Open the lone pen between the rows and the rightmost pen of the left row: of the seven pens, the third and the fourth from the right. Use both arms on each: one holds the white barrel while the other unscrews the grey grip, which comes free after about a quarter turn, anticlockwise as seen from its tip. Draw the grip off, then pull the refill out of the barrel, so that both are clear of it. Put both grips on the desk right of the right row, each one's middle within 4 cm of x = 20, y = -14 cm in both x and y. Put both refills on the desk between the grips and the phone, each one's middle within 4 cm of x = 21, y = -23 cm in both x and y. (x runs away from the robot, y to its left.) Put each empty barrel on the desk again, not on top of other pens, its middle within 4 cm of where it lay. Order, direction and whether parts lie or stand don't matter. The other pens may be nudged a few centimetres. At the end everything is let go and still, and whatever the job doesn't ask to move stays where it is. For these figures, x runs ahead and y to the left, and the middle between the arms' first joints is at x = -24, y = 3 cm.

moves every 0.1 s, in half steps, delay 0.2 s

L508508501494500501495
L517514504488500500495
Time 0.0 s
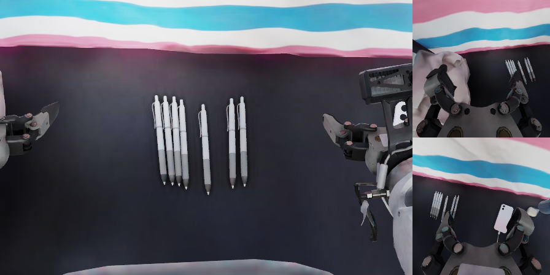C574 R555703322485560579599503516121e570697198 L438696322511557582599501486121e427693199

L539528509476500499482
L556540513466500498484
L579550518457500497470
L585558519451500496478
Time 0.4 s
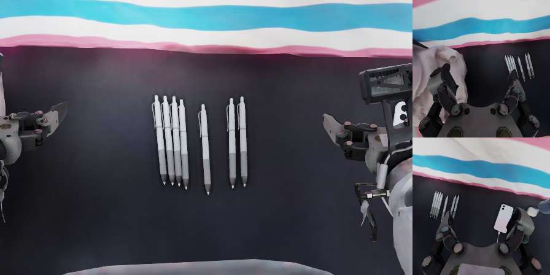C574 R555703322485560579599503516121e570697198 L442701322510568573599500487108e428693206

L593560520453500498469
L591560521458498499480e361426641
L572572513467500510476e426438612
L570572515479498513485
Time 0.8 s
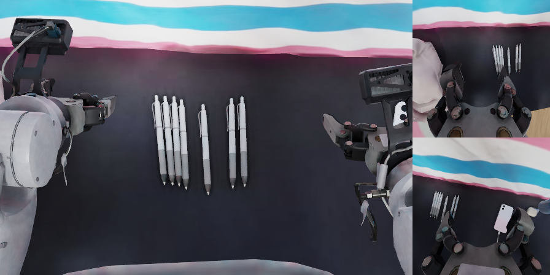C574 R555703322485560579599503516121e570697198 L461713325514587547599489491071e429689226

L596572508489494507481
L599572505493492507488
L601574501493492507484e582490528
L599574503493492509489e590484527
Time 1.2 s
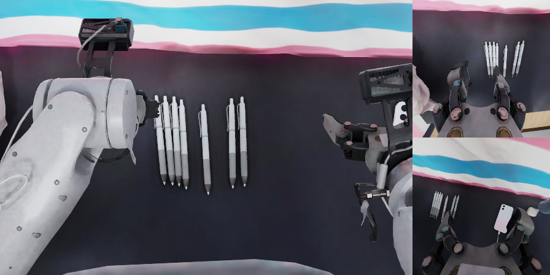C574 R555703322485560579599503516121e570697198 L477728327506594535600495496046e428682241

L587566503495494509486
L577556502497494506491
L551540502497494504492
L534524500
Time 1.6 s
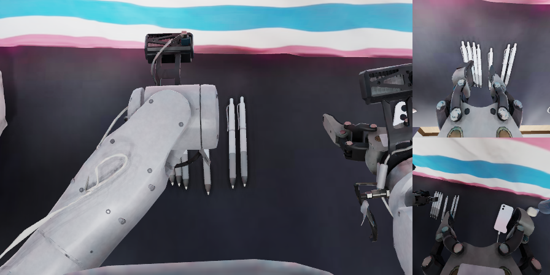C574 R555703322485560579599503516121e570697198 L495742328499595532600500502028e445680245

L514510500
L506502499
hold
hold
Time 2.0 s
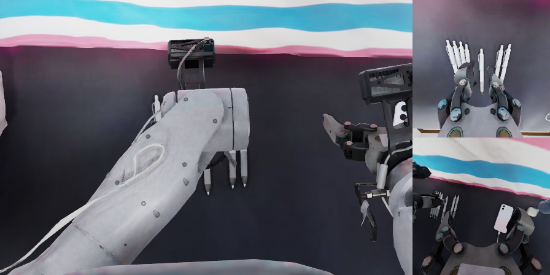C574 R555703322485560579599503516121e570697198 L501747328497595530600502504023e453677247

L502510500
L500522500
L500534498
L499540496
L501530494
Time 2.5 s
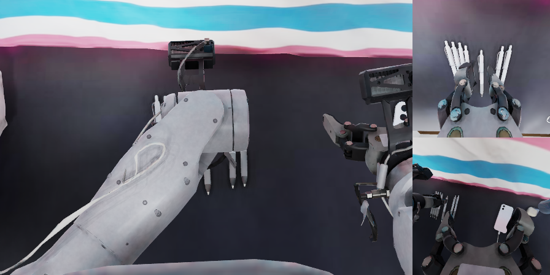C574 R555703322485560579599503516121e570697198 L501750329497595531600502504023e454677247

L501520496
L502510498500500500478
L502504498500500500478
L502500500500500500489
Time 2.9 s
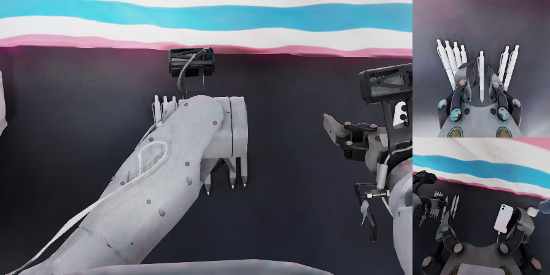C574 R555703322485560579599503516121e570697198 L501755328497595531600502504017e455677246

L502500500500500500491
L500500500500500500491
L500500500500500500491
R492502497501500506500
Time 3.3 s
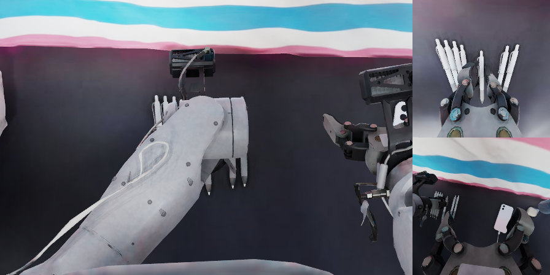C574 R555703322485560579599503516121e570697198 L501755328497595530600502504011e455677246

R483504494502502512500
R466512486503504526484 L500494500
R451516480507504537484 L500488500
R440526471506506548473 L498472502501498496491
R433530466507506554482 L494460503503494492491
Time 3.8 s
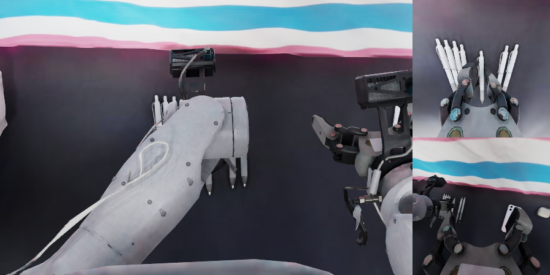C574 R550704320478555581598516516112e566697194 L501754328497595530600502504011e455677246

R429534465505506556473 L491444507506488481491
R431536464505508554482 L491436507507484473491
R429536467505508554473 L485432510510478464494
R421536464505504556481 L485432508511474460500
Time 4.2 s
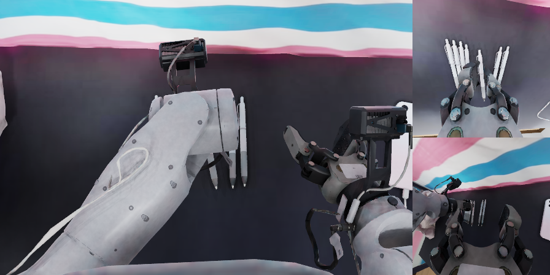C574 R536707315463538585586549515080e554694182 L500745329504594533599492510004e450680243

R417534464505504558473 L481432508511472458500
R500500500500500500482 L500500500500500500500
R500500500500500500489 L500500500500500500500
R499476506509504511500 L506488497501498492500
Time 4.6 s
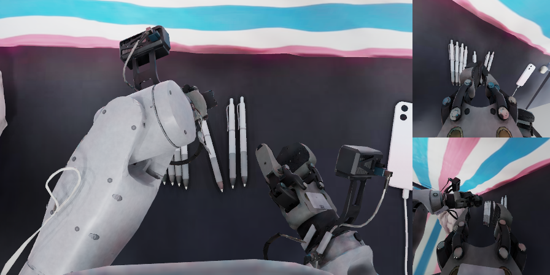C574 R524713309457521588566574515048e545690175 L498733331520589541592469524000e445686236

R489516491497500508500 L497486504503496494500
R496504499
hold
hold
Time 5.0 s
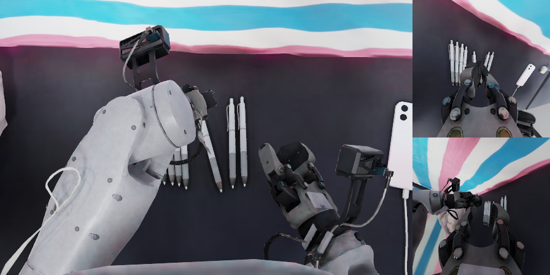C574 R525711310457519588564575516041e545690175 L499732331521589541591467524000e445686236

hold
R501502496 L502508498499500504514
R503502494 L502516498497502508506
R512508484500502500493 L507534495495504521508
R520510479500502500493e527494478 L509548493494506529500
R527512476500502498490e531494478 L515554490492508531513e545478522
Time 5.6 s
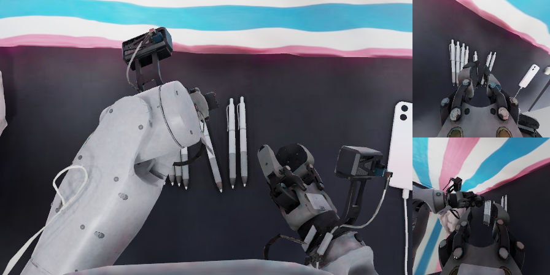C574 R524712309456518588564575516040e546690174 L498735331517590540593472524007e446685237

R525512475500500498493 L511554491492508531510e553474523
R518506482500500500494 L513538490493506521509
R519506490 L505524495496504515500
R514500496 L502510502499502508500
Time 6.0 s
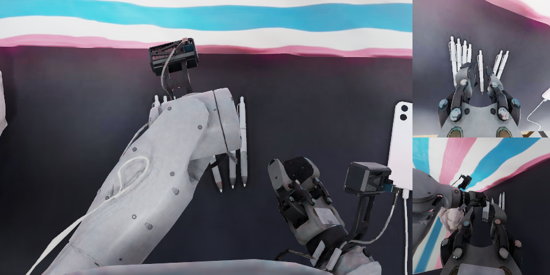C574 R527714304456518588563575516029e550689171 L500746329499594534598493520019e454681242

R510500499
R508500501
R508500501
R508500499
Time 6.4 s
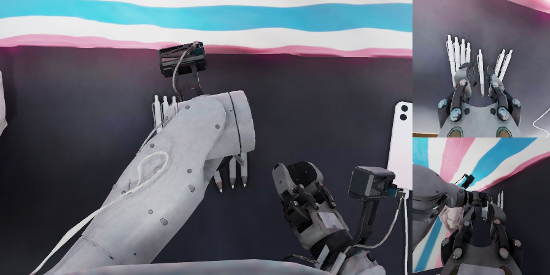C574 R528714303456518588564575516027e550688170 L501748329495594533598499519022e456679243

R508500499
R506500499
hold
hold
hold
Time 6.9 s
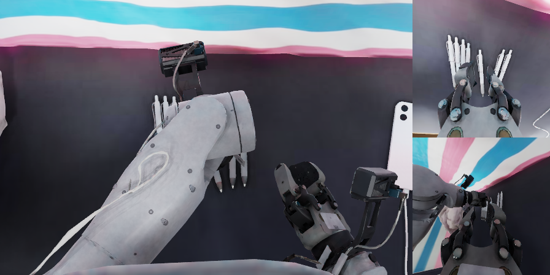C574 R529714303457518588564575516027e550688170 L501748329495594533598499519022e456679243

hold
L498510498498500502500
L498520498499500504500
L498530496
L499534496498500502500
L499528496
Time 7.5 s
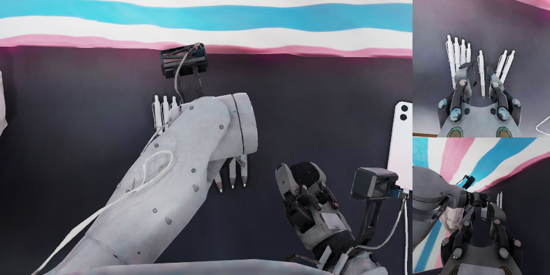C574 R529714303457518588564575516027e550688169 L500750329493594534598501519022e457678244

L502518498
L500508500500498500478
L500504498498498500478
L502502498498500500489
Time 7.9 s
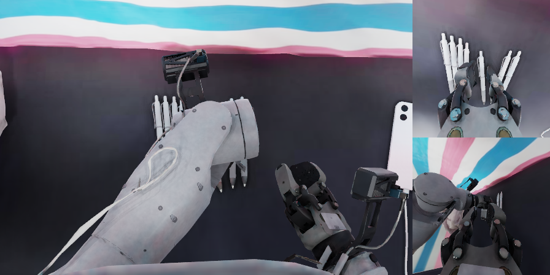C574 R529714303457518588564575516027e550688169 L500755329492594533598502519017e459677244

L500502498498500498491
L500502498500500498491
L500502498500500498491
hold
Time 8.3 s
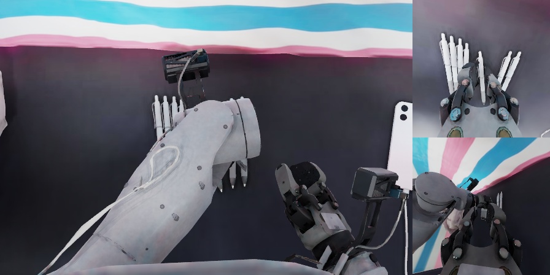C574 R529714303457518588564575516027e550688169 L500755329491594533598502519011e460677244

hold
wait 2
L498492498
L498486498
L499464504503498494491
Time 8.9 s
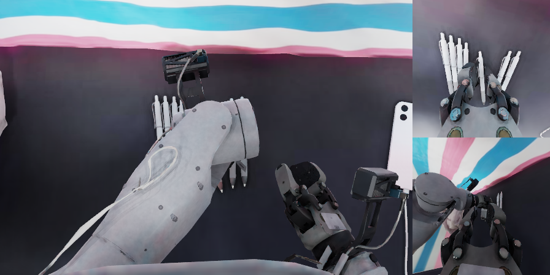C574 R529714303457518588564575516027e550688169 L500755328492594533598502519011e459677244

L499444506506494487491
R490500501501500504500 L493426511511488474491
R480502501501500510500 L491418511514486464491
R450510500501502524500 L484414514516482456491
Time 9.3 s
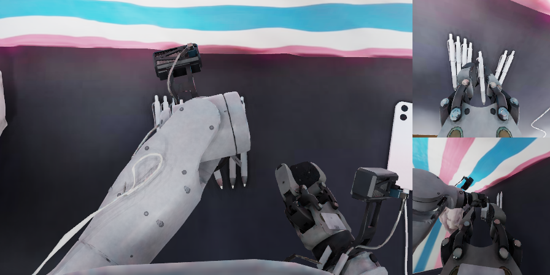C574 R529714303457518588564575516027e550688170 L500747329498594534597494523011e455680241

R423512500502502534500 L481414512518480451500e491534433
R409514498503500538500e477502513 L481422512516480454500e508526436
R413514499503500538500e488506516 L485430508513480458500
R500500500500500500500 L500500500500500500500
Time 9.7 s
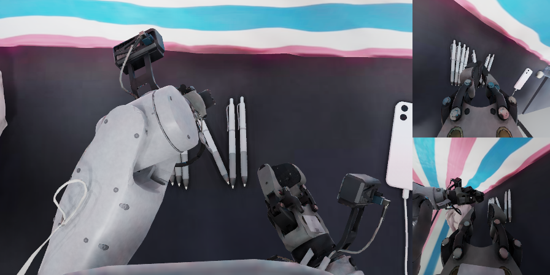C574 R522716304457509590551584516027e546688170 L497730332521586546587462531000e449687232

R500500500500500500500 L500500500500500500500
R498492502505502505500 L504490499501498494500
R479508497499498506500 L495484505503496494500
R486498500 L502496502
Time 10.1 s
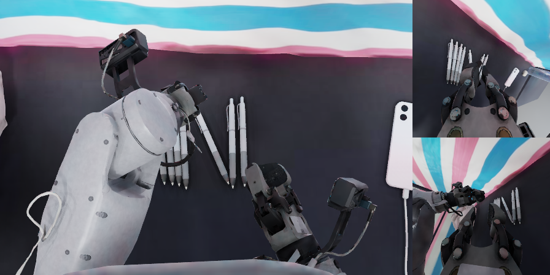C574 R518716304458504591545588517027e547688171 L496726332527583549582453534000e450688228

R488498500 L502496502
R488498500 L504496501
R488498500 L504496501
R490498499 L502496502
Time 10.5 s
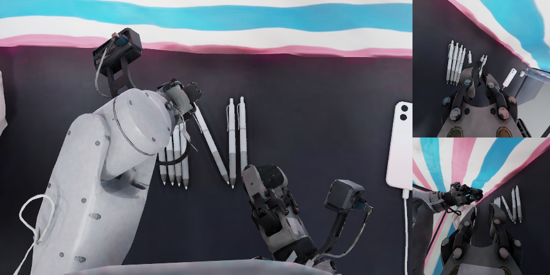C574 R518717304458503591544588517027e546689171 L496725332528582549581452534000e450689227

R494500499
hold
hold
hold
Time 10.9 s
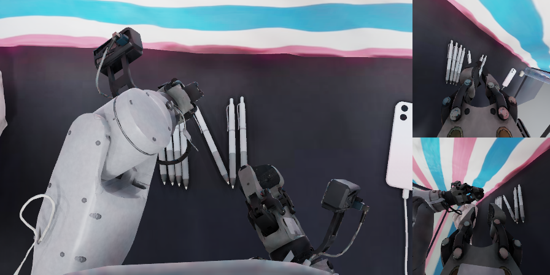C574 R516717303457503590543588518027e546689171 L496725332529582549580451534000e450689227

hold
R506498499 L502508500499502504514
R512498498 L504514499497504508506
R528496496 L508534497494508519506
R543494492 L509550495491510525500
R556494493 L513566494486514534510
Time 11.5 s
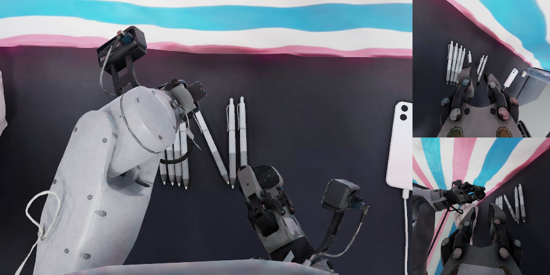C574 R516716303456503590542589518027e547689171 L497727333526584548583455533007e451688229

R556496493 L516574496485516540509
R544498494 L518564496487514538511
R534498496 L516556496490512532507
R522498497 L510538499493510521506
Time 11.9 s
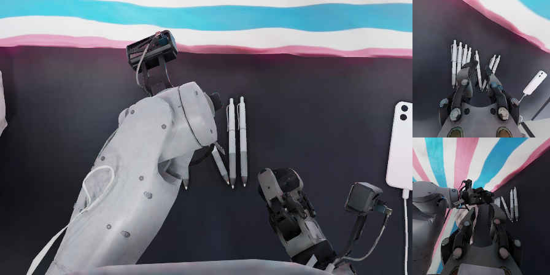C574 R524715302456503590542589518027e550688170 L499740332508592539594480528015e453684237

R516500500 L506526497494506513500
R512500500 L500510500497502506500
R512500500 L500504500
R512500500
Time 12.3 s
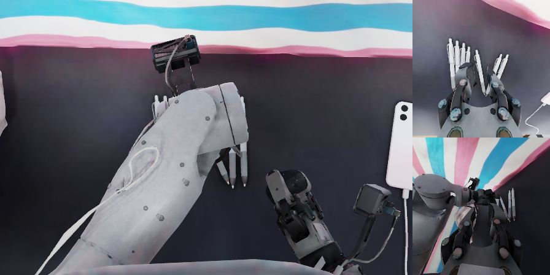C574 R526715301456503590542589518027e551688169 L501747331498594534597493524022e457679242

R512500500 L500504498
R508500501
R504500501
hold
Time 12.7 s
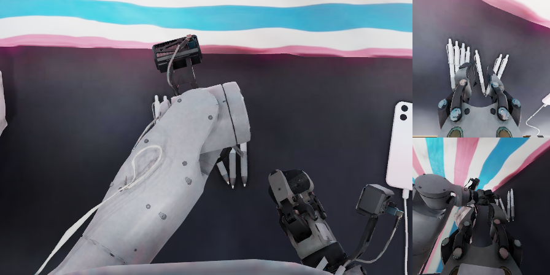C574 R527715301457503590543589518027e551688169 L501747331498594534597494523022e458678243

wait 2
L498510498
L498520498
L499532496
L501536494
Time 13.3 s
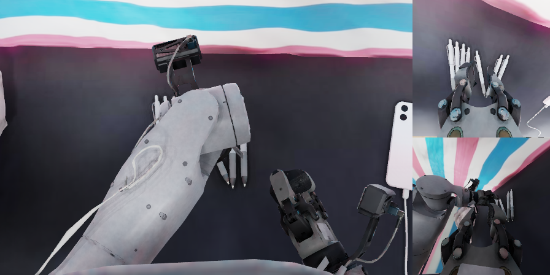C574 R527715301457503590543589518027e552688169 L500748331497594535597494523022e458678243

L501528496
L499520496
L500508500500500500478
L500502500500500500478
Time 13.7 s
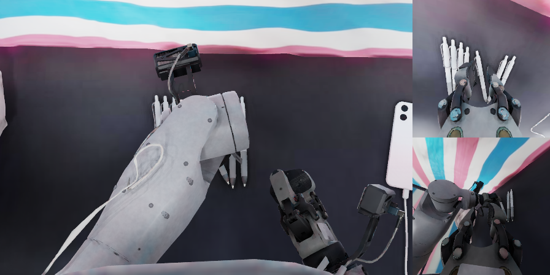C574 R527715301457503590543589518027e552688169 L500754331497594534597495523022e459678243

L502500500500500500489
L500500500500500500491
L500500500500500500491
L500500500500500500491
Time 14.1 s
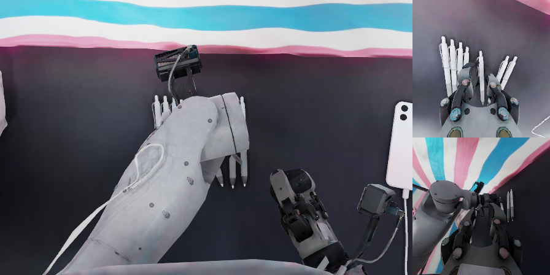C574 R527715301457503590543589518027e552688169 L500755331497594534597495523010e460678243

hold
hold
L500496500
L500492500
L500494500
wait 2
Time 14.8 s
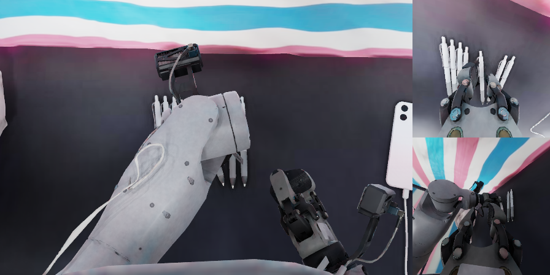C574 R527715301457503590543589518027e552688169 L501753331497594534597494523010e460678243

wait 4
L500502500
L500506500
L500506500500500500514
L502504500500500498507
L504500499500500498505
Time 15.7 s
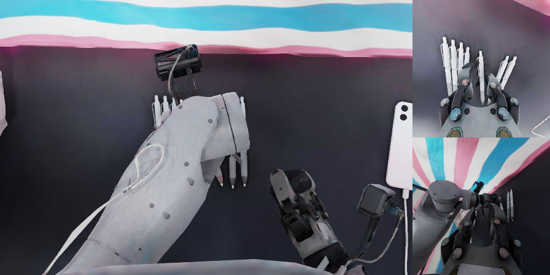C574 R527715301457503590543589518027e552688169 L500754331496594534597495523011e460678243

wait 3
L502502500
L502504498
L500504498500500500483
L500504498500500500483
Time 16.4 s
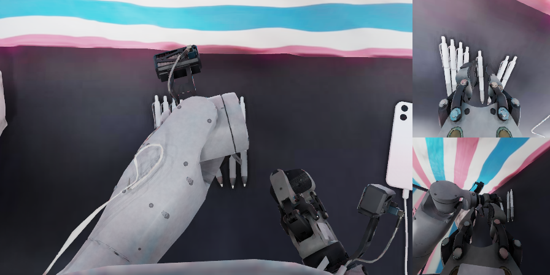C574 R527715301457503590543589518027e552688169 L500755331497594534597494523018e460678243

L500502500500500500491
L500502500500500500491
L500502500500500500491
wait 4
L500496500
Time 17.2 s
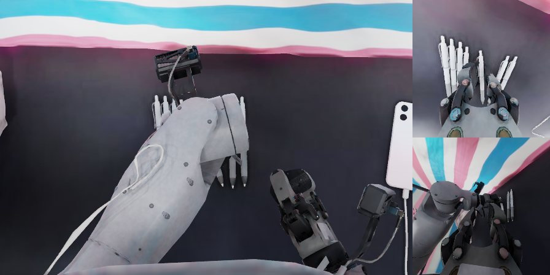C574 R527715301457503590543589518027e552688169 L500755331497594534597494523011e460678242

L500492498
L500480500
L498472502
L497460504504498498491
L495452505505498493491
L493448505506496487491
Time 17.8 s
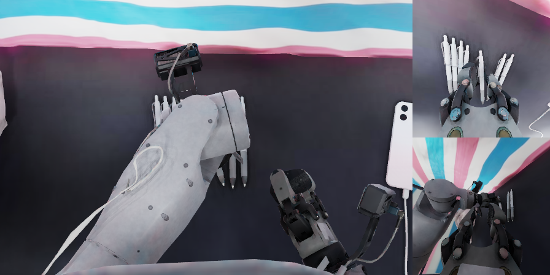C574 R527715301457503590543589518027e552688169 L501751330498594534597494524010e458679242

L491446505508492481491
R494502501 L489446505511490476491
R490502501500500502500 L487446506511488472491
R474504503499500504500 L486448504510488470491
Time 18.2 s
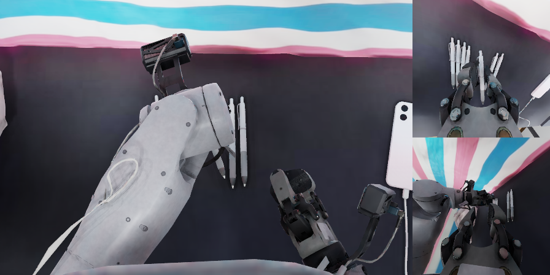C574 R527715301457503590543588518027e551688169 L500741331507592538595482527010e454683238

R458506503499500506500 L484446504512488470491
R440506504499498510500 L482448504513488472491
R432506505501498510500 L482448504511488472491
R436504506501498510500 L486456504509488477491
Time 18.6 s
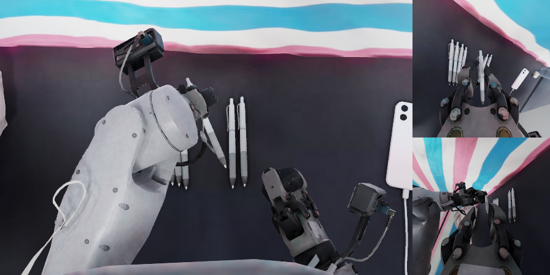C574 R523716302457503590542589517027e549688170 L498730332522586546586461532010e451687231

R442504505499498508500e496506513 L488462504508490481491e511506472
R458502503501498506500e507506509 L494474501504494487491
R466502500 L496482502503496492491
R480502499 L500490502
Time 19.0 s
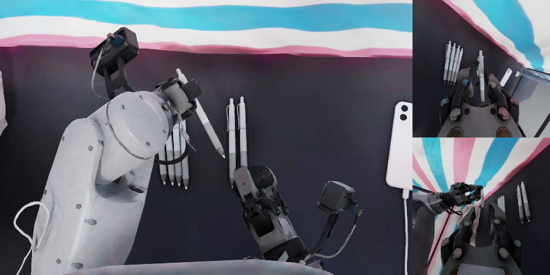C574 R514717304458500591537591517027e546689172 L496722333531579553577447535010e451689225

R486498498 L500494502
R490496497 L500496500
R490496497 L498496500
R490498497
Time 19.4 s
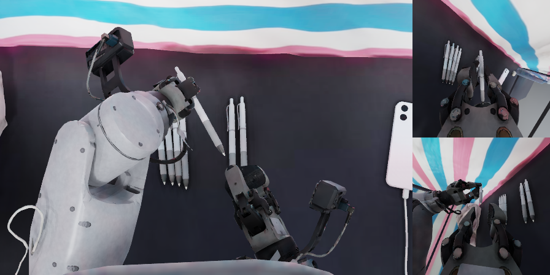C574 R512718304457500590537591517027e546689173 L496720333533578553575445535010e452689224

R490498497
R494498499
R496500499
hold
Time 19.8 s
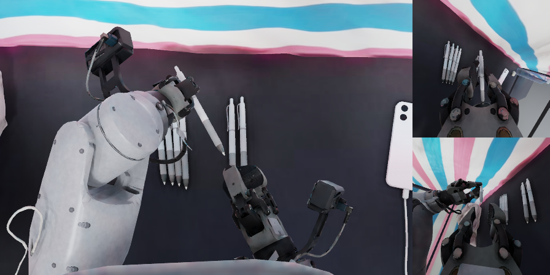C574 R511717304457500590536591518027e546689173 L496720333533578554575444535010e452689224

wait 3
R497500506498498500500
R494498515
R486496534498496500500
R478496547498494500500
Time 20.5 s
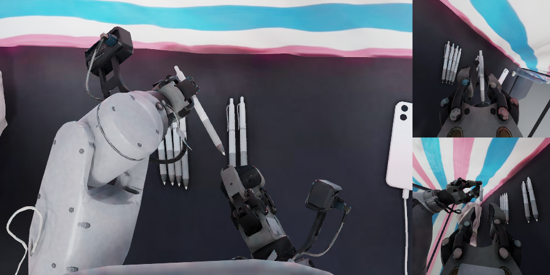C574 R510718304456500590536592517027e546690174 L496720333533578554575444535010e452689224

R475494556500496500494e507522554
R473496556500498500494e505520554
R479498541502498498495
R487496528
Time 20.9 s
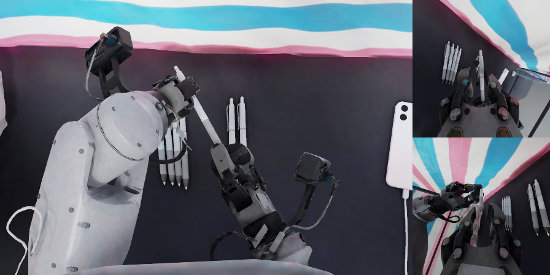C574 R506717313454502589535592517024e546693181 L495720333533578554575444535010e452689224

R494498515500500500479
R499498506500500500480
R500500502500500500490
R500500502500500500490
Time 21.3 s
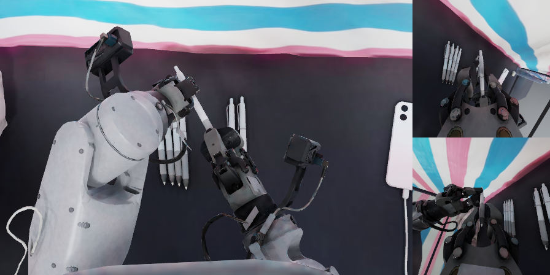C574 R504717317453501588536592518011e546695186 L495720333533578554575444535010e452689224

R500500502500500500490
R502500502513500474490
R502500502526498450490
R502500500539498426490
R502500500547498409490
R502500500550498405490
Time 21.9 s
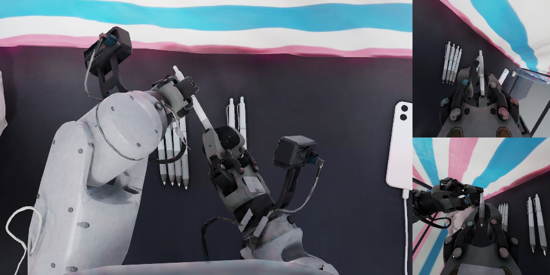C574 R503717317453502588557577529011e549695187 L495720333532578554575444535010e452689224

R502500500550496403490
R502500500550496403490
R502498500550496403490
R504498498550498405490
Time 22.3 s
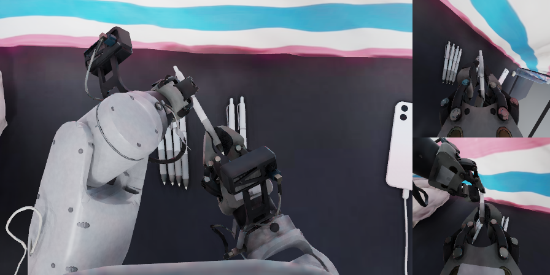C574 R502717317453502588588509546011e559696190 L495720333532578554575444535010e452689224

R504500498550498405490
R502500500542498420490
R502500500534496435490
R505498493518498465490
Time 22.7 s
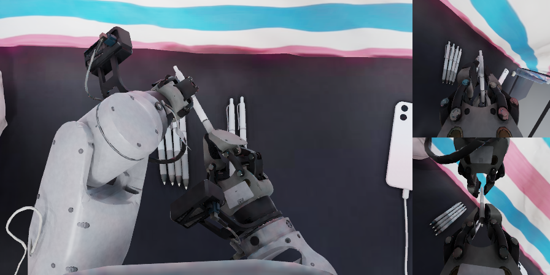C574 R501717316454503589568436537011e569696193 L495720333532578554575444535010e452689224

R510498487505500491490
R518498469
R524498455
R530498448
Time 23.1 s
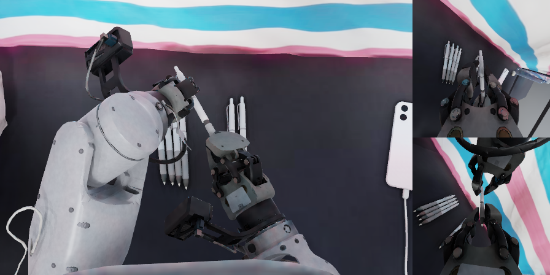C574 R502718314454503589552420529011e574695194 L495720333533578554575444535010e452689224

R532498448
R525500460
R523500477
R517496494
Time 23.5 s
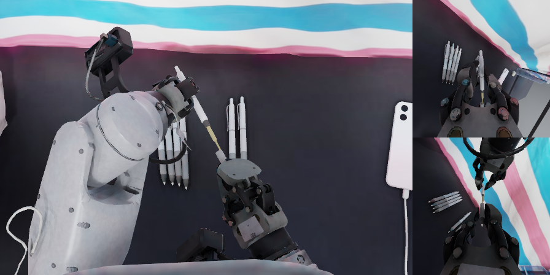C574 R506718303453503588552420530011e579692187 L495720333533578554575444535010e452689224

R514496502
R511496507
R511496505
R511496505
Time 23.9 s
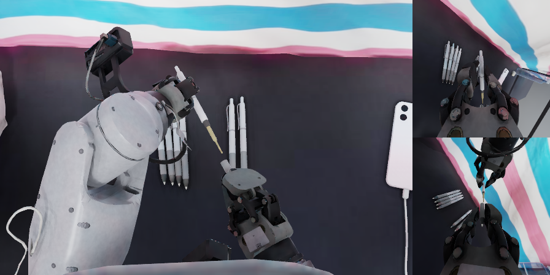C574 R507718301453503588552420530011e581691184 L495720333533578554575444535010e452689224

R511496505
R507496505
R502498504
hold
hold
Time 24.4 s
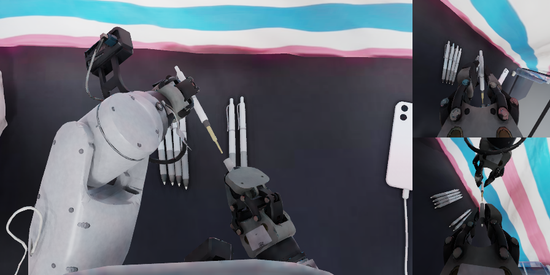C574 R508718302454503589552420530011e581691184 L495720333533578554575444535010e452689224

R507504505494502503490
R513508506489504505490
R526520515477508513490
R535530520468512520490
R543536525463516523490
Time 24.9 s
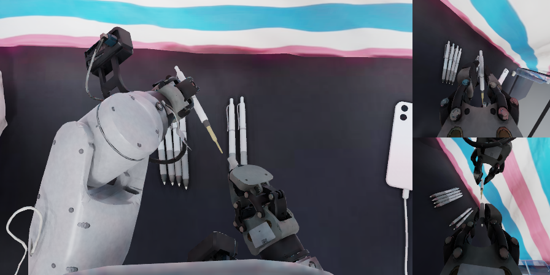C574 R511719303455507589555424534011e581691184 L495720333533578554575444535010e452689224

R546538526459516525490
R550538528457516528490
R550536530459518527490
R550534532459518525490
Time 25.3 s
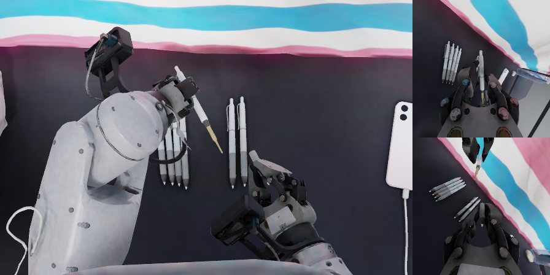C574 R519727308462526589571447546011e579692184 L495720333533578554575444535010e452689224

R548534532459516525490
R551534534461516525490
R551538534459518525490
R544540529464516521490
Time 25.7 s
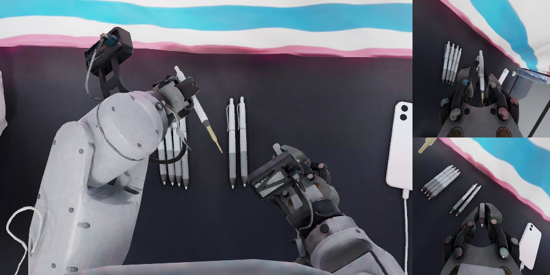C574 R529735314465545582584477549011e576694187 L495720333533578554575444535010e452689224

R538538527474512517490
R526542517485506510490
R520542514493504505490
R507532505
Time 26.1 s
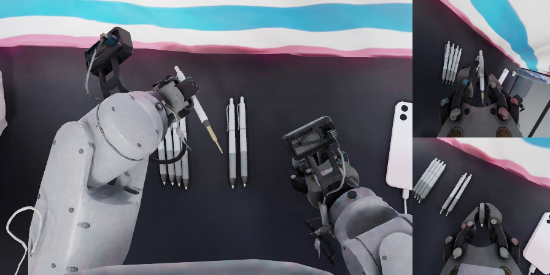C574 R538743319465558573590500543011e573696194 L495720333533578554575444535010e452689224

R504522503
R500508500500498500514
R500502498498498498510
R500500500500500498508
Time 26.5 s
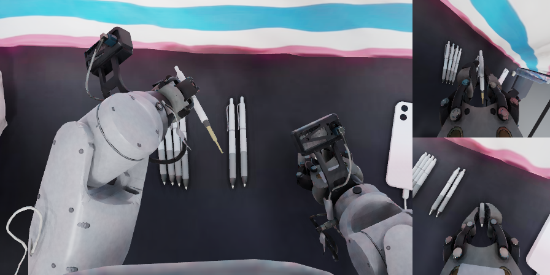C574 R540748320465559573591503542012e572696197 L495720333533578554575444535010e452689224

hold
hold
hold
hold
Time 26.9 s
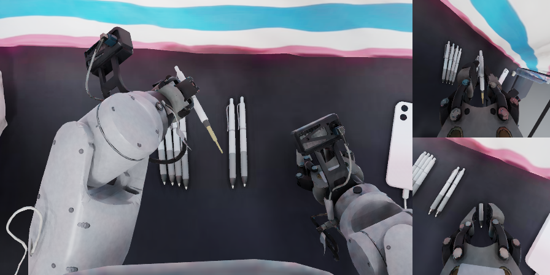C574 R540748321465559573591502542020e572696197 L495720333533578554575444535010e452689224

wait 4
R498492496
R497482492
R480458484507498505500
R465440476511500507500
R441434467517500510500
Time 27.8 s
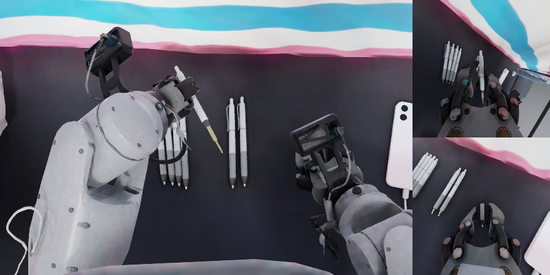C574 R539745320465559573590502543020e572696195 L495720333533578554575444535010e452689224

R418432460522498511500
R403436452522496513500
R401434454522496513500
R406438460520496514500
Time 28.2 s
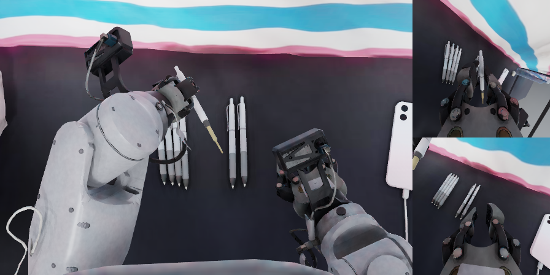C574 R528731314462546580591501542020e569695186 L495720333533578554575444535010e452689224

R409440465520496514500
R425460494513498508500
R438478518507498505500
R455488542
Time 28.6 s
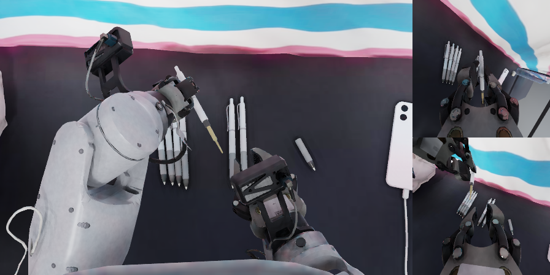C574 R512719308458530585590502544020e564693180 L495720333533578554575444535010e452689224

R462496549
R473498540
R479498527
R487500510500498500480
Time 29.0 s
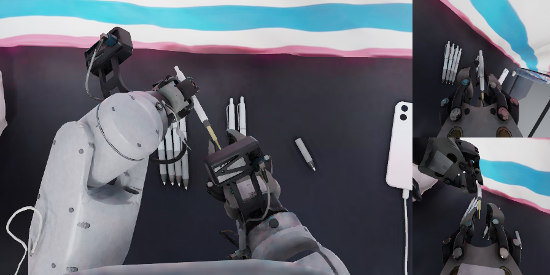C574 R504717315457528586590502544020e559695186 L495720333533578554575444535010e452689224

R492500501500498500480
R496500497500498500490
hold
hold
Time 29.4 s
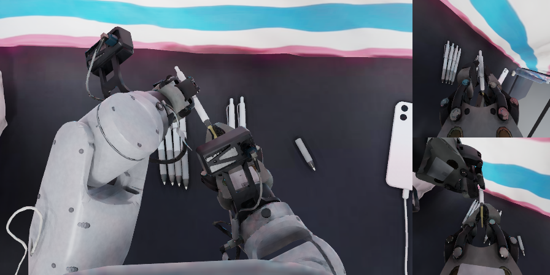C574 R502717317457528586589502545004e558696189 L496720333533578554575444535010e452689224

hold
R505500491
R508500483
R517500461
R527498446
R536500435
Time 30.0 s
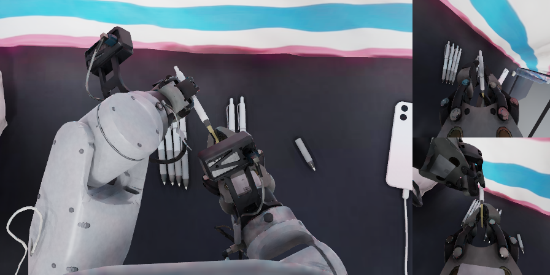C574 R503717315456528586589502545004e559695186 L495720333533578554575444535010e452689224

R542502432
R554510447496504499497
R566518463494506499497
R584530493492512497498 L504508499499504504491
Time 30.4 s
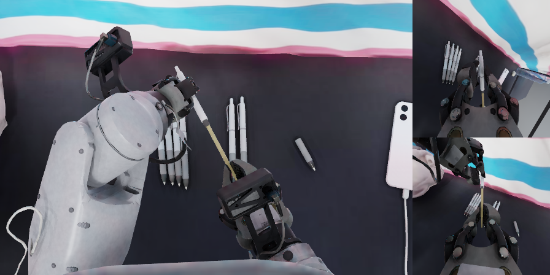C574 R509717303456528586589503545004e565691176 L495720333533578554575444535010e452689224

R597540516489514495498 L504516498497508510491
R605544529487516494498 L509536495495516523491
R607546533487516494498 L513550494492524533491
R605544535487516494498 L517562492491530539491
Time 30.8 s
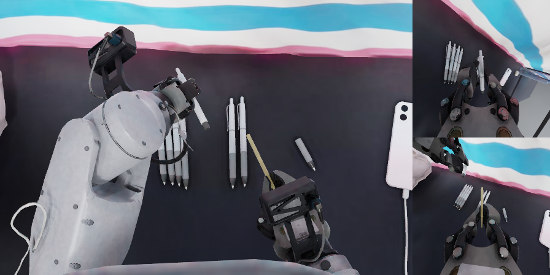C574 R525723302463534586592505538004e569689172 L496723332530580551579449533010e451689226

R607544535487516494498 L515566492489532542491
R608542537489516493498 L515570490489532544491
R607544535489516493498 L513568494489532544491
R593544530489514495498 L517564492491526537491
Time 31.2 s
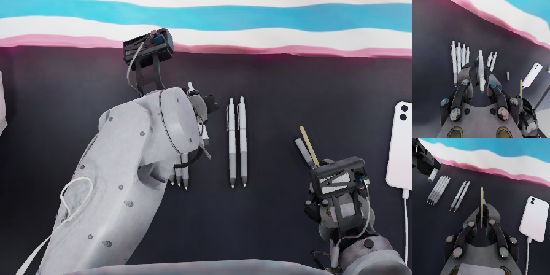C574 R545733308474544586596504527004e572691177 L498736330516590541595475518010e450686234

R580544526492512497498 L517558494494522529491
R555542519496508499498 L517550494496514519491
R538540513 L513544494497506510491
R521530505 L511530495e505490511
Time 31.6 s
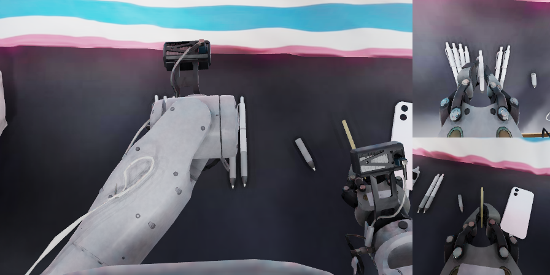C574 R561742314482550585598503519004e574693183 L501749329500594534600499502010e454680242

R515520504 L507518495e497494510
R508506503500500498515 L498504502500502502514
R506498501500500498515 L498500500500500500512
R504496501500500500512 L500500500500500500510
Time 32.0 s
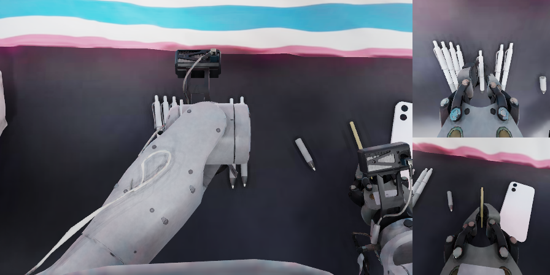C574 R564747315483550585598503518005e574693185 L502754328498594533600502500011e456678244

R504496501
R504498501
R506498501
R506498501
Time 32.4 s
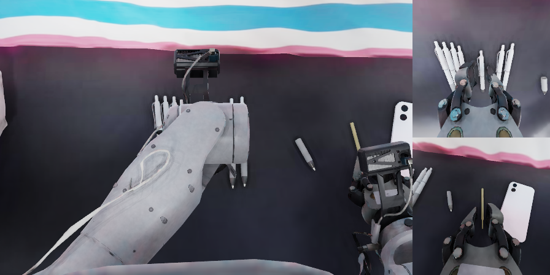C574 R564747315483551584598503518018e575693185 L502754328498594533600502500021e456678244

R504498501
hold
hold
R500492500 L498486500
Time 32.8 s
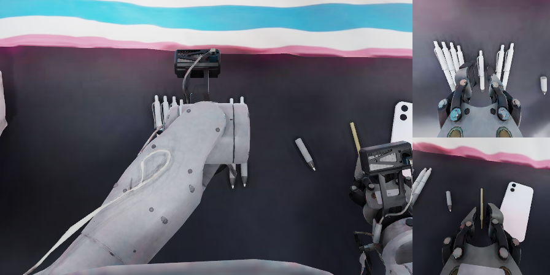C574 R564747315483551585598503518018e575693185 L502754328498594533600502500021e455678245

R500486500 L498474500
R496472499501500504500 L473476508500496500500
R493462495501500508500 L451484512496492501500
R480452488501498520500 L445502513496492501500
R469450482502498530500 L457512514498494500500
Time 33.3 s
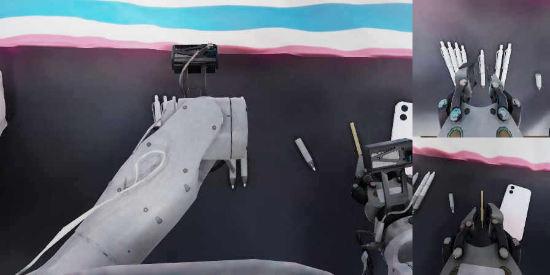C574 R564743315482550585598505518018e575693184 L500750328498595532600501502021e453679245

R461450477503496542500 L477516507
R454456474502496550500 L488516502
R456460471500496550500 L492508501
R452460472500496550500 L488504500
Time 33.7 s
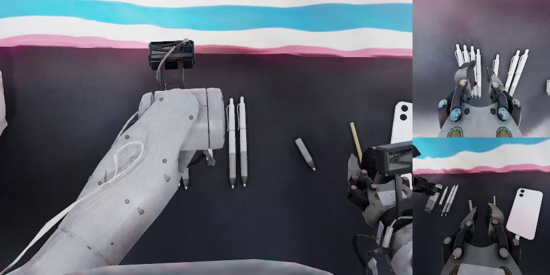C574 R557732312467542585593530521018e573692180 L493752330497595531600502505021e450679245

R454458472502496550505 L484504498
R452458472502496550505 L479504497
R458466475502496544500 L481504496e480504501
R463472479501496538500 L481504496e480502503
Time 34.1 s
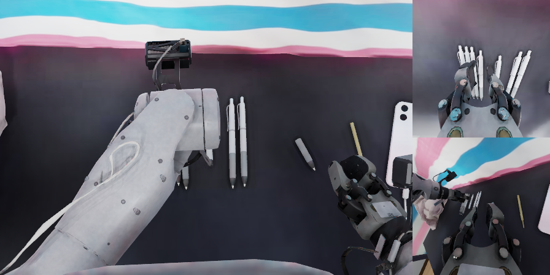C574 R548723306451525584575561525021e570691176 L492752331497595531600502505021e449679245

R474484483499498526500 L490496499
R480494486498498516500 L500490498
R485500492497498508500 L512490500
R489504495 L519492504
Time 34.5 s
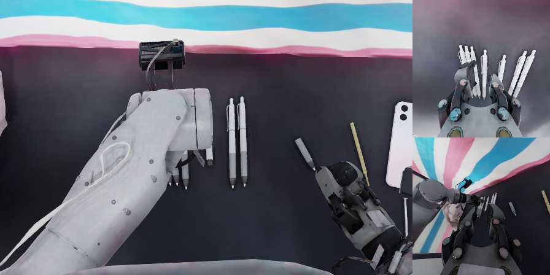C574 R543717303446512583558576527023e568690174 L490752330497595530600502505021e447680245

R492504497 L514498502
R492504497 L504500501
R492504497
R492504497
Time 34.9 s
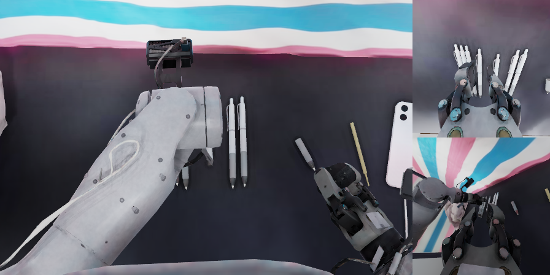C574 R542717303445511583557578527023e568690174 L493751330497595530600501505021e449679246

R496502497
hold
hold
hold
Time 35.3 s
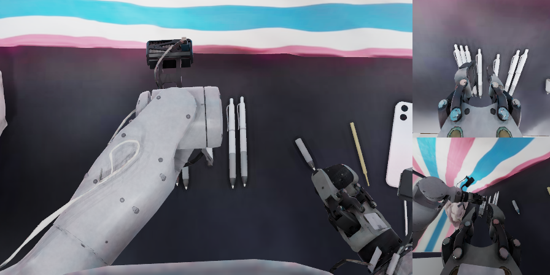C574 R541717302445512582556578527023e567690174 L493751330497595530600502505021e449679246

hold
L498504500
L498508500
L498516498
L500522498
L502520498
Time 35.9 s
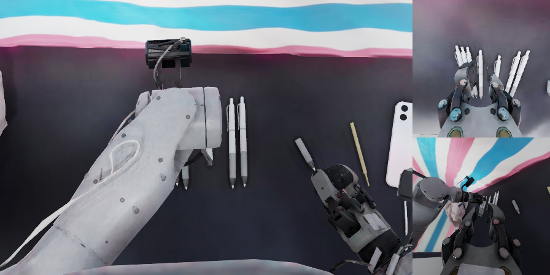C574 R541717302445512582556578527023e567690174 L492752331496595531600502505021e449679246

L502514498
L498506498498500498479
L496502499500500498479
L496500499500500500490
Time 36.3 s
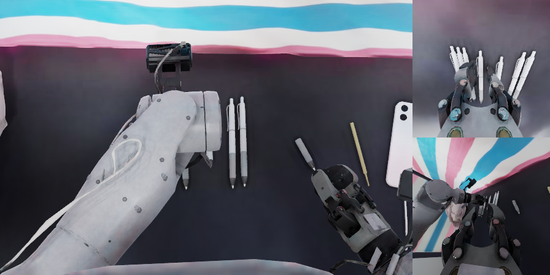C574 R541717302445512582556578527023e567690174 L492755330497595531600502505016e450679246

L498500498500500500491
L498500498500500500491
L498502498498500500491
hold
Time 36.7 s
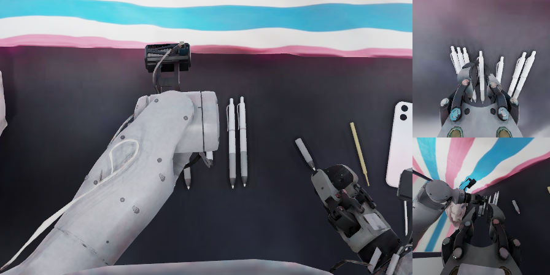C574 R541717302445512582556578527023e567690174 L492755330497595531600502505010e449679246

hold
L502496500
L502492500
L502482500
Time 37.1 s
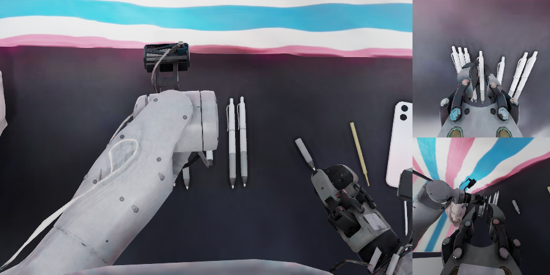C574 R541717302445512582556578527023e567690174 L491755330497595530600502505010e449679246

L498474502
L499466504504498498491
L501460504503496494491
L502456502504494487491
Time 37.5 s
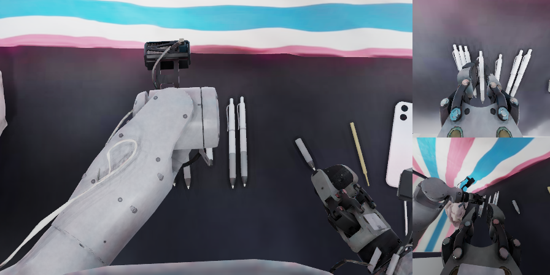C574 R541717302445512582556578527023e567690174 L492751330497595530600501505010e448679246

L501454504506490483491
R492500501500502502500 L501456504505484477491
R484500502501502504500 L504454503507482473491
R466500502499504508500 L505454505508482471491
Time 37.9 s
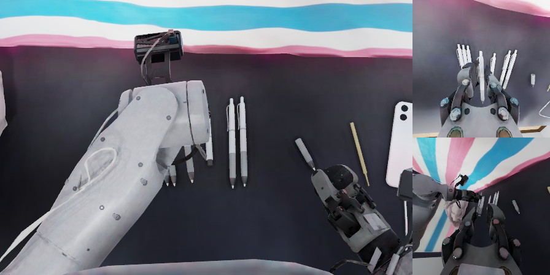C574 R541717302445511583556578527023e567690173 L493742331505594533599491511010e444681243

R454500502500508512500 L503456506508480471491
R432500503498510518500 L501456504508480471491
R422502502499510520500 L502454504508480469491e522520455
R415502501497510521500 L504456503506480471491e533516455
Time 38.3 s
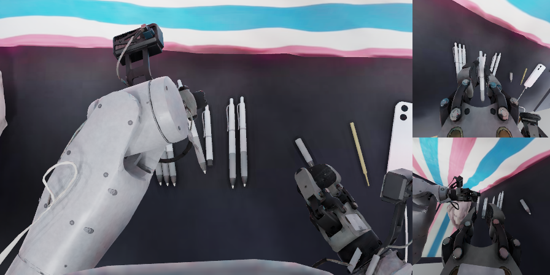C574 R534717303448508585552582524023e561690173 L494733332519590540593471522010e443685237

R415502501497510521500 L506458503506480471491
R426502501498508518500 L504464503507484475491
R438504502498508516500 L502470504505488479491
R460502501497506510500 L502480502502492488491
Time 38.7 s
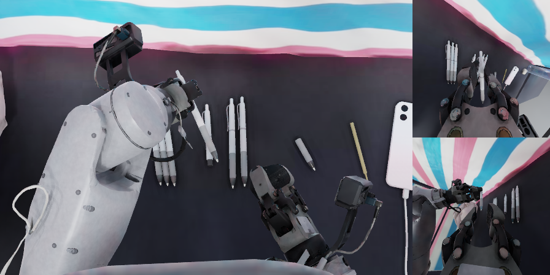C574 R518717303453502588542589520023e549690172 L495724332530583548582452532010e447688229

R472500502499502508500e500502502 L500486502503494492491
R488502502e512504502 L500494502
R494504499
hold
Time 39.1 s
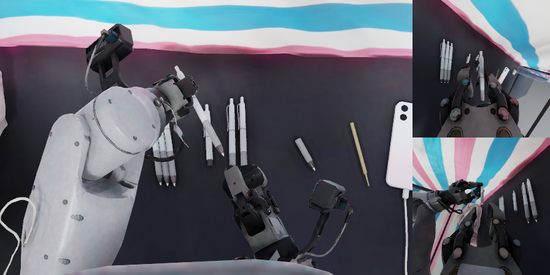C574 R511717304456500590535592518023e544689173 L495720333534579551576444535010e449689226

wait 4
R497502508
R494502515500498498500
R484500532500496498500
R476500545500494500500
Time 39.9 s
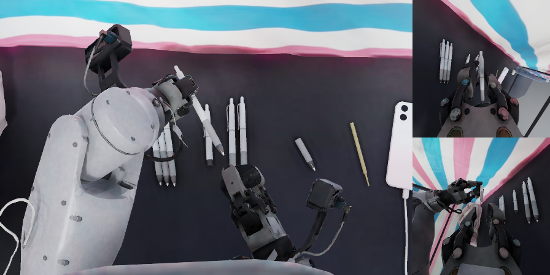C574 R510717304456500590535592518023e545690174 L495720333535578552575444535010e449689226

R472498552e509522551
R472496552e507520552
R479498537
R485498526
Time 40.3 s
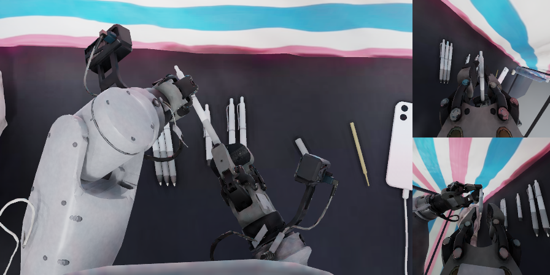C574 R506718313454500589535592518023e546693182 L495720333535578552575444535010e449689226

R494500513500500498478
R497498504500500500478
R498498500500500500489
R500498500500500500490
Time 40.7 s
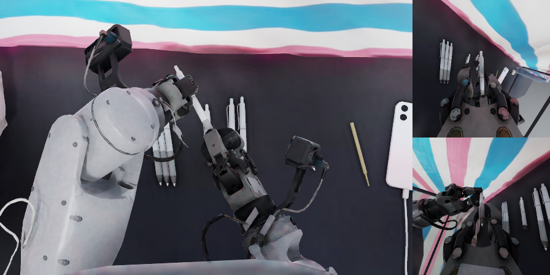C574 R504718317453500588535592518012e546694186 L495720333535578552575444535011e449689226

R500498500500500500490
R500498500500500500490
R500498500513500474490
R500500500526500450490
R500500500539498426490
R500500500547498409490
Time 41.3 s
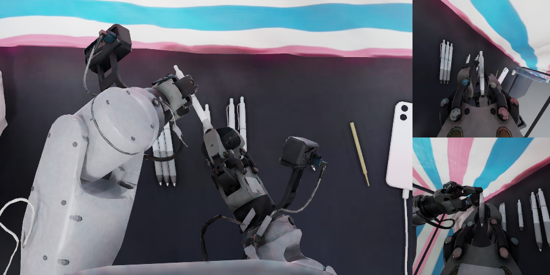C574 R503717317454501589547585524011e547695187 L495720333535578552575444535010e449689226

R500500498548498403490
R500500498548498405490
R500500498550496405490
R500500498550496403490
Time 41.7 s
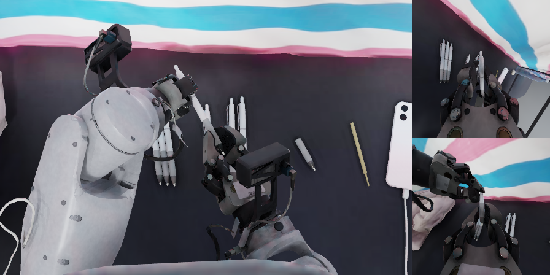C574 R503717317454502589586528543011e555696188 L495720333535578552575444535010e449689226

R500500498550498403490
R500500498548498403490
R500500498540498420490
R502500498532498435490
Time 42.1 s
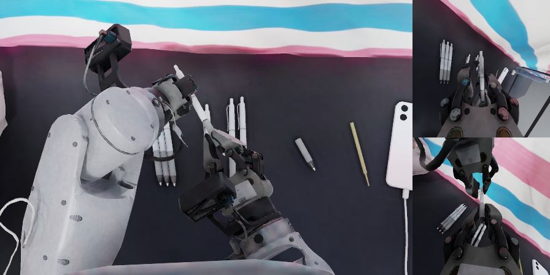C574 R502717316455502589577450540011e565696192 L495720333535578552575444535010e449689226

R505500491518498465490
R508500485505498491490
R516500468
R524500455
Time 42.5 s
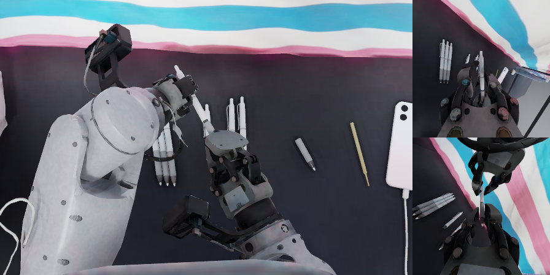C574 R502718315455502589553420528011e572696194 L496720333535578552575444535010e449689226

R528500448
R530500448
R525502460
R521502477
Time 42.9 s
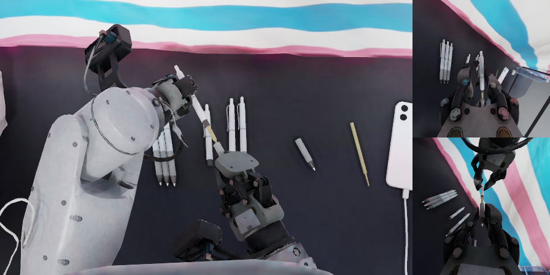C574 R505718306454501589553420528011e576693188 L495720333535578552575444535010e449689226

R517500492
R512498500
R511498505
R511498505
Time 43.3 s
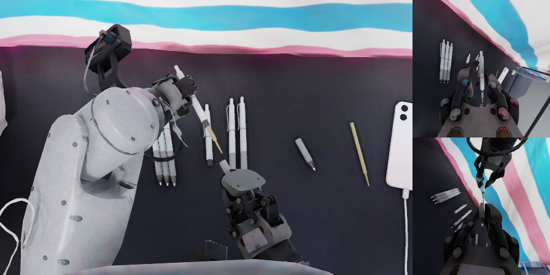C574 R507718301453502589552420529011e579691184 L495720333535578552575444535011e449689226

R511500505
R511500505
R506500503
R504500501
hold
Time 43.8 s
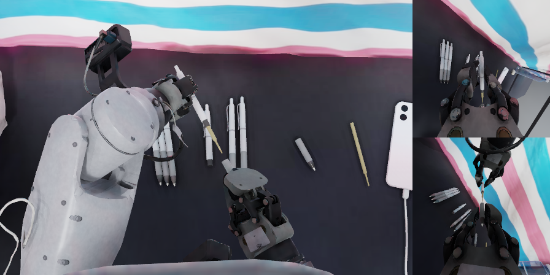C574 R508718301454502589552420529011e579691183 L495720333535578552575444535011e449689226

hold
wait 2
R504504503494502503490
R509510507489504505490
R518520512477508513490
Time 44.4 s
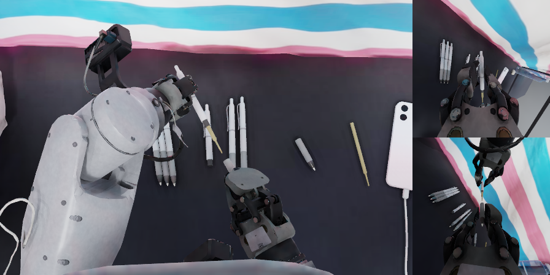C574 R509718301454502589553420529011e579691183 L495720333535578552575444535011e449689226

R524528517468512520490
R531532522463514525490
R535534524459516527490
R537536523457516526490
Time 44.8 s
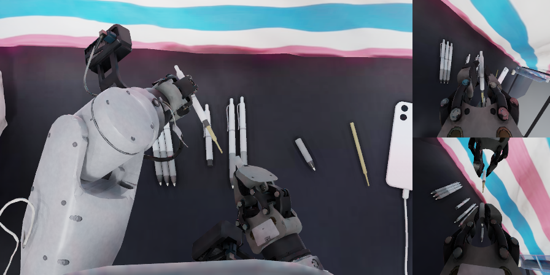C574 R513723304459514590563433539011e578691183 L495720333535578552575444535011e449689226

R535534524457516526490
R536532528459518527490
R536530528459518527490
R536532528459516527490
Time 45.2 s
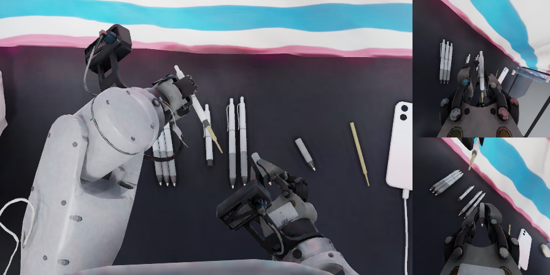C574 R520732309464536586579462548011e574693183 L495720333535578552575444535011e449689226

R536532530461516525490
R534536528466514520490
R527538525472512518490
R520540518483506510490
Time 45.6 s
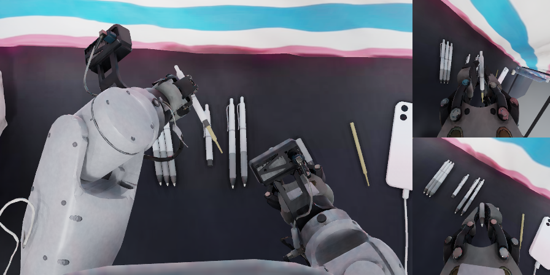C574 R528739314465554577588492546011e569695188 L495720333535578552575444535011e449689226

R514538512495502505490
R507530507
R504522503
R502508502498500500514
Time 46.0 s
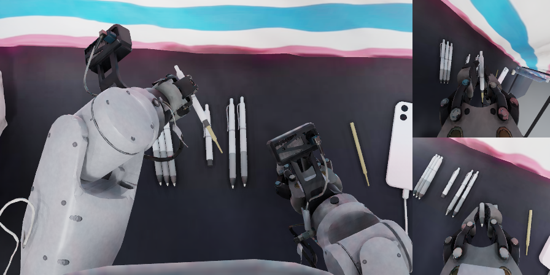C574 R531746317464559573591502542011e567696193 L495720333535578552575444535011e449689226

R500502500498500500510
R500498502500500500508
hold
hold
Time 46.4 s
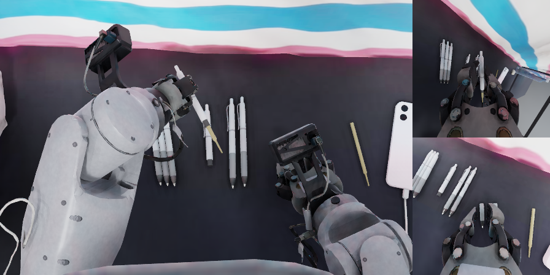C574 R532748317465560572591503542020e567697194 L495720333535578552575444535011e449689226

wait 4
R500492498
R499482494
R486462486506500503500
R475448477511500505500
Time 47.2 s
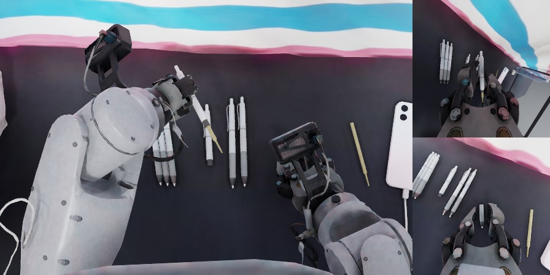C574 R532746317465559572591503542020e567696193 L495720333535578552575444535011e449689226

R452438470517498508500
R429432465524496513500
R414432457524496515500
R414434455524496515500
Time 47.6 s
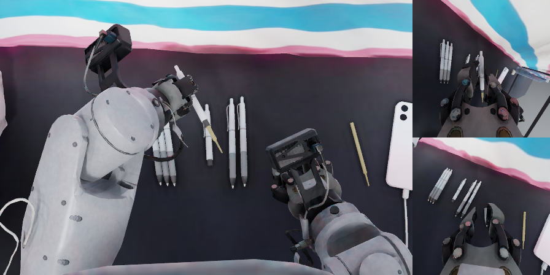C574 R527734314463549579591501542020e566695187 L495720333535578552575444535011e449689226

R417440466522496513500
R422450476520496512500
R436468504513498508500
R447484525505498505500
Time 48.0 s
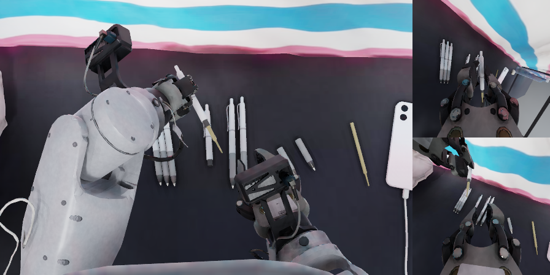C574 R513721308458531586590501543020e563693179 L495720333535578552575444535011e449689226

R459494540
R461498543
R470502534
R476500521
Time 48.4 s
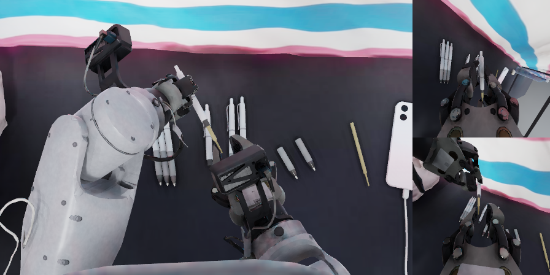C574 R506717314457526587590502544020e558695183 L495720333535578552575444535011e449689226

R485502506500498500480
R488502498500498500480
R493502495498498500490
R496502497
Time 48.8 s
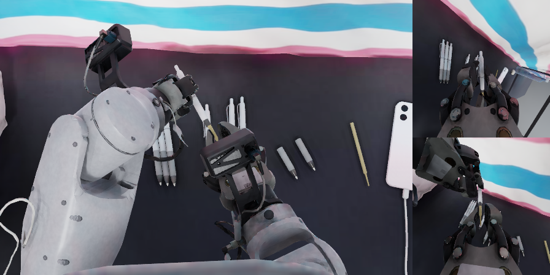C574 R503717318457525586590503544008e556696188 L496720333535578552575444535011e449689226

R496502499
R496504499
R496504499
R496502499
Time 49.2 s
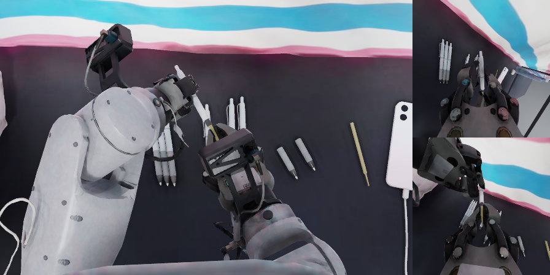C574 R502717317456526586589503545004e556696188 L496720333535578552575444534011e449689226

R498502498
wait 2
R503502490
R508502481
R519500457
R529498440
R538500431
R545504430
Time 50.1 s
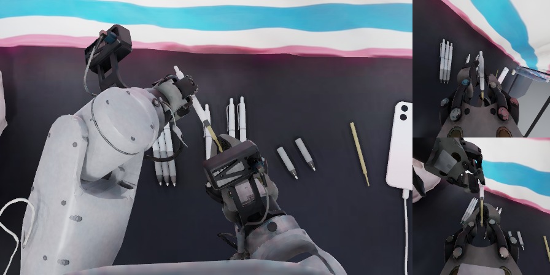C574 R504717312456526586589503545004e559694183 L495720333535578552575444535011e449689226

R560514450496506499498
R573524471493510495498
R591534502489514493498 L502506500499504506491
R602544523485516494498 L502514500497508510491
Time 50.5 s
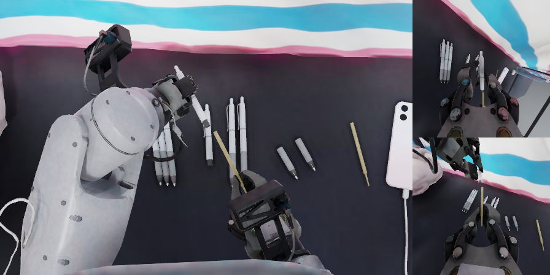C574 R513719300458528586590504543004e564690172 L495720333535578552575444535011e449689226

R608548537485518494498 L502536498493516521491
R608550539485518494498 L500552498490522532491
R610548538485518492498 L498564498489528540491
R610546540485518492498 L498566500487532544491
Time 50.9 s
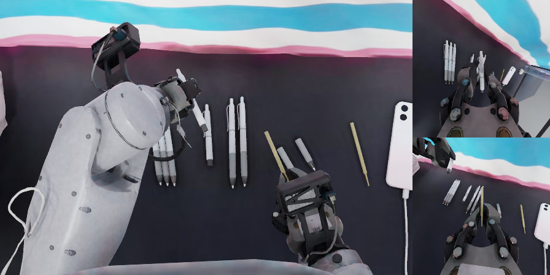C574 R531729304468538587594505532004e567690173 L495725333530584546583454531011e447688230

R597546536489516493498 L498570498487532544491e511468555
R587546533491514495498 L498568500489530544491e523464552
R563546520494510497498 L501566494488524536491
R544542515496506497498 L499560494492520529491
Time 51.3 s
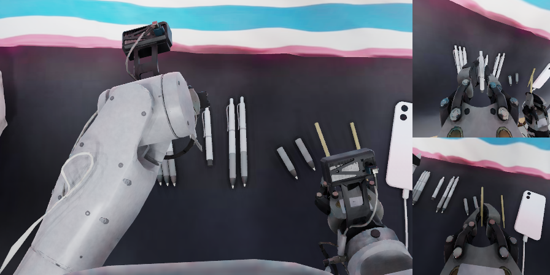C574 R550739311480548585598504521004e569693180 L494740332511593535598483514011e447683241

R523530507 L495550495496512519491
R515518506 L497544492497506508491
R511504505502500500516 L497530492
R508498503502500500516 L499520492
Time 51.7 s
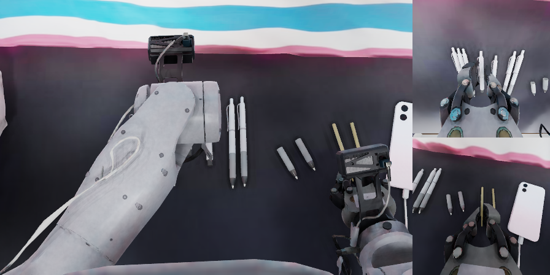C574 R556747314483551584598503518004e570694184 L493751331498595530600501503011e451678246

R508496501502500500512 L499508496500500500514
R508496501 L501502496498500500512e489498507
R508498501 L502498498500500500510e489496507
R508498501 L497498504
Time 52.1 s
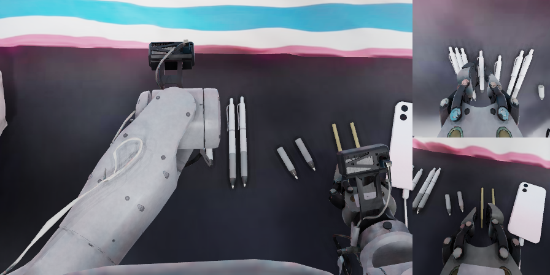C574 R557747314483551584598503518018e570694184 L493755330498596529600501502016e451678246

R504498499
hold
hold
R502490502 L500494498
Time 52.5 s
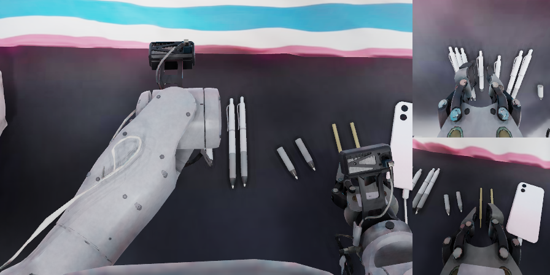C574 R557747314483551585598503518018e570694184 L493754330498596529600502502021e450678247

R500484502 L500486498
R504462498 L496468499
R505446491 L490456499
R512422484 L471442498
R515412476 L457436491
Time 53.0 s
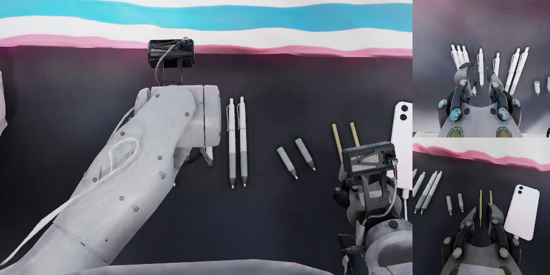C574 R558742314483551584598503518018e570693182 L493750330498596529600502502021e448679246

R519412473 L436432488
R521418471 L426432485
R515442478 L424440488
R510462487 L432446489e392468522
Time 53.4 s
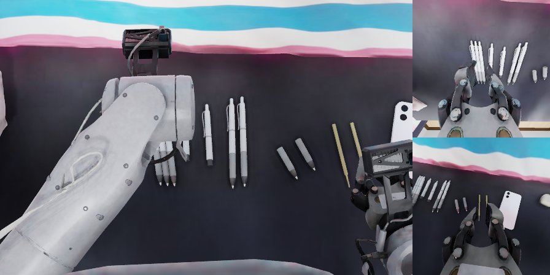C574 R561726309483551584598503518018e573690177 L483737327498596529600502502021e437680246

R503486494 L455462492e407462526
R502494498 L460472501503504506500
L488488498
L494496501
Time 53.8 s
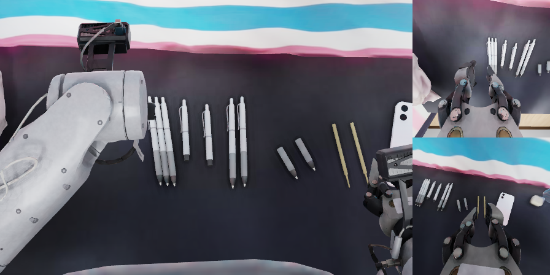C574 R563719307483550585598503518018e574689174 L472728325498596529600501502021e420676248

L502498500
hold
hold
hold
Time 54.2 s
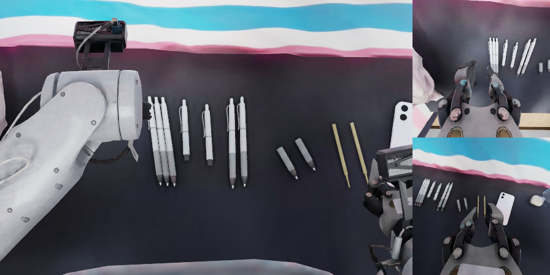C574 R563719307483551585598503518018e574689173 L471727325498596529600502501021e418675248

hold
hold
hold
hold
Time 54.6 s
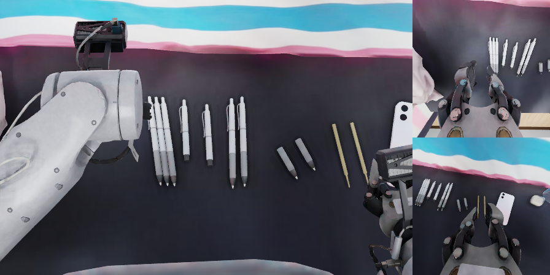C574 R563719307483551585598503518018e574689173 L471727325498596529600502501021e418675248

hold
hold
hold
hold
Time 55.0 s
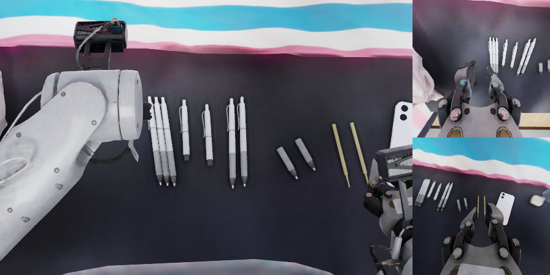C574 R563719307483551585598503518018e574689173 L471727325498596529600502501021e418675248

hold
hold
hold
hold
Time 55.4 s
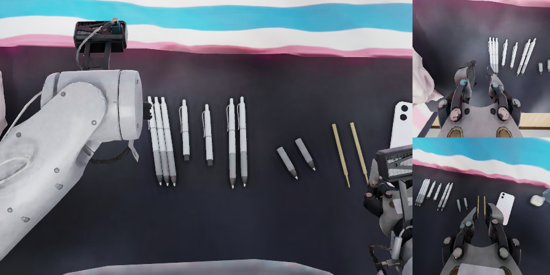C574 R563719307483551585598503518018e574689173 L471727325498596529600502501021e418675248

done
